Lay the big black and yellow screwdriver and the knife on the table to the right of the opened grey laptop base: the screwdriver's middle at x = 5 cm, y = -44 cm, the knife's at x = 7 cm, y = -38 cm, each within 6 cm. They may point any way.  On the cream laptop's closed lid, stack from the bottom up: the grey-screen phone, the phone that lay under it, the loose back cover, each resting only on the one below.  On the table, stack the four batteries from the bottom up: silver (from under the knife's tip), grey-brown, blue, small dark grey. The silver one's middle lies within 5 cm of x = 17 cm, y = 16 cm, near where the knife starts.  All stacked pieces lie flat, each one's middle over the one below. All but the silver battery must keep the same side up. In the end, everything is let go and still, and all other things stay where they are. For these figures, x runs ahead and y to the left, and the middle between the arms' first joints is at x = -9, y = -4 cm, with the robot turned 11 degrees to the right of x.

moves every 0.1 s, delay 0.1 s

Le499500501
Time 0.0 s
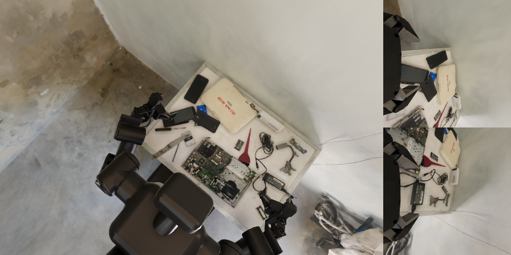C579 R597777232533558574591502458107e519770149 L476778337568558546557498418107e408771244

L500502500500501501500e495498503
L498504501500503503500e488496506
L497507501500504504500e482493509
L496509501501505505500e477491512
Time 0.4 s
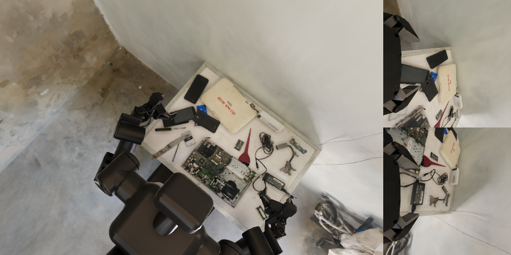C579 R597777232533558574591502458107e519770149 L476778337568559543554499416107e404769247

L494511501501506507500e473487515
L493512500500507508500e470484520
L492513500499508509500e467480524
L491514500499509510500e466475527
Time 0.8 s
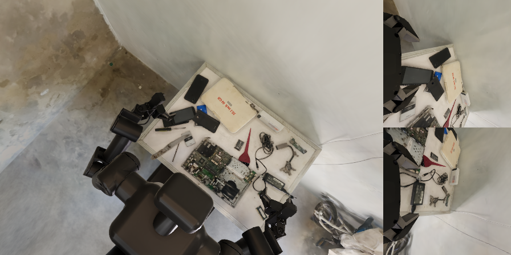C579 R597777232533558574591502458107e519770149 L475783336566565537545504411107e393763254

L490514500499509511500e466471529
L488515499499509511500e466466531
L488514498498510511500e469461534
L486515497497509512500e472456537
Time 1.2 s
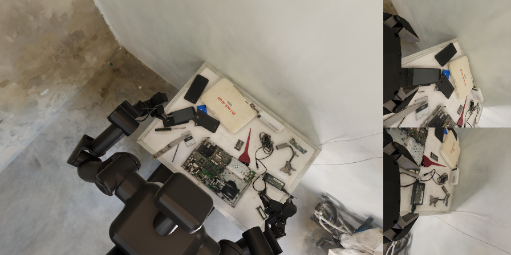C579 R597777232533558574591502458107e519770149 L472788335561575526532507406107e381750267

L486513498497509513500e478453540
L487512497496509513500e484450542
L488510497496508513500e491447544
L488508496496507514500e498446544
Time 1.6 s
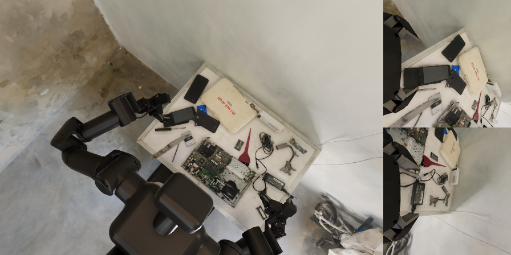C579 R597777232533558574591502458107e519770149 L468793333550585515520505402107e375731283

L490507496496507514500e506446544
L493506496496506513500e514446544
L495505496496505514500e522448542
L498504494496505514500e530451541
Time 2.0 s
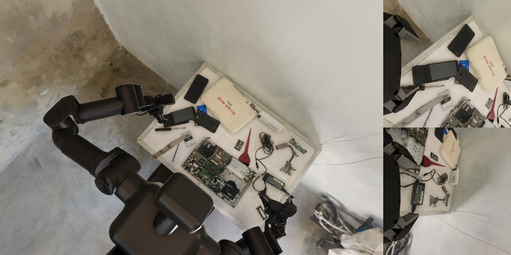C579 R597777232533558574591502458107e519770149 L465795330535594505512501401107e379710300

L501502495498504513500e536454537
L504505491497504513500e542459534
L505504491498503514500e547463531
L509504491499503513500e551469527
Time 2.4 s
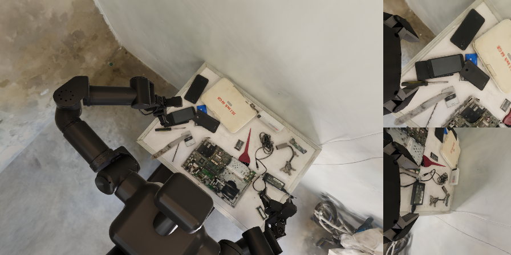C579 R597777232533558574591502458107e519770149 L467796327518598500508499400107e395693313

L510505488499503512500e553474523
L511506487499502512500e554478518
L512506486499502511500e555483514
L513506485500502510500e552487510
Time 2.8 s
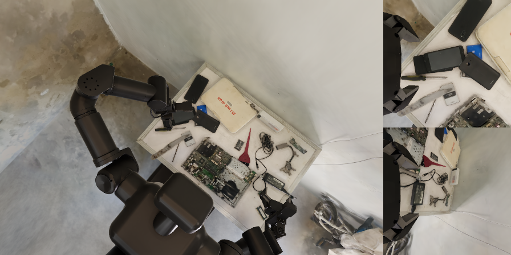C579 R597777232533558574591502458107e519770149 L472798321502600498507498400107e415684321

L513506484501502510500e550491507
L513507484501502509500e547495504
L512507484501502507500e542497501
L510506485501502506500e536498499
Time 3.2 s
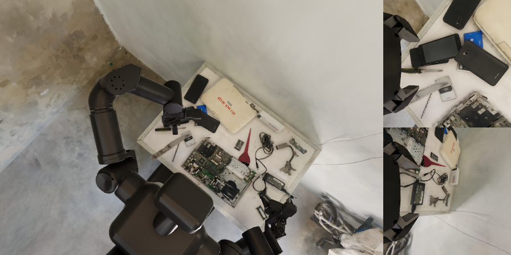C579 R597777232533558574591502458107e519770149 L477800314490600499505500400107e434681323

L507505487500501506500e530499498
L506504490500501505500e524501498
L505503493501501503500e517501498
L503502495e510500499
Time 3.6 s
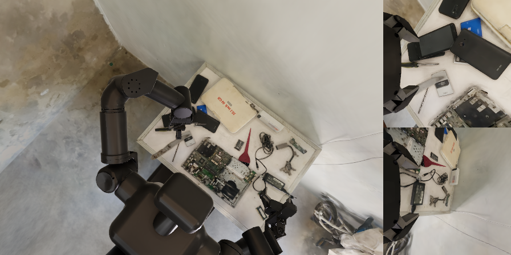C579 R597777232533558574591502458107e519770149 L479801309484599500504501400107e443680322

L501502498e504500499
L500501500
hold
hold
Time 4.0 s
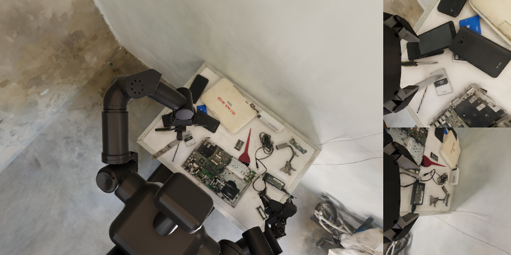C579 R597777232533558574591502458107e519770149 L479801309483599500504501400107e445680322

hold
L499501500500500500481
L499500500500499500481
L499500500500499500467
L499500501500498500478
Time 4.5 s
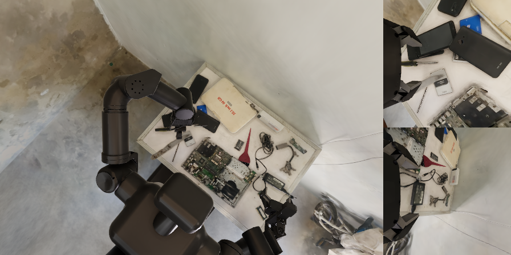C579 R597777232533558574591502458107e519770149 L479801309483599500504501400083e445680322

L499500501500498500468
L499500501500498500478
L500500501500497500468
L499500501500497500478
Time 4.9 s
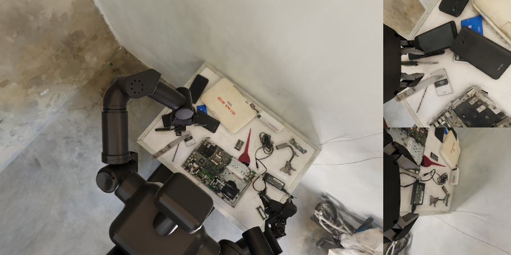C579 R597777232533558574591502458107e519770149 L479802309483599500507501400046e445680322

L499500501500498500470
L499500500500499500480
L500505500500499500488
L500511500
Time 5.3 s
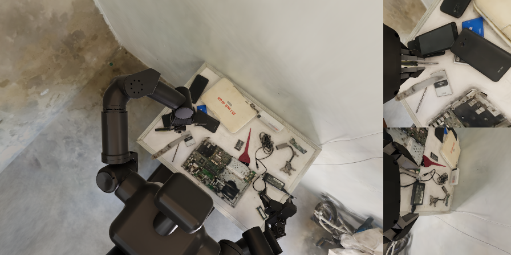C579 R597777232533558574591502458107e519770149 L479802309484599499508501400016e445681322

L499514500
L498514499
L499509498
L499504498
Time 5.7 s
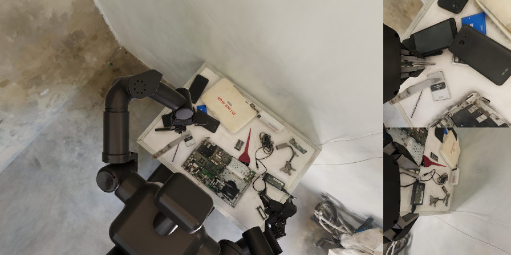C579 R597777232533558574591502458107e519770149 L479807309483599499509501400016e446683322

hold
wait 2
L500501500500500500494
L500502500500500500494
L499503500
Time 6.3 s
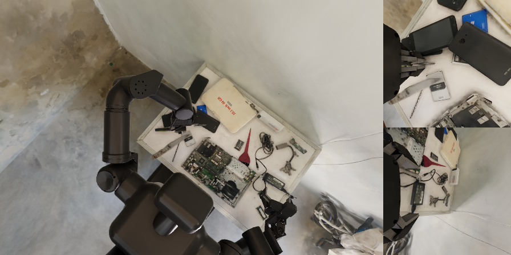C579 R597777232533558574591502458107e519770149 L479807309483599499509501400011e446684323

L499504500
L500504500
L500504500
L500500500
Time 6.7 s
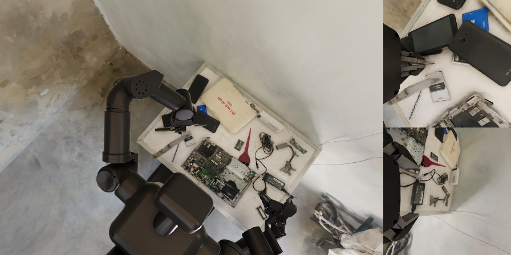C579 R597777232533558574591502458107e519770149 L479808309483599499508501400010e446685323

hold
L500499500
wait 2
L499500500
L499500501500500500491
L499501501500500500491
hold
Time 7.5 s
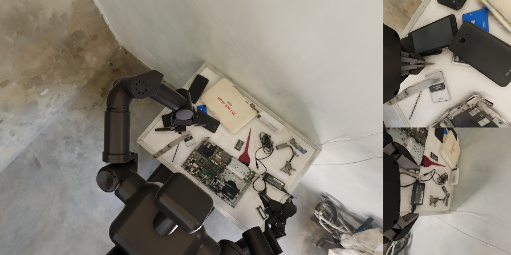C579 R597777232533558574591502458107e519770149 L479808309483599499509501400005e446684323

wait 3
L500496500
L500491500
L502483499
L505479499
L507481500
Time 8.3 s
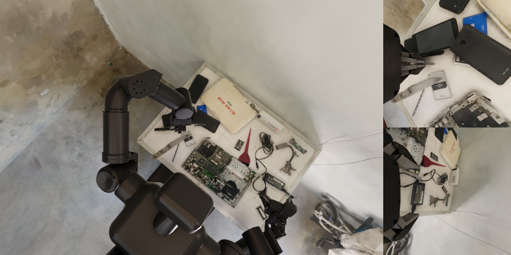C579 R597777232533558574591502458107e519770149 L479803309483599499509501400005e445682322

L507484500
L504491499
L502496499
L500499498
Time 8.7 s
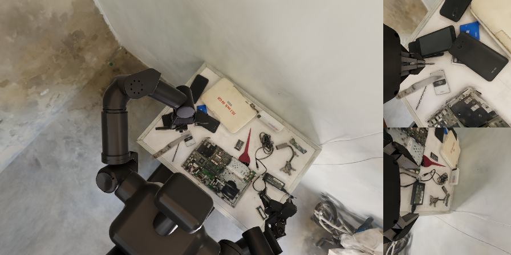C579 R597777232533558574591502458107e519770149 L481799310483599500509501400005e445679321

L500499498
hold
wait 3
Re501500499
R502499499499499498500e503498495
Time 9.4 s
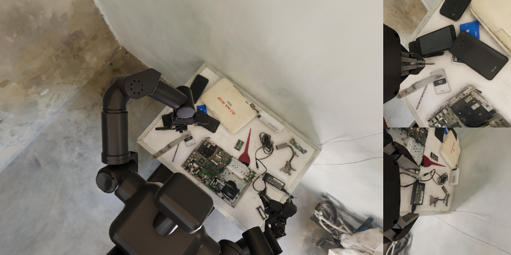C579 R597777233533558574591502458107e520769148 L481799309483599499509501400005e445679321

R505498498498498496500e507496489
R507497498497497494500e511493484
R508496497496496493500e515490479
R508495498496494492500e518487475
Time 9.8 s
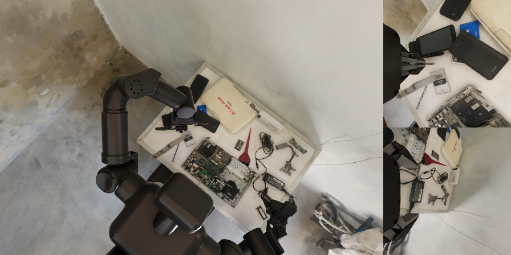C579 R600775232534558574592494462107e524767142 L481799309483599499509501400005e445679321

R509493499496493490500e521483472
R509491500496493489500e524479470
R507489503496492489500e528474469
R504487506497491489500e532470470
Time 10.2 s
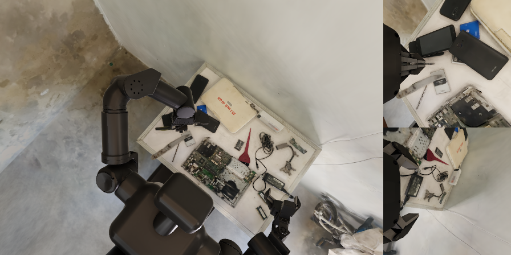C579 R603771233535556575594478473107e533758132 L481799309483599499509501400005e445679321

R501485510498490490500e535465472
R497484513499490491500e538460475
R494482517500489492500e541456479
R489482521500489494500e543453485
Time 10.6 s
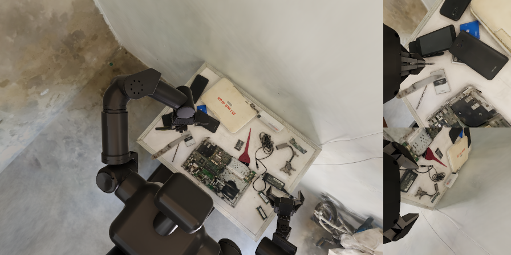C579 R602763240530551580593466486107e548743122 L481799309483599499509501400005e445679321

R485482525501489496500e545450492
R479481528503490498500e544448499
R475483530503491500500e544447507
R471485532503492503500e544448516
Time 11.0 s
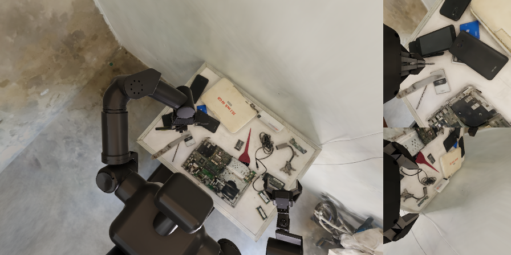C579 R593754252521546586593464497107e566723121 L481799309483599499509501400005e445679321

R469487533502493505500e543450525
R467491534502495508500e541453534
R465494535501498510500e538456542
R463500534499500511500e535461550
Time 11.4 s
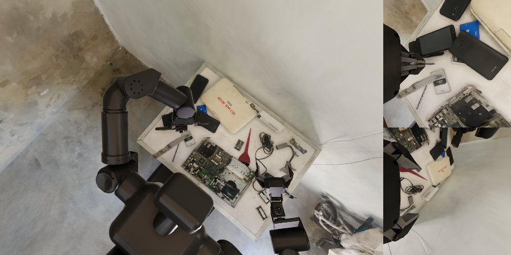C579 R581748266511543590597475500107e582705134 L481799309483599499509501400005e445679321

R461505534497501512500e530468556
R462510531495503512500e525473560
R461515529494505513500e520479564
R460521525492506513500e514485566
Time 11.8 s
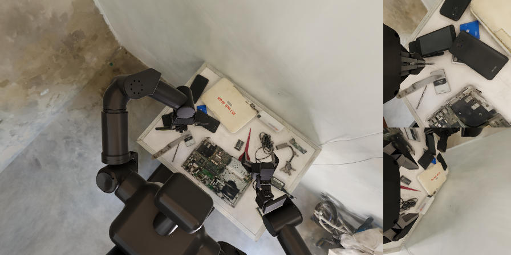C579 R566751280508549587600494494107e593693157 L481799309483599499509501400005e445679321

R460526520490507511500e508492566
R459530515488508510500e503497566
R458533510486509509500e498502565
R458534504486508508500e493505561
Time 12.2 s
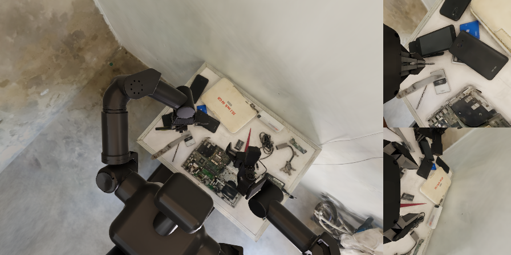C579 R551762286511564576598507480107e595690182 L481799309483599499509501400005e445679321

R458533498485508506500e490508556
R460533492484508505500e486511552
R460530490485506504500e484512547
R464528486486506502500e483512542
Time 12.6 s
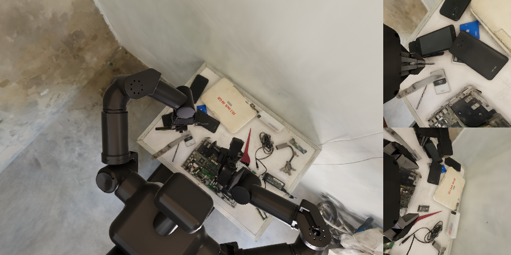C579 R536775284514580558594508466107e591693203 L481799309483599499509501400005e445679321

R468523484487505501500e483512536
R471520483488504501500e484511530
R476516485490504500500e485510525
R480512487491503500500e487508519
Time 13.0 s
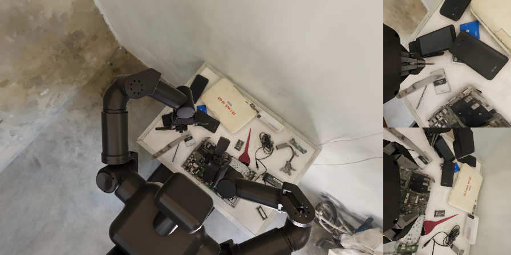C579 R525784277518589543591502458107e585697216 L481799309483599499509501400005e445679321

R485508490493501500500e491506513
R492504495497501500500e495504507
R497502498e498502503
R499501499
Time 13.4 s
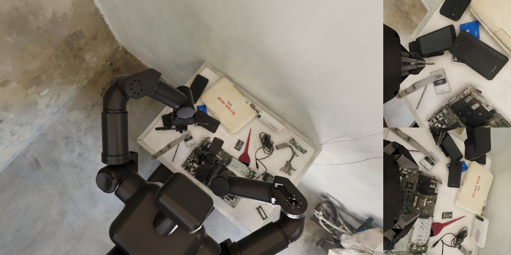C579 R521786275518591537590500456107e583699220 L481799309483599499509501400005e445679321

hold
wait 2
R500501499499500500495 L508495498500496500496
R500501499500500500495 L515491496500491500496
R500500500500500500485 L534490495501482500496
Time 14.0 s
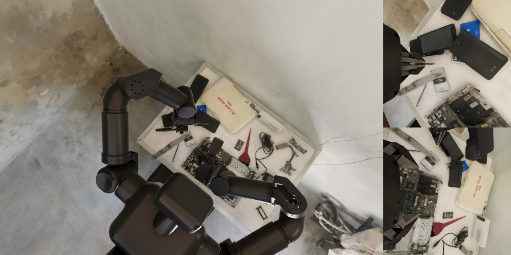C579 R521786275518591537590500456103e582699221 L483797307483598498515500401005e449678320

R500500499500500500487 L548491492501475500496
R500499500500500500477 L556496492501472499496
R500499501500500500483 L556501490501470499496
R500500501500500500474e498494503 L555503489501470500496
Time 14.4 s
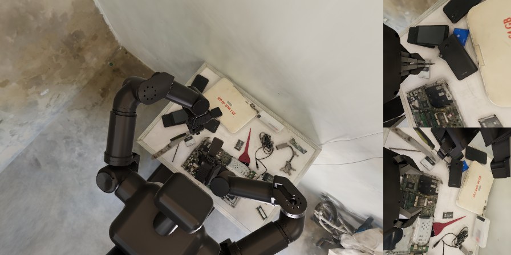C579 R521786274518591536590500456079e582699221 L504794302485598491554500416005e457681319

R500500501500500500482e498493503 L555502488501470500496
R501499500500500499473 L553502489501471500496e467601524
R500500500500500500481 L553504481496466498496e475602514
R500500500500500500488 L540505483495472499496e493569500
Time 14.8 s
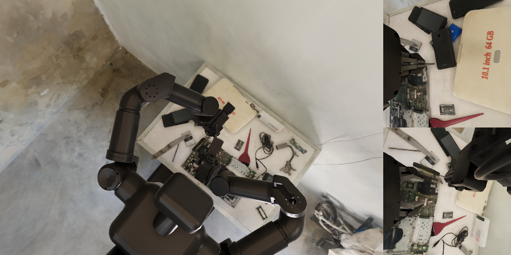C579 R521786274518591536590500456048e582698221 L526793299489599491583504445005e458698321

L524506485495484499496
L511504494498494500496
L504501498
hold
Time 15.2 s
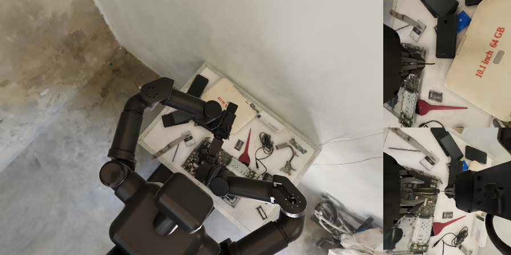C579 R521786275518591536590499456045e582698222 L532795295492599485590501456005e457711321

hold
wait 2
R500505502
R501509504
R502515506
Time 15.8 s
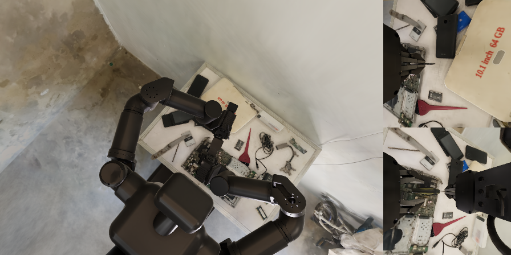C579 R521788275518591536590500456045e581699222 L532795295491599485590501456005e457711321

R503519507
R502517505
R501512503
R500506502500499500460
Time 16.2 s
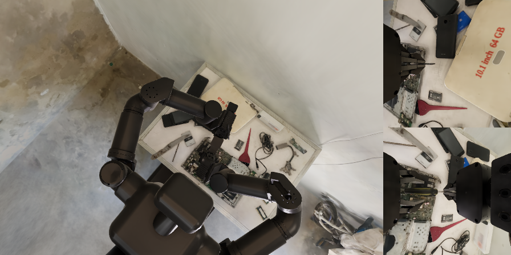C579 R522793278518591536590499456045e580701223 L532795295491599485590501456005e457711321

R500502500500499500460e502506497
R501501500500500500466e503505497
R499500501500501501480
R499500501500500501480
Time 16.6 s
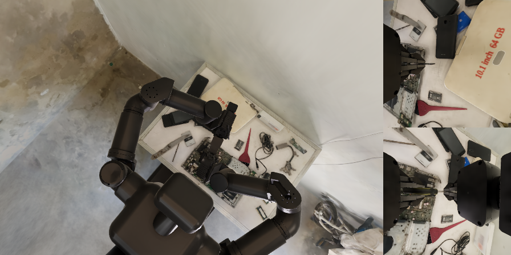C579 R522794278518591536590499456021e581703223 L532795295491599485590502456005e457711321

R499500501500500501480
hold
hold
hold
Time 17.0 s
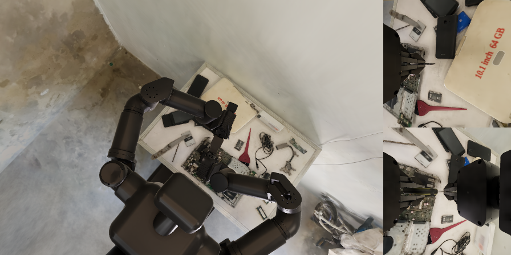C579 R522794278518591536590500456021e581703223 L532795295491599485590501456005e457711321

hold
L500500500500500499526
L500500500500500499526
L499500500500500500520
L499501502500499501505
L499501502
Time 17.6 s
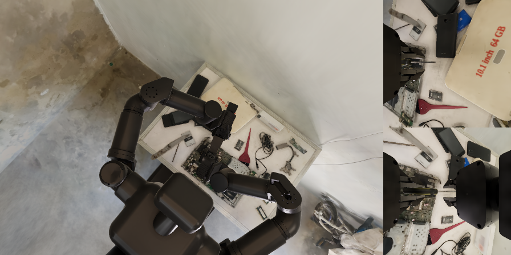C579 R522794278517591536590500456021e581703223 L532795295492599485590501456030e457711321

hold
hold
L500496501500500500511
L500491502500500500511
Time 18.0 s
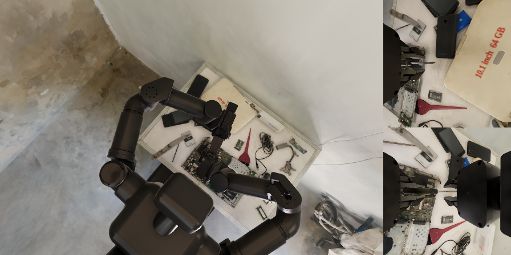C579 R522794278517591536590500456021e581703223 L532794295492598485590501457033e457711321

L501488501500500500508
L501488499
R504499494 L494491498500502500500e491506502
R507499489500499500490 L488494497500503500500e486506503
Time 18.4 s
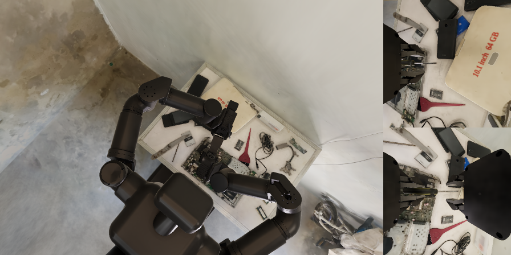C579 R522794277517591537590500457021e582702221 L531790296491599486590501456041e453712322

R515499476500498499490 L466499493499508500500
R521500466500496499490 L447500490499513500500
R529501451500496500490e527491453 L433502490500516500500
R534500443500495500490e530488439 L429502489500517500500
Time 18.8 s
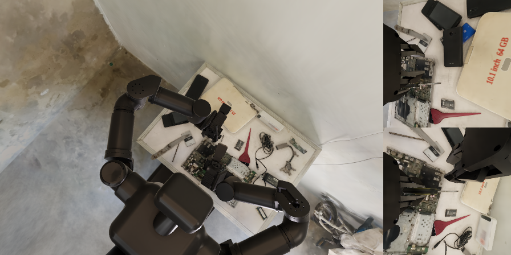C579 R529793265516591539593500462021e588699209 L513790293490599487581501441041e440712323

R536501437498495500490 L426511489499517500500
R538500438499496500490 L427519489499516500500e449491497
R539500437499496500490 L427522487499516501500e453492493
R538500436499497500490 L429519489500516501500
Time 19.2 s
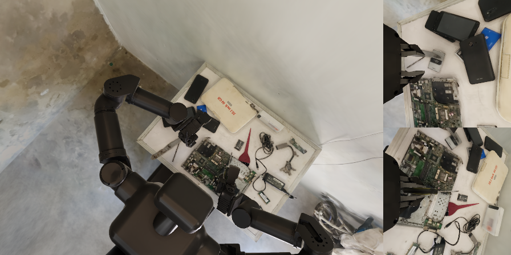C579 R543794239511591539596500472021e595693178 L484796289487599490564501423041e420710323

R538501439500497500490 L448513491500511501500
R538504441501497500490 L465508492499506501500
R539509442502496500490e476445468 L484503495499503501500
R544515429500495499490e481439493 L494501497
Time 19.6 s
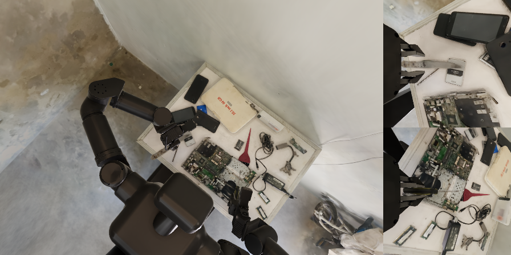C579 R554796219508591541598502478021e590684149 L469800286485599492555501416041e409709320

R549520421498495498490e484451500
R546521422497496498490e489471500
R532518442497498499490
R519514464498498500490
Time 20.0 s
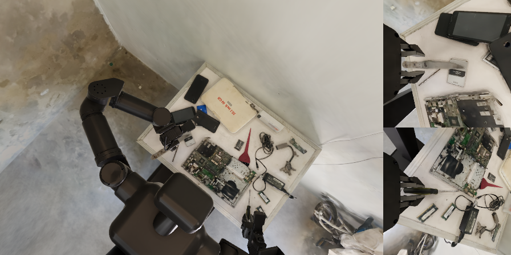C579 R569803193506591541599500486020e586672148 L469800286485599491555501416041e408709320

R510509481 Le502495502
R504505491 Le502494502
R500502498 L501499502
hold
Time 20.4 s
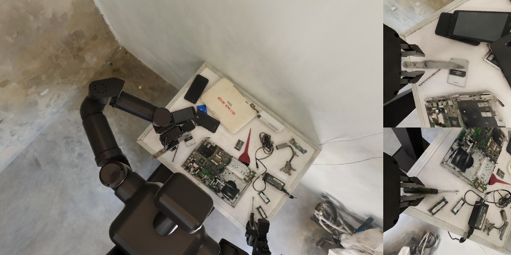C579 R572806188506591540599500486020e586673147 L468800286485598491555501416041e409708320

hold
hold
hold
hold
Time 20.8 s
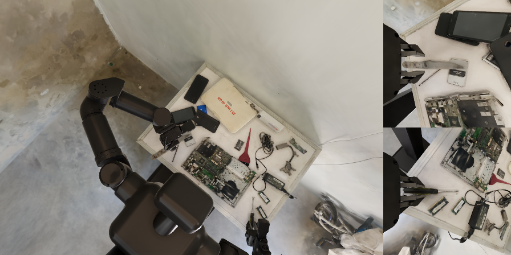C579 R572806188506591540599500486020e586673147 L468800286485598491555501416041e409708320

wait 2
R500501500
R500502500
R500503500
R500503500
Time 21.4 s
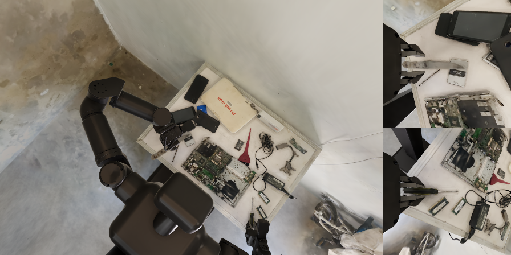C579 R572806188505591540599500486020e586673147 L468800286485598491555501416041e409708321

R500503500
R500500500
hold
R500499500
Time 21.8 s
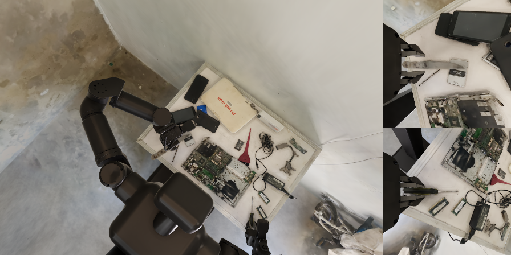C579 R572807188506591540599500486020e586674147 L468800286485598491555501416041e409708321

R500498499
hold
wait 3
R500500501500500500514 L501503499502500496500
R500500501500500500512 L502507499504500493500
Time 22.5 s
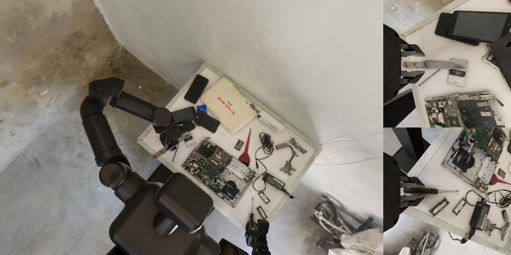C579 R572806187505591540599500486021e586673147 L469801287488599493554501416041e409708320

R500494500500500500510 L499510497502500496500
R500487499 L498513497
R501479497 L498514499
R500473495 L498514500
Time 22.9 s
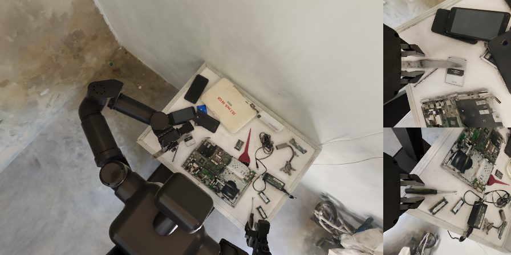C579 R572801187505591540599500486031e585668149 L469805286492600495554500416041e407710320

R501476495 L499511500
R501482496 L499508499
R501491498 L499504499500500500494
R500498499 L499502499500500500494
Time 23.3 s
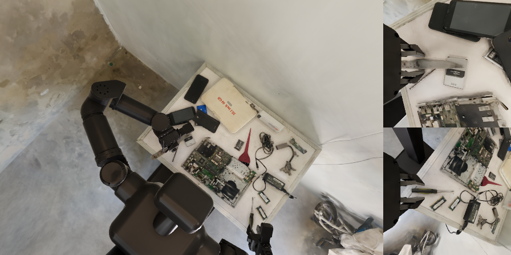C579 R572794186505591540599500486031e582660153 L469808286492600495554501416039e408711320

L499501499500500500474
L499501499500500501477
L499501499500499501484
L499501500500499500484
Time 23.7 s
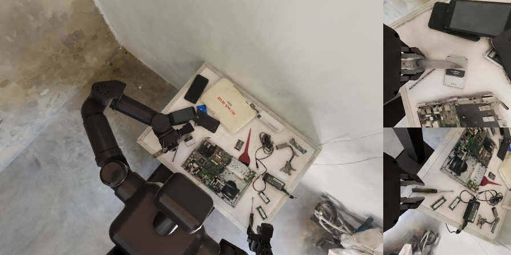C579 R572794186506591540599500486031e582660153 L469808286491600496554501416029e409711320

L499501500500500500485
hold
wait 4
R496494506 L499495500
R493489511500501500500 L499489500
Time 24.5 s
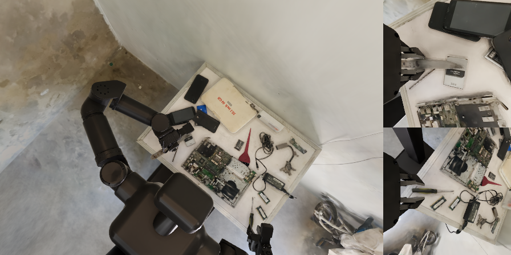C579 R571793187505592540599500486031e581659154 L469808286491600495554501416029e409711320

R485489526501503499507 L512479502500497500490
R478492538501505499507 L525473505500495500490
R466495553501505501505 L547475510501491499490
R460497562501505501500e522531511 L561480513502488499490
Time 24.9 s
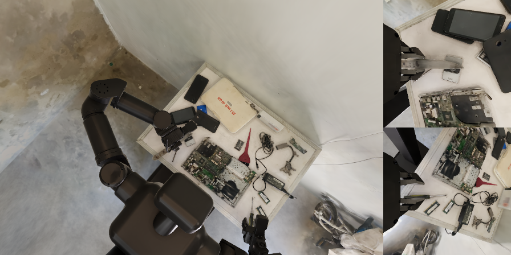C579 R564791199511592538597498478037e584663156 L478799287491599493562500421029e415709322

R455497568503505502507e529550511 L567489513502487499490
R453498567503505502507 L568496512501487499490
R453498567503506502510 L568500511501487499490e558498503
R451499568502507502507e520560583 L567500510500487500490e557500499
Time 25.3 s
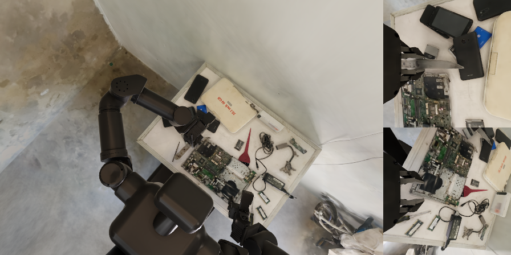C579 R550790224515591538595498469045e592680168 L505797291493599492576500435029e435709324

R446500573501508503500e507553611 L565499511501488500490
R438501576500507504500e490548618 L563499510501487499490
R437501573501506504500e475541605 L545500505500491500490
R445500567502505502500 L529500503500495500490
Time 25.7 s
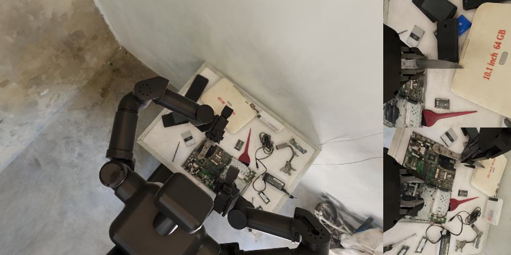C579 R533790252519591536590498457049e592696200 L528796295494600492586501449029e452710322

R458500555501505501500 L513500502e507512496
R465498548502504501500 L504499500e499513498
R478503534501503501500
R486507524e483504520
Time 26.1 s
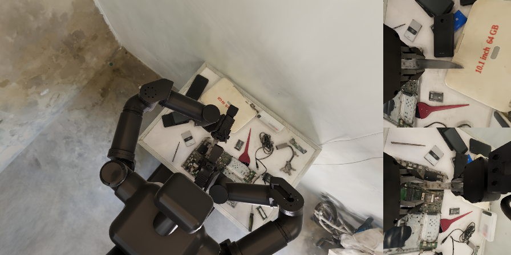C579 R520791270521591535587499451049e582704221 L532796295495600492587501450029e456713321

R496512514e489503512
R501514511
R503513506 Le498508499
R501510503 Le497509499
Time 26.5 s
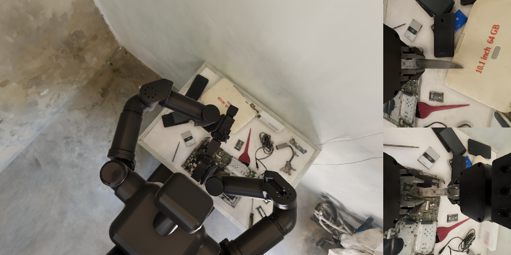C579 R519796275520591535587500451049e578706225 L532796295495600493587501450029e456714321

R500505501500501500460
R500502500500501500460
R500500501500500500461
R500500501500500500471
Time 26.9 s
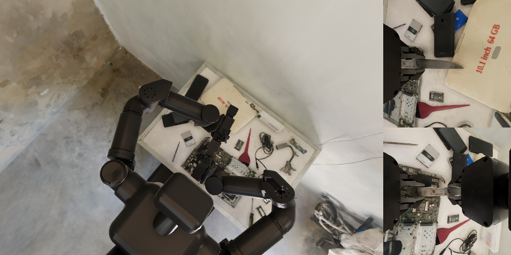C579 R519797275521591535587500450030e578707226 L532796295495600492587501451029e455715321

R500500501500500500471
R500500501500500500471
hold
hold
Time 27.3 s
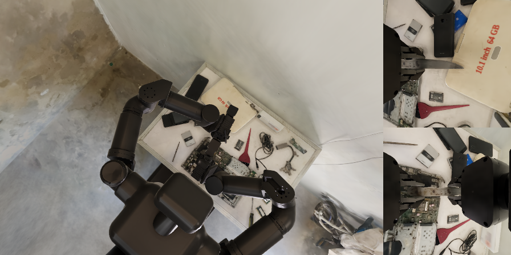C579 R519797275521591535587500450030e578707226 L532796295495600492587501451029e455716320

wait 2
L501500500500500500517
L501500500500500500517
L500500500500500500513
hold
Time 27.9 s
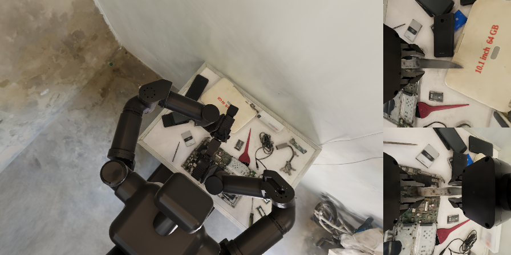C579 R519797275521591535587499450030e578707226 L532796295495600492587501451044e455716320

hold
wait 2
L500497500500500500509
L500493501500500500509
L500489502500500500506
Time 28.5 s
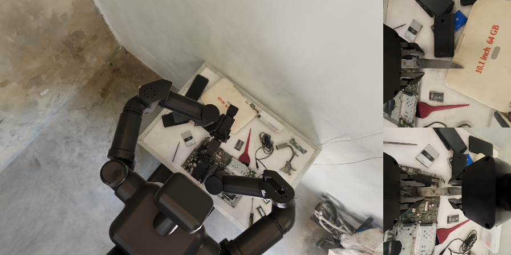C579 R519797275521591535587499450030e578707226 L531795295494599492587501450052e454715321

L500486502
L487489510501507499500
L473492520502514498500
R502494494 L457500533503519498520
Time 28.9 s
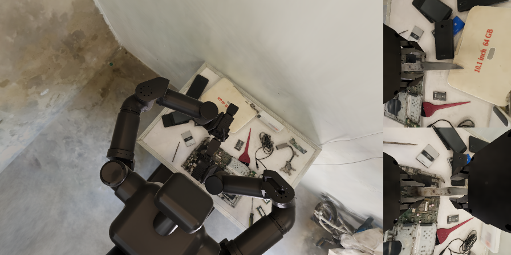C579 R519797275521591535587499450030e579706225 L526791298495600493581500441053e449712322

R505489487500499500490 L448505539503523498520
R512490472500498500490 L442516542503525498526
R518492459500498500490 L442523543503525498516
R524497442499497499490 L442524541502524498510e466495500
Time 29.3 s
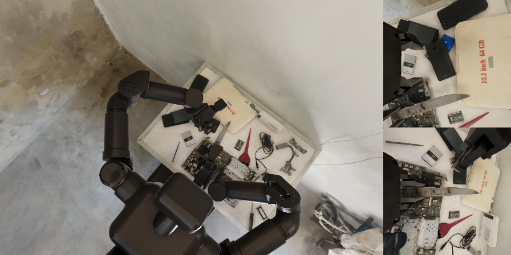C579 R523793265519591537588501453030e584703218 L505797314498600500553501415083e435710324

R528500433499497499490 L443522539501523498500e465497498
R530503427498497500490 L457513531501517499500
R531502427498497500490 L472507518500510499500
R531502426497497499490 L488502506500505499500
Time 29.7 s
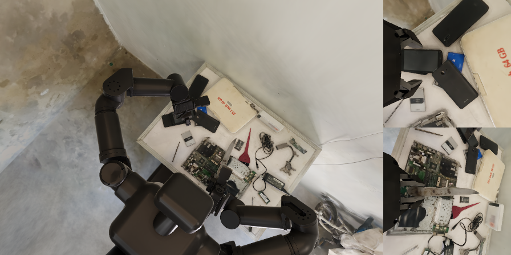C579 R533792239517590539591501459030e593698196 L487804327500600501528501404086e424709324

R531502426497498500490 L496500501
R531506427498498500490
R532510428498499499490
R533515426498499498490
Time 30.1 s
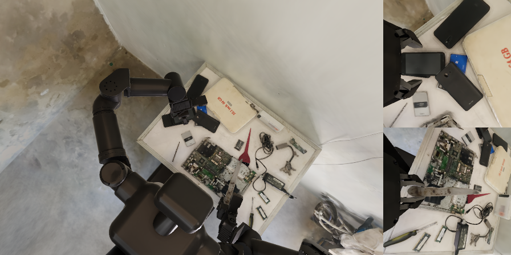C579 R543794211513591540594502466030e596688170 L486804327500600501528501404086e422709324

R534518424498498498490
R529518431496498499490e497493492
R524516442497498499490
R515511461 Le502494501
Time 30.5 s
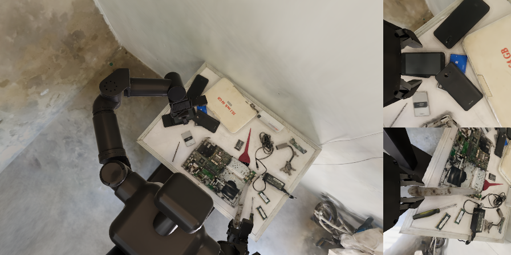C579 R554800186512590541595501470030e593682161 L486804327500600501528501404086e422709324

R509508473 Le502494501
R503503488
R501501494
R499500499
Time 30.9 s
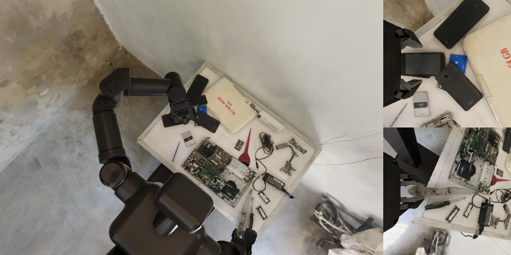C579 R556802180513591539595500469030e593683159 L486804327500600501527501404086e422708324

hold
hold
hold
hold
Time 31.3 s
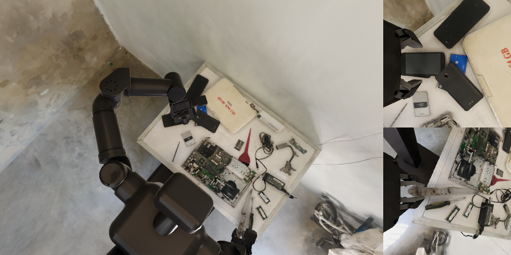C579 R556802179513591539595500469030e593682160 L486804327500600501527501404086e423708324

hold
R501503500497499501490
R502505501494499502490
R502508502496499501490
R500511502
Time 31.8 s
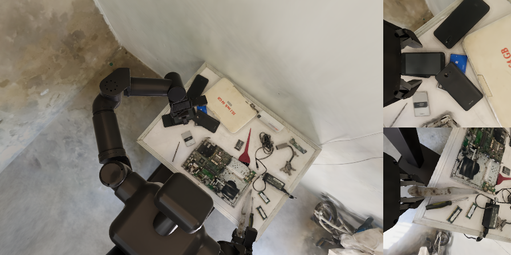C579 R556804179511593534595500470030e593682161 L486804327500600501527501404086e423708324

R500510500
R501507501
R501504500
hold
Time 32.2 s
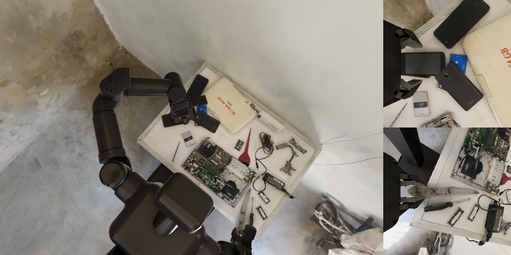C579 R556807180511593534595500470030e594684160 L486804327500600501527501404086e423708324

hold
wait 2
R500500500501500500514 L500503500
R500500500501500500512 L500507501
R500493498500500500510 L499512501
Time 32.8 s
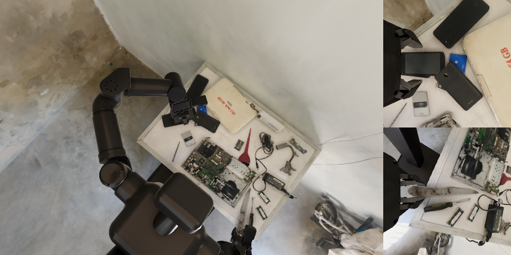C579 R556807180511593535595500470039e594684161 L487805327501600501527501404086e423708324

R499486497 L499515501
R499476496 L498512500
R500470495 L498509500
R501474495 L499504501500499500493
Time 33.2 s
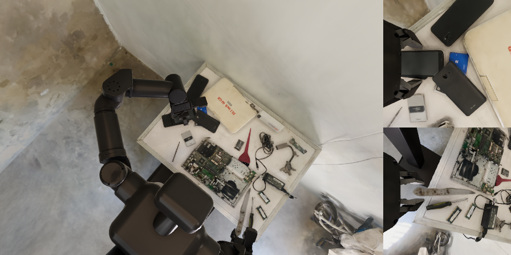C579 R556799178510593535596500470041e593679164 L487809327501600501527501404086e424710324

R501480495 L499500501500499500493
R500490498 L499498501500500501472
R501497499 L498497502500500501476
L499498502500500500483
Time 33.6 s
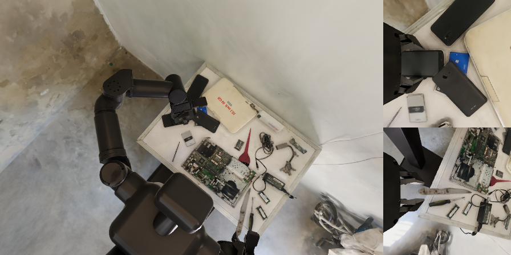C579 R556794177511593535596500470041e592674168 L487809327500600501527500404073e424710324

L499499502500500500484
L499499502501500500484
L499499502
hold
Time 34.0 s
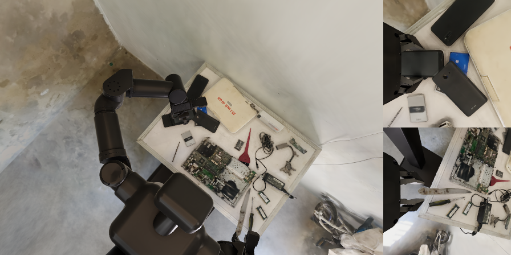C579 R556794177511593535595500470041e592674168 L486809327500600501527501404073e424710324

hold
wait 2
L500497501502500503490
L499495501504500506490
L498493502505500510490
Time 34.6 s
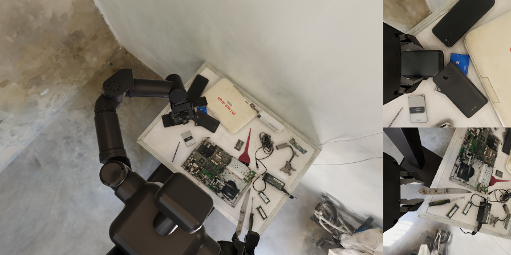C579 R556794177511593535596500470041e592674168 L486807328496600504528505404073e426709324

L496492503506500512490
L494494506506501509490
L491496507504501506490
L487498507502500503490
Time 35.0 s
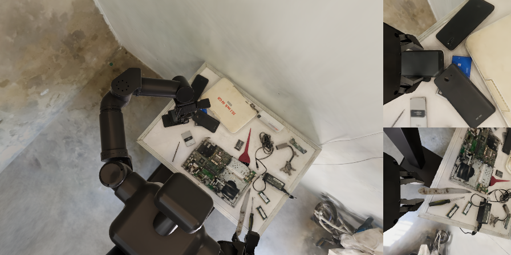C579 R556794177511593535596500470041e592674168 L483805329484598511526515405073e431707325

L488500508
L488501506e494493500
L491500504e496492500
L496493504
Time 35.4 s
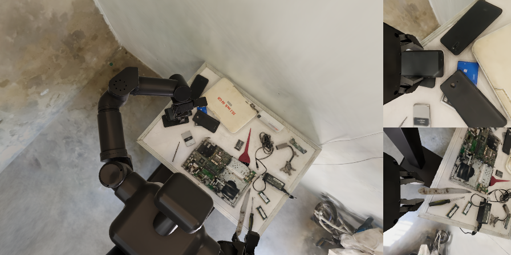C579 R556794177511593535596500470041e592674168 L479805332483598512526516405073e430706325

L501489502
L518485504499505499490
L533482507498510498490
L553486510498514496490
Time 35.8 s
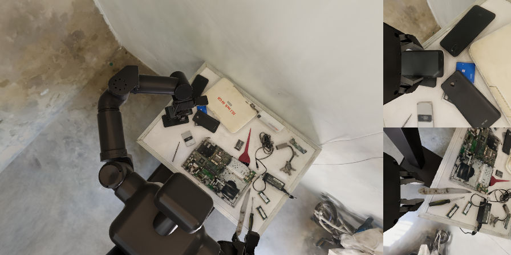C579 R556794177511593535596500470041e592674168 L485799333485598511520514403073e435703325

L563493511497516495490e552489497
L568499509496517495490e557487492
L566498513498518496490
L566498511497517497490
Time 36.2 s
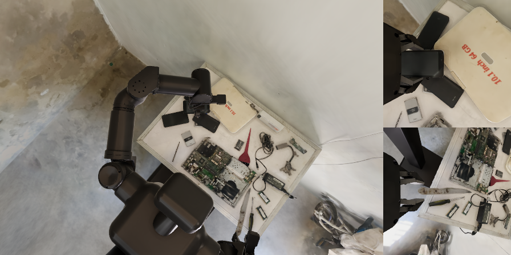C579 R556794177511593535596500470041e592674168 L511798338495600508496507400073e454700322

L566500510496517497490
L562504511497517497490
L555508511498515498490
L537512507498510499490
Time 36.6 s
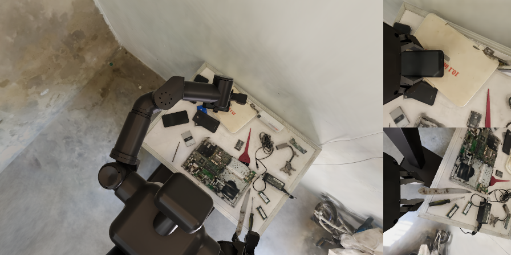C579 R556794177511593535596500470041e592674168 L537798342501600501473502404073e473700314

L522513504499506500490
L508510503
L502507500
L499504500
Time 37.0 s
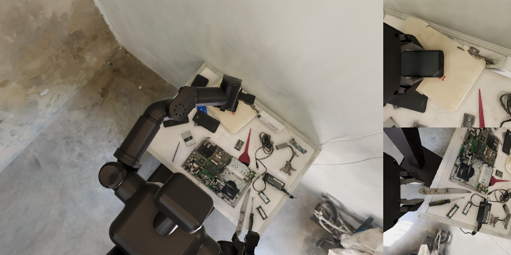C579 R556794177511593535596500470041e592674168 L543802342501600500468500405073e480705309

L500502501
hold
hold
hold
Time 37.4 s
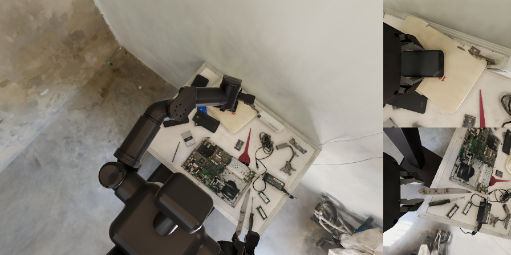C579 R556794177511593535596500470041e592674168 L543802343501600500468501405073e481705309

hold
hold
L500500500500500500514
L500500500500500500512
L500500500500500500510
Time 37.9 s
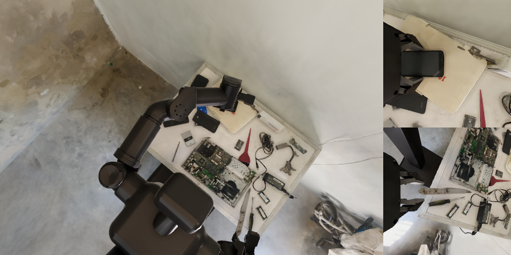C579 R556794177511593535596500470041e592674168 L543802343501600500468501405082e481705309

hold
hold
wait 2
L496496498500499500500
L492492497500498500500
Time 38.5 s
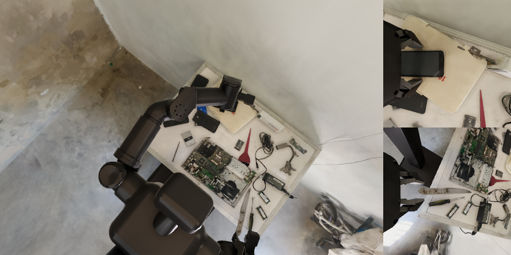C579 R556794177511593535596500470041e592674168 L542802342501600501468501405084e478704310

L474491493500494500500
L459494489500491500500
L445496484499488500500
L438497481499487500500
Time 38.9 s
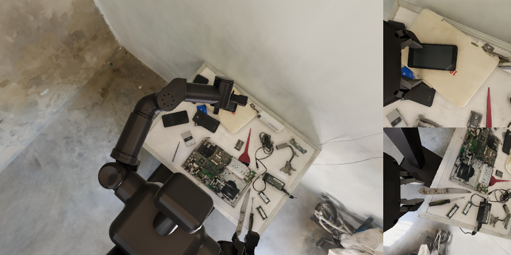C579 R556794177511593535596500470041e592674168 L528800338500600502480502402084e465700317

L435497480499486500500
L435498480499486499500
L434500479499486499500
L433502479499486500500
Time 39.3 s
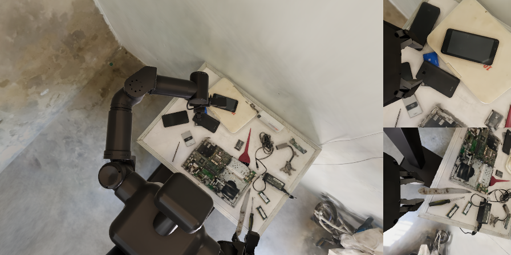C579 R556794177511593535596500470041e592674168 L501800330501600502500502400084e440701324

L436507480499487501500
L440512481499487500500
L456511485499491500500
L470508490498494500500e474499494
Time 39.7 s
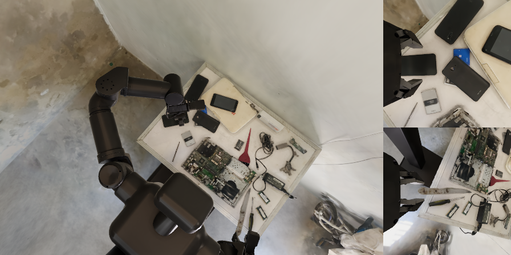C579 R556794177511593535596500470041e592674168 L479803324500600502517502401084e419703324

L488503495e489497497
L495500499
hold
hold
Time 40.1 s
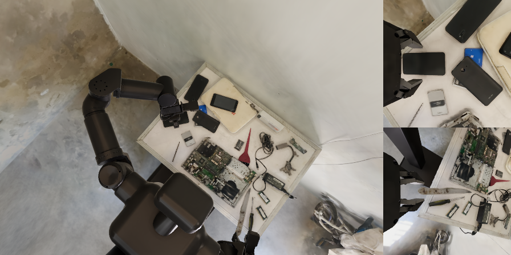C579 R556794177511593535596500470041e592674168 L476804323500600501520501402084e414703322

L499502500
L498505500
L498510499
L498514499
L498515499
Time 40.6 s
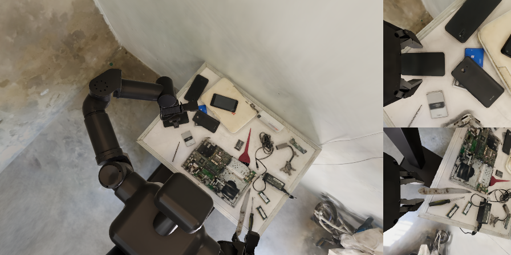C579 R556794177511593535596500470041e592674168 L476807323501600501520501402084e414704322

L499514498
L499510498
L499507499
L499503500500499501493
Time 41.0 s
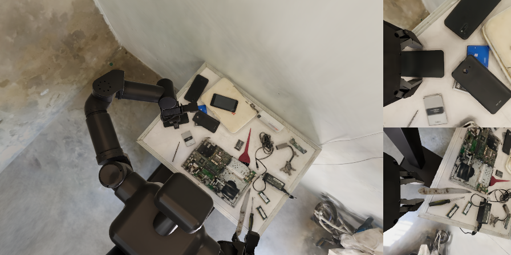C579 R556794177511593535596500470041e592674168 L476811323501600501520501402084e415706323

L499500500500499501493
L499499500500500500472
L499498500500500500476
L498498499500500500483
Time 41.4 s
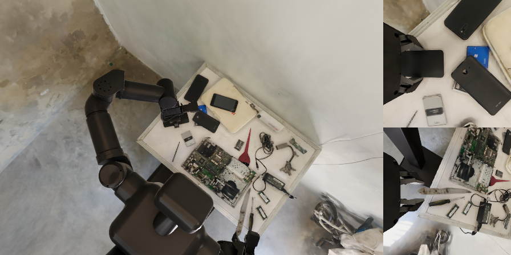C579 R556794177511593535596500470041e592674168 L476811323501600501520501402071e415706323

L499498499500500501484
L499499499500500501484
hold
hold
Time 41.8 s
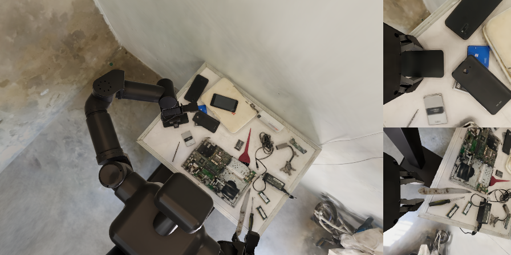C579 R556794177511593535596500470041e592674168 L475810323500600501520501402071e415705323

hold
L502493501
L504487502500501500490
L522478508501505499490
L537472511500509499490
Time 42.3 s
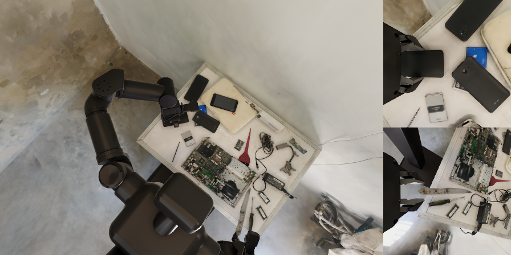C579 R556794177511593535596500470041e592674168 L477806324499600500518501402071e420703323

L557474517501512499490
L567480522501514499490
L572489521501515499490
L571495520501515500490
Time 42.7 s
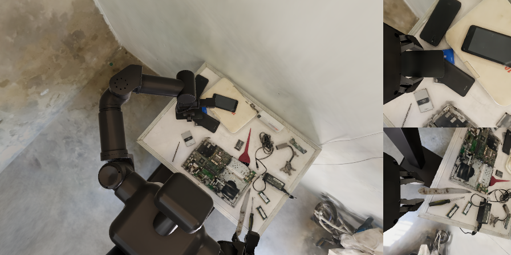C579 R556794177511593535596500470041e592674168 L502798332500600501499501400071e440699324

L570499518501515500490e572491486
L570499519501515500490e570493479
L565499521502515500490
L562500519502513500490
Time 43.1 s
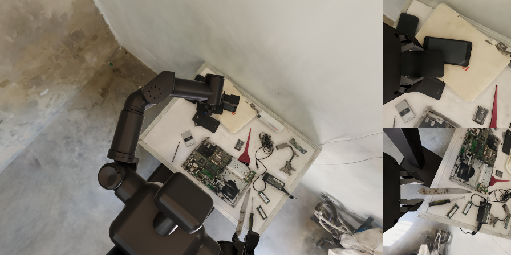C579 R556794177511593535596500470041e592674168 L530798339501600500477501403071e466699318

L542506512501509501490
L526510507501506500490
L510510503
L503507500
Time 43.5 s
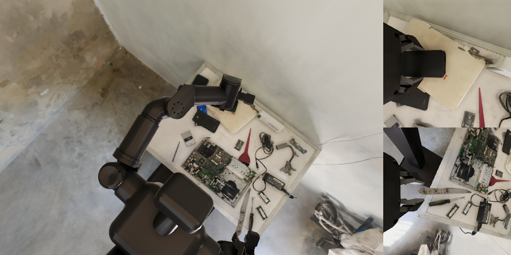C579 R556794177511593535596500470041e592674168 L543800343501600501468502405071e479702310

L500503499
hold
hold
hold
L500501500500500500516
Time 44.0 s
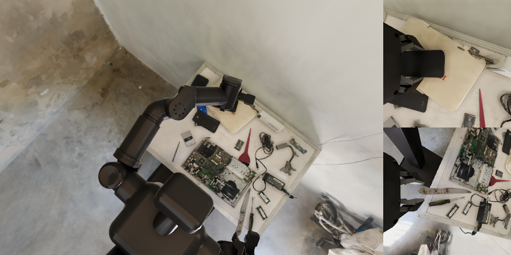C579 R556794177511593535596500470041e592674168 L543801343501600501468501405071e480703309

L500501500500500500516
L500500500500500500513
hold
hold
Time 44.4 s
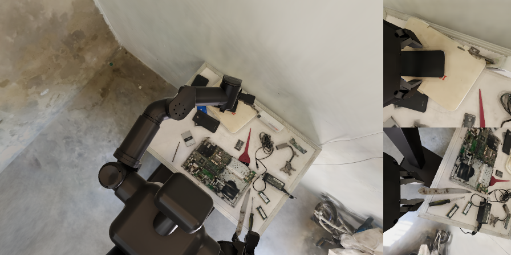C579 R556794177511593535596500470041e592674168 L543801342501600501468501405086e479703310

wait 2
L491494494500502500500
L482488488500504500500
L467483480499506500500
L456482475499508500500
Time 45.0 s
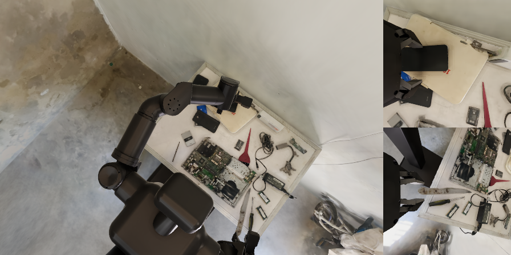C579 R556794177511593535596500470041e592674168 L535798338501600501463502407086e471698315

L451495472499509500500
L451508471499510500500
L454518472499509501500
L461520476499507501500
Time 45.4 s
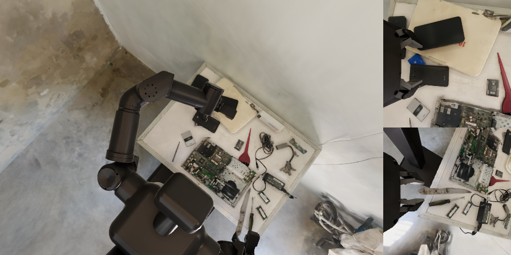C579 R556794177511593535596500470041e592674168 L517800327501600501450501413086e456692321

L477515486499504501500
L490510494
L498504498
L498502499
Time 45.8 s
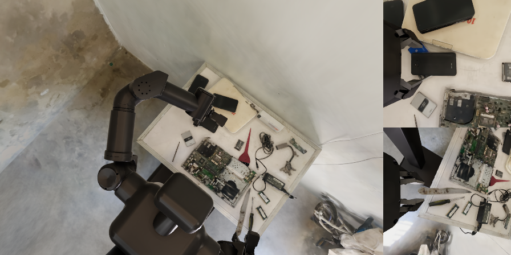C579 R556794177511593535596500470041e592674168 L511804323500600500447501415086e451693323

hold
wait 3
L496501501
L494501504
L494506504
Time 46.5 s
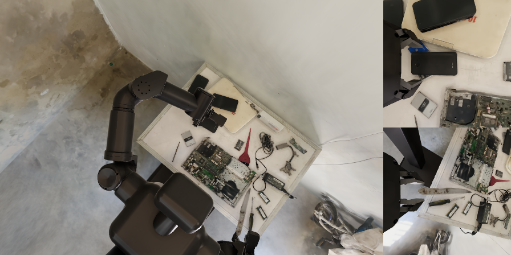C579 R556794177511593535596500470041e592674168 L509804324500600500447500415086e450694323

L496510504
L497513502
L498514502
L499511501
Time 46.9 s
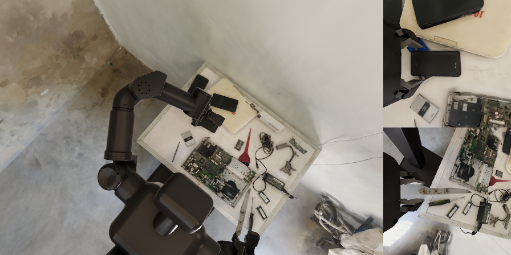C579 R556794177511593535596500470041e592674168 L508809325500600500447500415086e450696323

L500508500
L501503500500500500493
L501499501500500500493
L501498501500500500484
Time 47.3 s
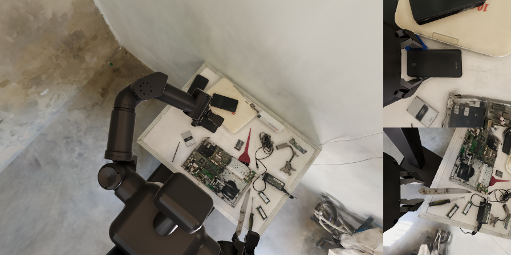C579 R556794177511593535596500470041e592674168 L508810325500600500447500415081e450697323

L500498501500500500487
L499499500500500500491
L499500500500500500495
L499501500500500500495
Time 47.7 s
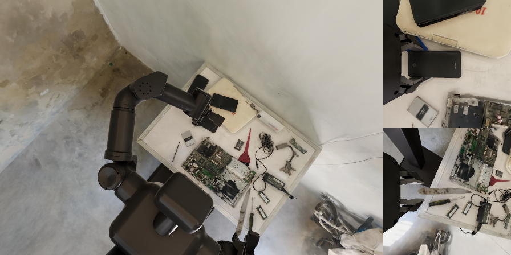C579 R556794177511593535596500470041e592674168 L509810325501600500447500415073e450696323

hold
L499494500500500500506
L499488500
L503476504
L507469507500498499500
L520468518501494498500
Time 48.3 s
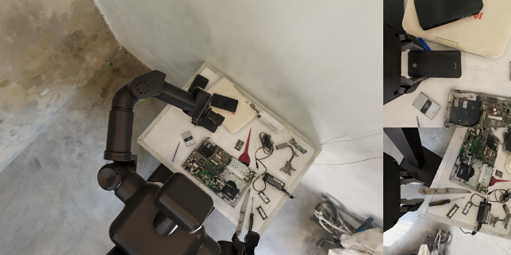C579 R556794177511593535596500470041e592674168 L509803325500600499448499415073e450693323

L530471527501492498500
L538481533501491498500
L538491534500490498500
L536502531500490498500
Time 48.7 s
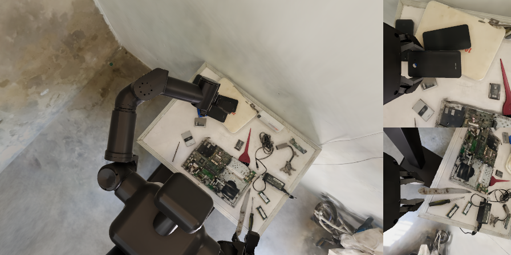C579 R556794177511593535596500470041e592674168 L522795337503600499459500409073e457692321

L535508530500491498500
L524512518500494499500
L513512509500497500500
L506509502
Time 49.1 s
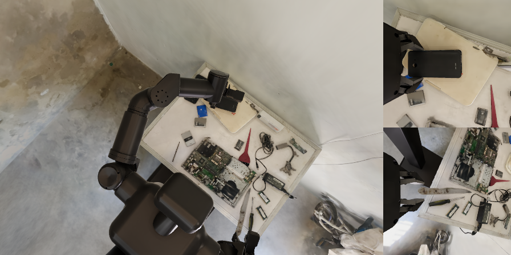C579 R556794177511593535596500470041e592674168 L531798346504600499468501405073e466697318

L503505501
L501502500
hold
hold
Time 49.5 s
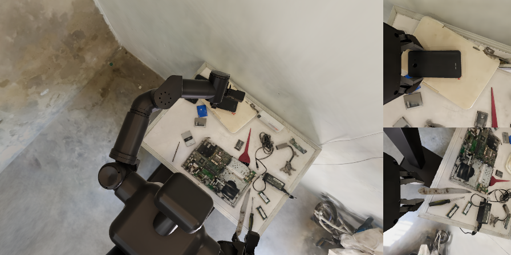C579 R556794177511593535596500470041e592674168 L532800346504600499468501405073e468699317

hold
L501500500500500500514
L501500500500500500512
L500500500500500500508
hold
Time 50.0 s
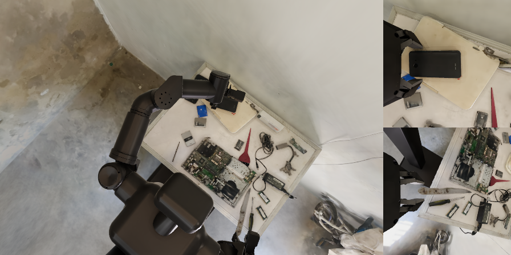C579 R556794177511593535596500470041e592674168 L532800346504600499468501405084e468699317

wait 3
L496495495500498500500
L493490490500496500500
L480489473500489500506
L469493458501482500506
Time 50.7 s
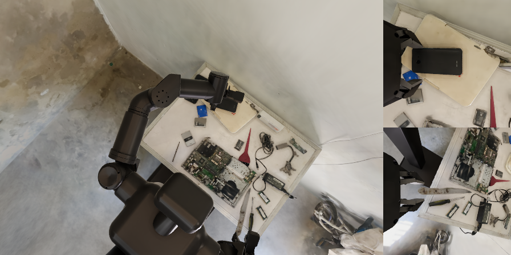C579 R556794177511593535596500470041e592674168 L528798341504600501477502403085e463698319

L460496446499479501505
L457498441498478501500
L455504441498477501500
L466504458499484501500e465506506
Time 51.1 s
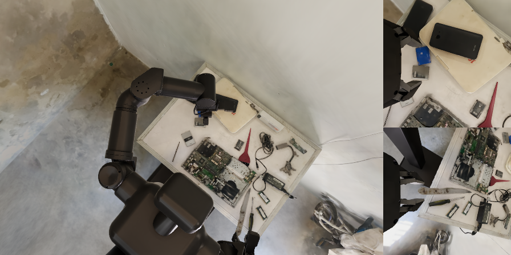C579 R556794177511593535596500470041e592674168 L514797321503600502505502400090e448701323

L460508454499482502500e460505504
L456514449500479502500
L452520444499478502500
L463516455498484502500
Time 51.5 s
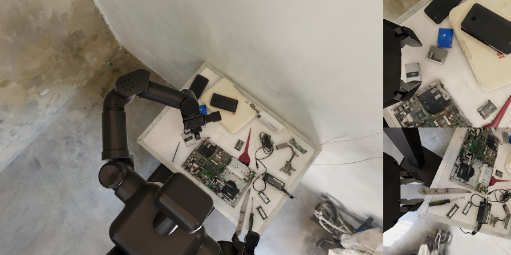C579 R556794177511593535596500470041e592674168 L498802302502600504535503406090e434705325

L474511468497490501500
L488505486499496500500
L494502494
hold
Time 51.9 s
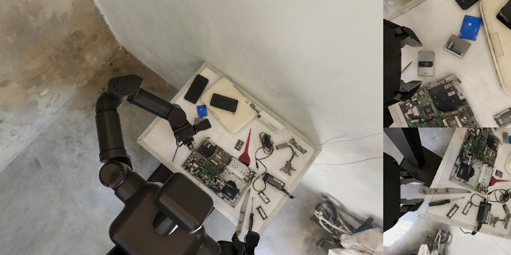C579 R556794177511593535596500470041e592674168 L491804294500600502542501409090e426708324

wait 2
L499503499
L499506499499502500500
L499511499
L499514501
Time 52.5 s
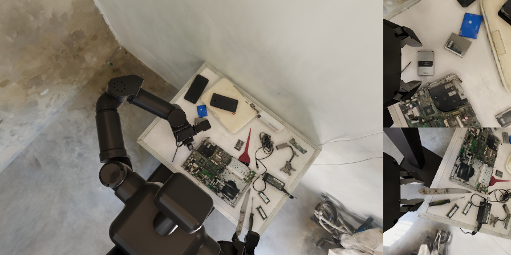C579 R556794177511593535596500470041e592674168 L491806294501600501541501409090e426709324

L499515500
L499514499
L499510499
L499507500
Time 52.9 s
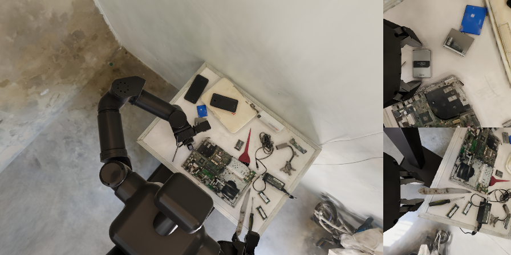C579 R556794177511593535596500470041e592674168 L491811294500600501540501409090e428711324

L500503501500500501493
L500499500500500501493
L500497500500500500472
L501496500500500500476
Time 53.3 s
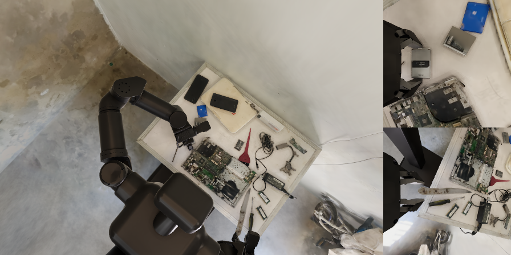C579 R556794177511593535596500470041e592674168 L491811294500600501541501409078e428712324

L500498500500500500483
L499499501500500500484
L500499501500500500484
L500499501500500500484
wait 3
L498495500500499500490
L497490500500498500490
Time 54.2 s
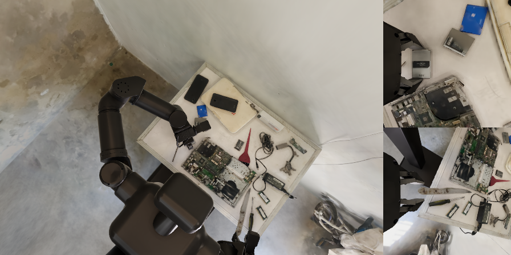C579 R556794177511593535596500470041e592674168 L491810294500600501541501409077e425711324

L486489501501488500490
L476491503501478499490
L465496502499472500490
L461500501499470500490
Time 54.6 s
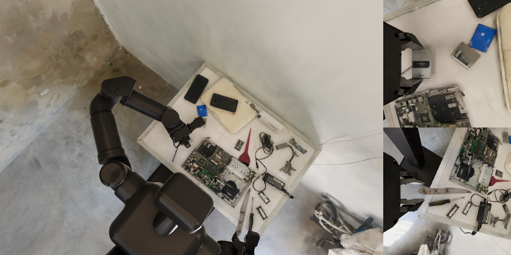C579 R556794177511593535596500470041e592674168 L483806296500600501564501423077e414710321

L460503500499470500490
L460505499499470501490
L469508500499477501490
L478510499499484501490
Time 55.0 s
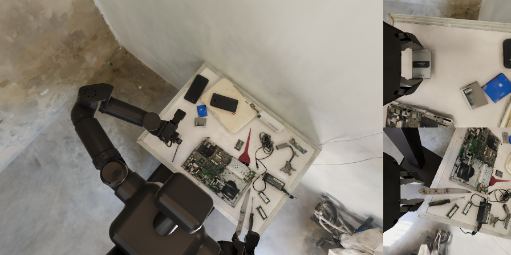C579 R556794177511593535596500470041e592674168 L469808297500600501589501454077e397711315

L489508499500492500490
L495506498
L499503498
hold
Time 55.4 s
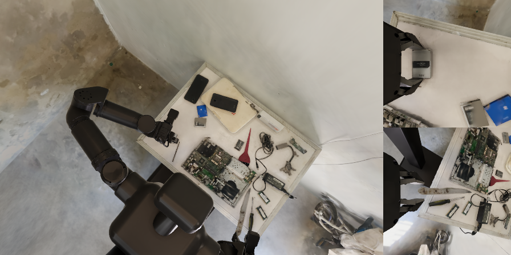C579 R556794177511593535596500470041e592674168 L466810296500600501592500460077e393711312

hold
hold
L499500500500500501514
L499500500500500501509
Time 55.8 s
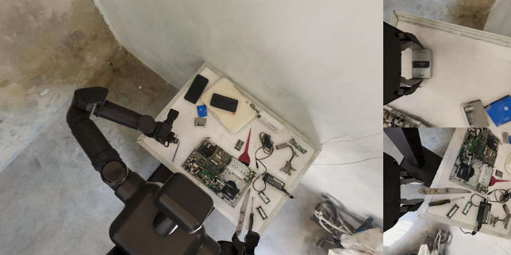C579 R556794177511593535596500470041e592674168 L466810296499600501592501460078e393711312

L500500501500500500507
hold
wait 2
L504495502
L507490504500498500500
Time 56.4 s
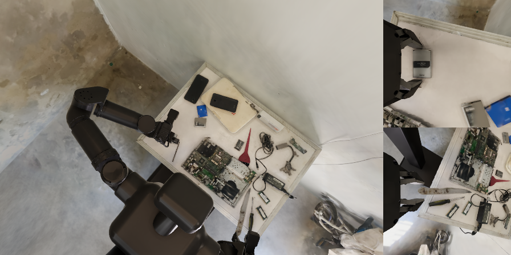C579 R556794177511593535596500470041e592674168 L466810297499600500592501460086e394711313

L523483512500495499500
L537479518500493499500
L549484525502492499491
L552491527502492499491
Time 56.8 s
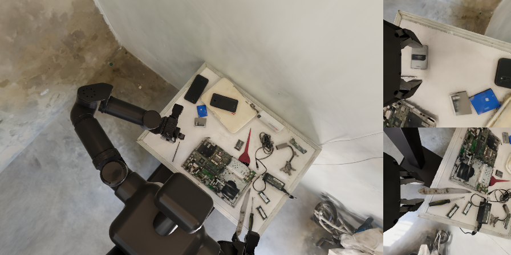C579 R556794177511593535596500470041e592674168 L478804303499600500595501470083e402710317

L553496526501492500494
L552498526501491500500
L551499525501491499500
L549500524500491499500
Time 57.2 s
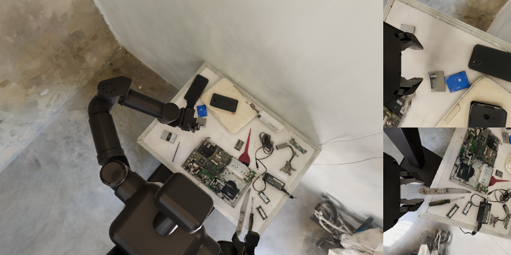C579 R556794177511593535596500470041e592674168 L498803313499600500599501483077e419712323

L537500517500494500500
L525500511501496500500
L511500504
L504500500
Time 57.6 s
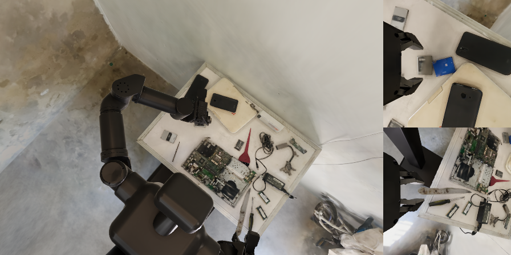C579 R556794177511593535596500470041e592674168 L509803318499600501599501490077e430713324

hold
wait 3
L500504500
L500507501
L500512500
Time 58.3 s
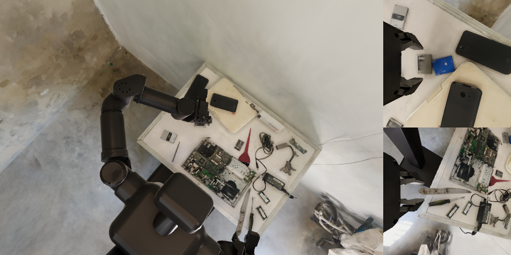C579 R556794177511593535596500470041e592674168 L510804319499600501600501490077e431714324

L499515499
L499515498e499514497
L499514499e499515497
L499512497
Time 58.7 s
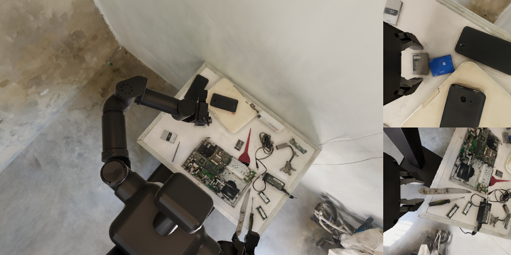C579 R556794177511593535596500470041e592674168 L510809319499600501600501490077e431717323

L500508498
L501502499499501500493
L500500500499501500493
L500498500500500499471
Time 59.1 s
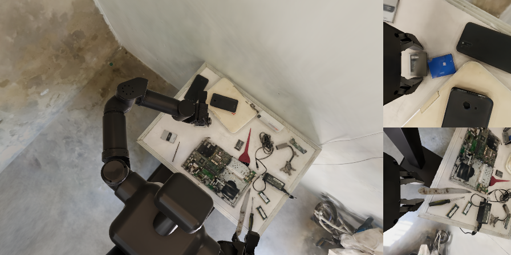C579 R556794177511593535596500470041e592674168 L509811318499600500599501490072e431719323

L500497501500500499475e496505498
L499499500500500500483e496506498
L499501499500500500484
L500500500500500500484
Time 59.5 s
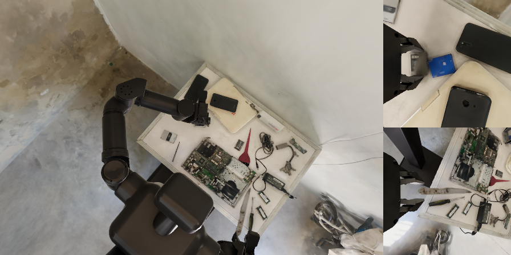C579 R556794177511593535596500470041e592674168 L509810318499600500599501490063e430720322

L500500500500500500484
hold
L499495499
L497490499
L485486493500503500490
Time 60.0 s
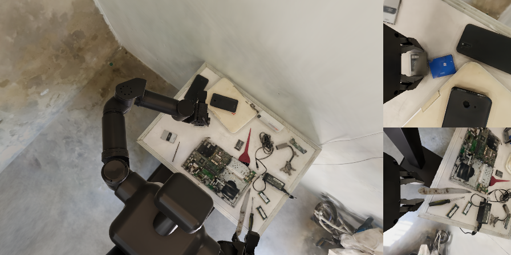C579 R556794177511593535596500470041e592674168 L509809318499600500599501490063e428719322

L473486488500506500490
L460492481500509500490
L452497478500510500490
L448500476499510500490
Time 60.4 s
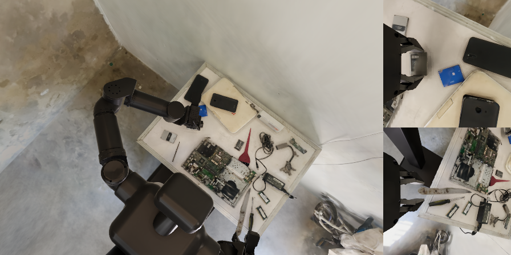C579 R556794177511593535596500470041e592674168 L495805311499600501598501478063e416716321

L448500476499509500490
L449503475500509501490
L449506475499509501490
L460508479499507500490
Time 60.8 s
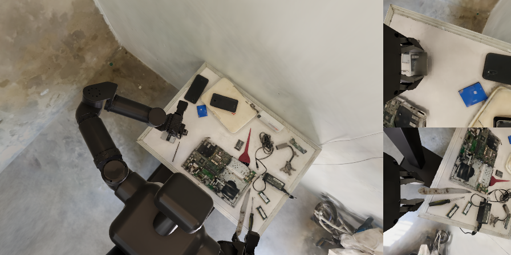C579 R556794177511593535596500470041e592674168 L475806303500600501593501464063e400713316

L469509485499505500490
L484507490499503501490
L493505495
L500502498
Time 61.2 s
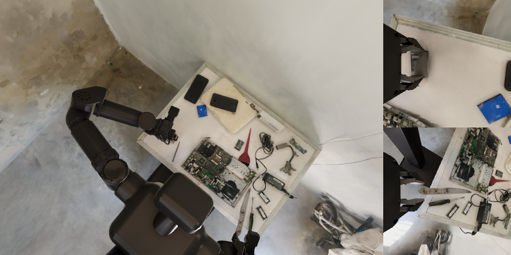C579 R556794177511593535596500470041e592674168 L467809299499600501592501461063e392712312

hold
hold
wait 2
L500500499500500500514
L500500499500500500509
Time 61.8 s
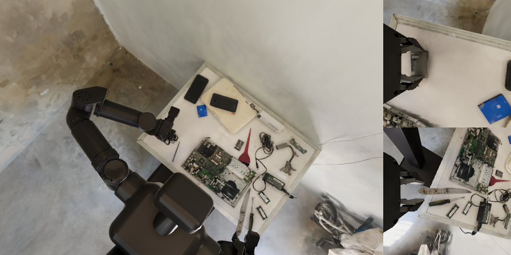C579 R556794177511593535596500470041e592674168 L467809299499600501592501461065e393712312

L500500499500500500507
hold
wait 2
L504494503500499500500
L508489505500498500500
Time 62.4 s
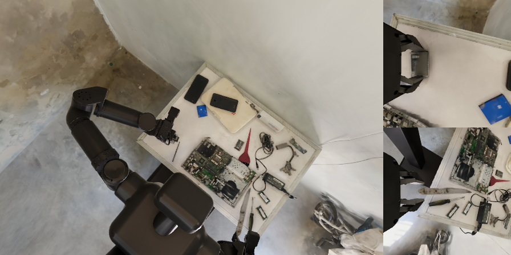C579 R556794177511593535596500470041e592674168 L467808299498600500592502461072e394712313

L526483516500492499500
L540481525500487499500
L551487534502484499491
L555494534502483499491
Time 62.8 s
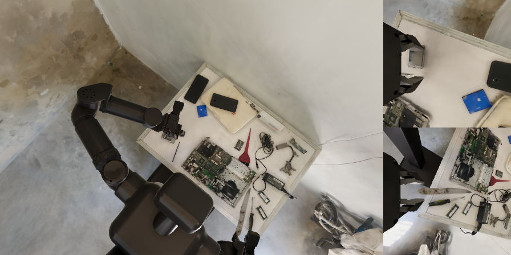C579 R556794177511593535596500470041e592674168 L480803307498600499597502478070e403713317

L556497533501483499494
L556498533501483499500
L554498533501483499500
L553499531501483499500
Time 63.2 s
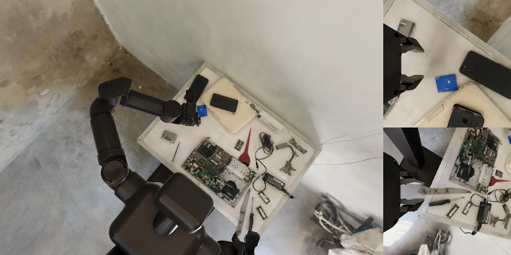C579 R556794177511593535596500470041e592674168 L502802319499600500600501503064e420716322

L539499523501488499500
L526499514500493500500
L511500507499496500500
L505499503
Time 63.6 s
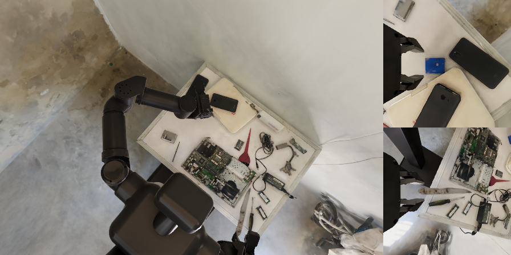C579 R556794177511593535596500470041e592674168 L513802326499600500599501515064e432718323

hold
hold
L500503502
L500506502
L500511501
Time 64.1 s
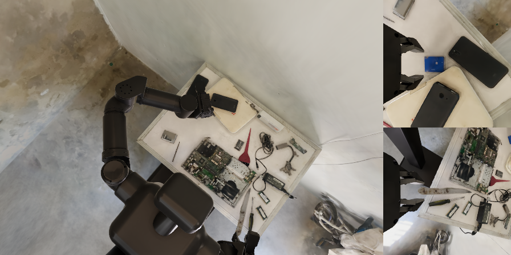C579 R556794177511593535596500470041e592674168 L513803326500600500599500516064e432719323

L500514500
L499515500e501514496
L499514500e501515495
L499511498
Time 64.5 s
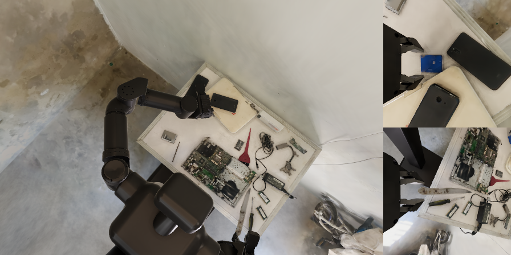C579 R556794177511593535596500470041e592674168 L513808327500600500599500516064e433721322

L500507499
L501503501501500500493
L501501501501500500493
L501499500500500500473
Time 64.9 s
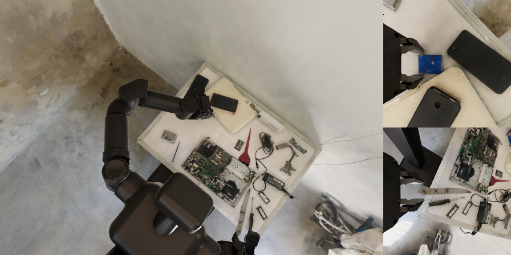C579 R556794177511593535596500470041e592674168 L513810326499600500599501516058e433724321

L501499500500500500476e499506498
L500500499500500500483e498507498
L500501499499500500484
L500500500500500500484
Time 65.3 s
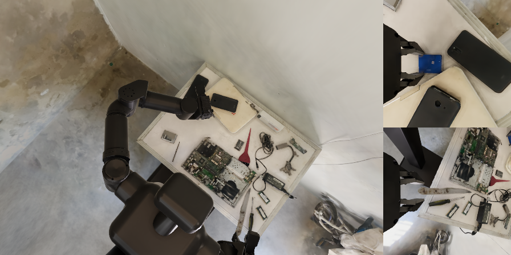C579 R556794177511593535596500470041e592674168 L514809326499600500599501516051e433725321

L500500500500500500484
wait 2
L498499498
L496498497
L480493487500506500490
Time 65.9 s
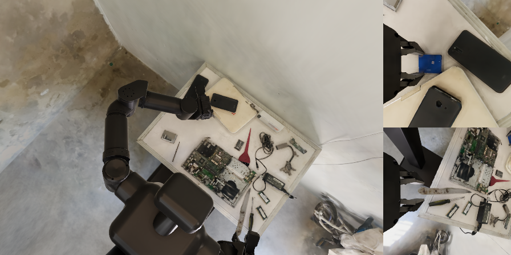C579 R556794177511593535596500470041e592674168 L513809325499600500599501515051e430724321

L466489478500511500490
L452486469500515501490
L446483464500517500490
L442489461500518500490
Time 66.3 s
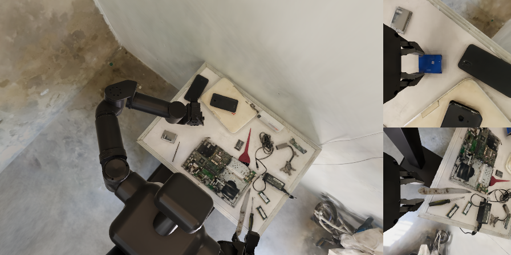C579 R556794177511593535596500470041e592674168 L496804313499600500600501494051e415720319

L442496462500517500490
L441502460500517501490
L441504460500517501490
L452507467499513501490
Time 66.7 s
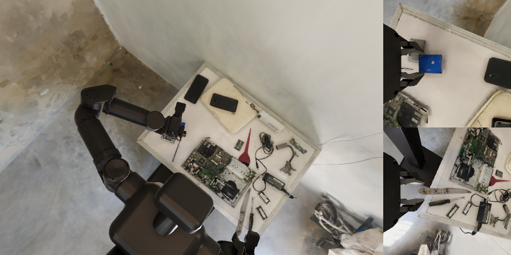C579 R556794177511593535596500470041e592674168 L473804298500600502595501468051e397715314

L463510475499509501490
L480508486499505500490
L491505493
L499502500
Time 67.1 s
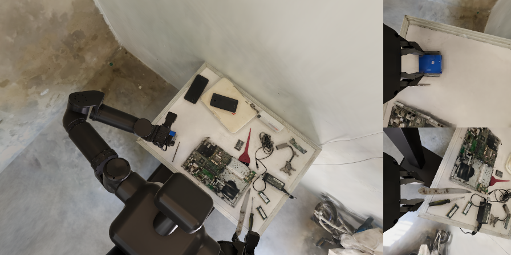C579 R556794177511593535596500470041e592674168 L464807291500600501592501460051e389712309

hold
hold
hold
L500501501500500500514
L500501501500500500508
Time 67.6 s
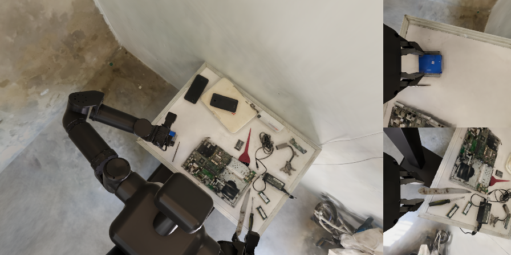C579 R556794177511593535596500470041e592674168 L464807291500600500592500460052e389712309

L499500501500500501505
hold
hold
hold
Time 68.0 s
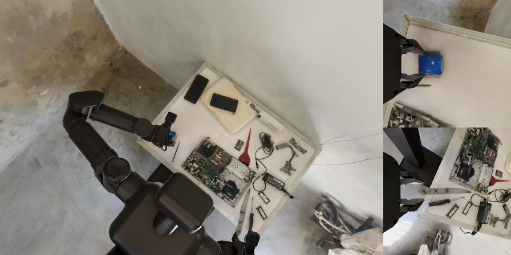C579 R556794177511593535596500470041e592674168 L464807292499600500592501460058e389713309

L504494500
L508489499
L524485498
L537484498501501499500
L555490497501503498500
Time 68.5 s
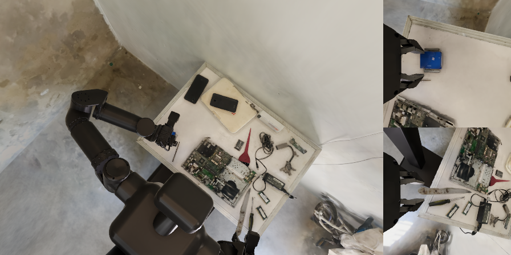C579 R556794177511593535596500470041e592674168 L471802291498600500592502460058e397715313

L565496496500504499500
L572499495500504499493
L575499495501503499493e579506519
L575498495501503499489e581498513
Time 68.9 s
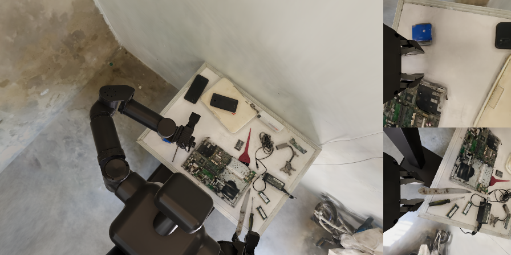C579 R556794177511593535596500470041e592674168 L498802288498600499590501457053e422721320

L574497497502504499493
L574498497501503499500
L573498495500503499500
L573498495501503499500e569492484
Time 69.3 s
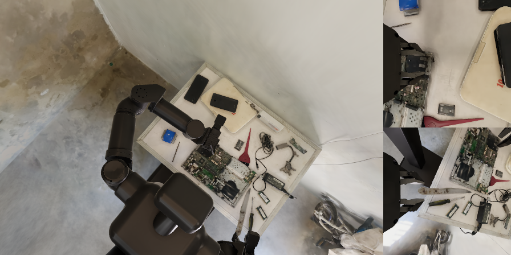C579 R556794177511593535596500470041e592674168 L527802287499600500588501453046e451721319

L573498494501503500500e568491477
L564498497501503500500
L554498496500502500500
L537499497
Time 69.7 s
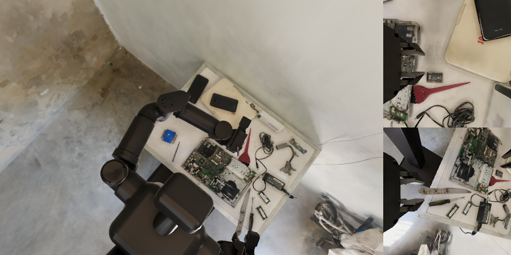C579 R556794177511593535596500470041e592674168 L552801284499600500586501450046e473720311

L524499498
L510500500
L504499499e501505498
Le498505499
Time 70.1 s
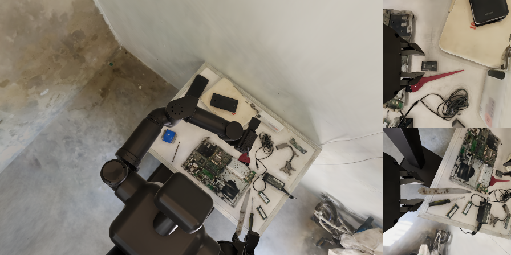C579 R556794177511593535596500470041e592674168 L559801284499600501586501449046e480720306

hold
hold
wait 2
L499503498500501500500
L499506495500502499500
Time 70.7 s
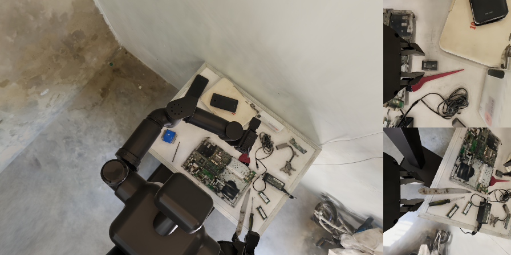C579 R556794177511593535596500470041e592674168 L559801284499600501586501449046e480721306

L499511495
L499514496
L499515498
L500515499
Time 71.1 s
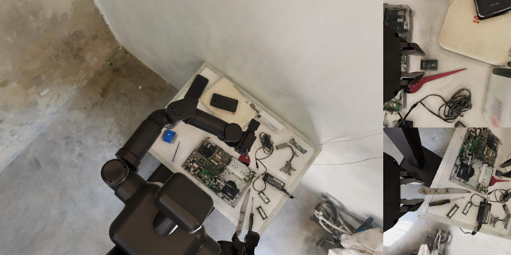C579 R556794177511593535596500470041e592674168 L559806282500600501585500448046e480723305

L500511499
L499508499e500510496
L500504499500501500494e499509497
L500502497500500501494
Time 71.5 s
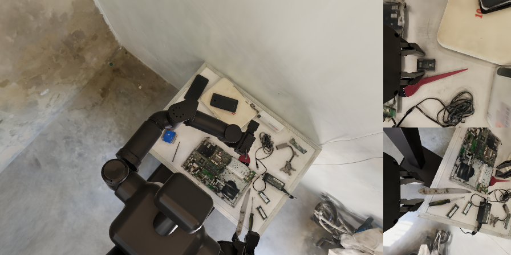C579 R556794177511593535596500470041e592674168 L559809282500600501585501447044e480726304

L501500499500500500473
L502500499500500500476
L500501500500500500484
L500501500500500500484
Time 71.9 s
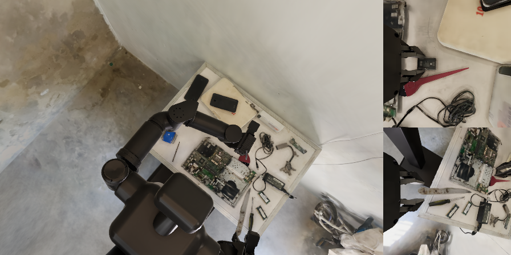C579 R556794177511593535596500470041e592674168 L559809282500600501585501447034e480726303

L500501500500500500484
hold
L498495500
L496489500
L485481502500499500490
L476477504
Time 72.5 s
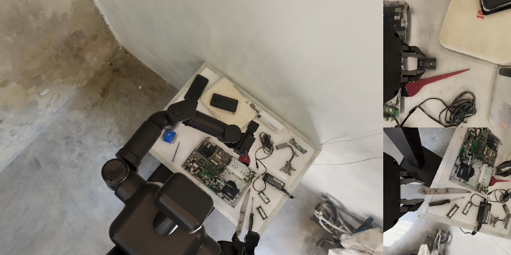C579 R556794177511593535596500470041e592674168 L556806282499600501585502448034e476726307

L457485507500498499490
L444492508500497499490
L432498509500497500490e443488529
L429499509499497501490e441484524
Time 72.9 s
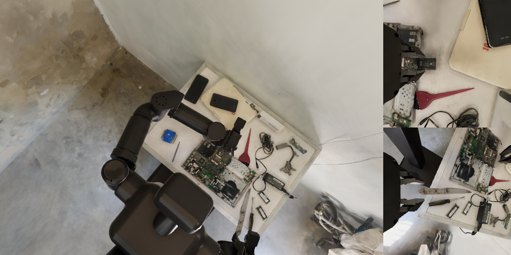C579 R556794177511593535596500470041e592674168 L535802284500600501587500451034e458723316

L428498511500497501490
L429498511501497500490
L428499509500497500490
L428499508499496500490e432480501
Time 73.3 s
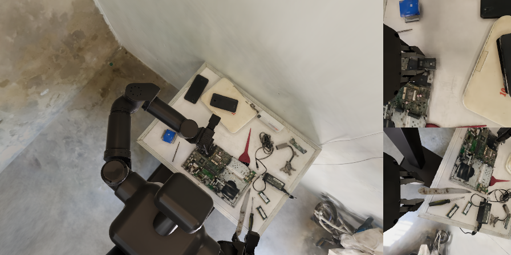C579 R556794177511593535596500470041e592674168 L507802289500600501589501454034e432718322

L427499508499496501490e430478494
L428498511501497501490
L435500510500497500490
L440501507500496500490
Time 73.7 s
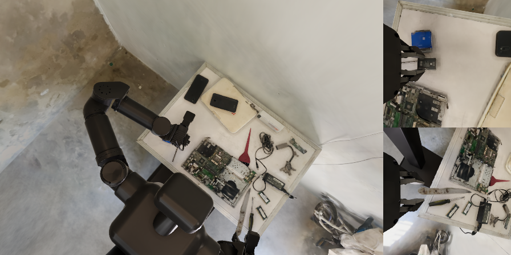C579 R556794177511593535596500470041e592674168 L478802292500600501590501457034e406712318

L456504506500497500490
L470508503
L485507502
L494505501
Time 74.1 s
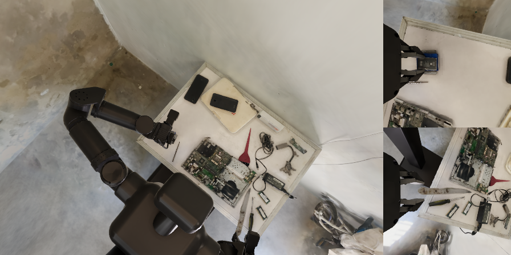C579 R556794177511593535596500470041e592674168 L465805294500600501591500459034e391709311

L499502501
L499502501
L499502501
L499502501
L499501501
L499501501
L499502501
L499502501
L499501501500499501514
L499501501500499501512
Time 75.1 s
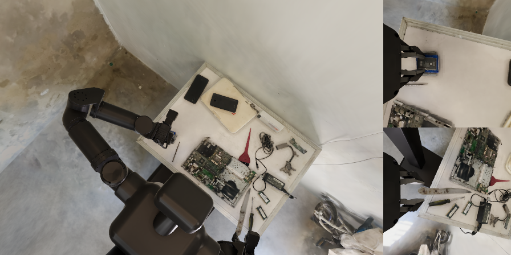C579 R556794177511593535596500470041e592674168 L465805294500600501591500459036e390709311

L499501501500499500509
hold
hold
hold
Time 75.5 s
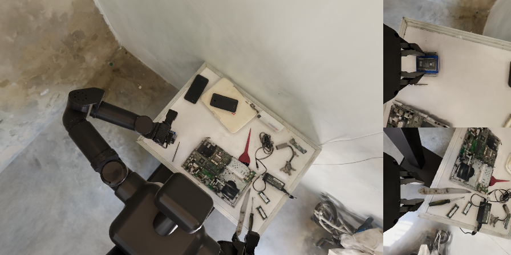C579 R556794177511593535596500470041e592674168 L465805294500600501592500460045e389709310

hold
L500490500
L500480500
L502464500501501499517
L502454501501501499517
L504459502501500498528
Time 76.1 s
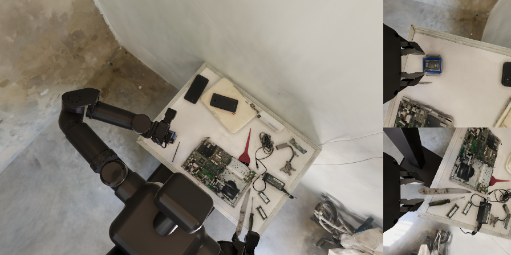C579 R556794177511593535596500470041e592674168 L464793293498600500592502460059e386707308

L505468504501500498520
L503483502501500499512
L503493502
L501498500
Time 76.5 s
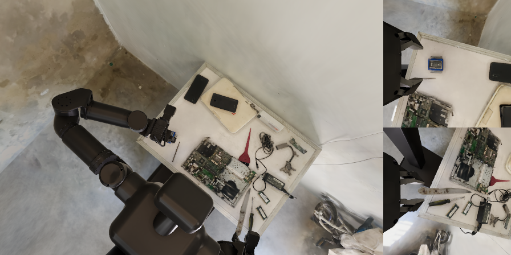C579 R556794177511593535596500470041e592674168 L465786294499600501592501461078e383705306

hold
hold
hold
hold
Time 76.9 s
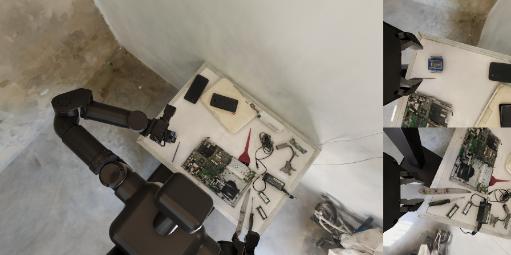C579 R556794177511593535596500470041e592674168 L465785294499600501592501461078e383705306

hold
hold
hold
hold
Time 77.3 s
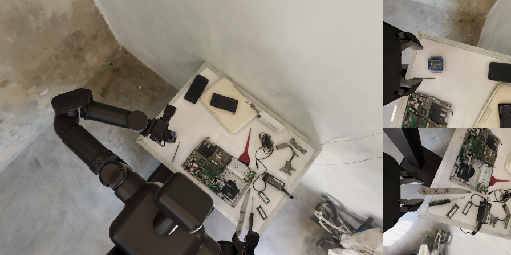C579 R556794177511593535596500470041e592674168 L465785295499600501592501461078e383705306

hold
hold
hold
hold
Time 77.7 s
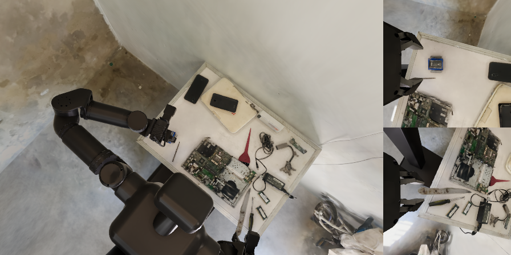C579 R556794177511593535596500470041e592674168 L465785294499600501592501460078e383705306

done
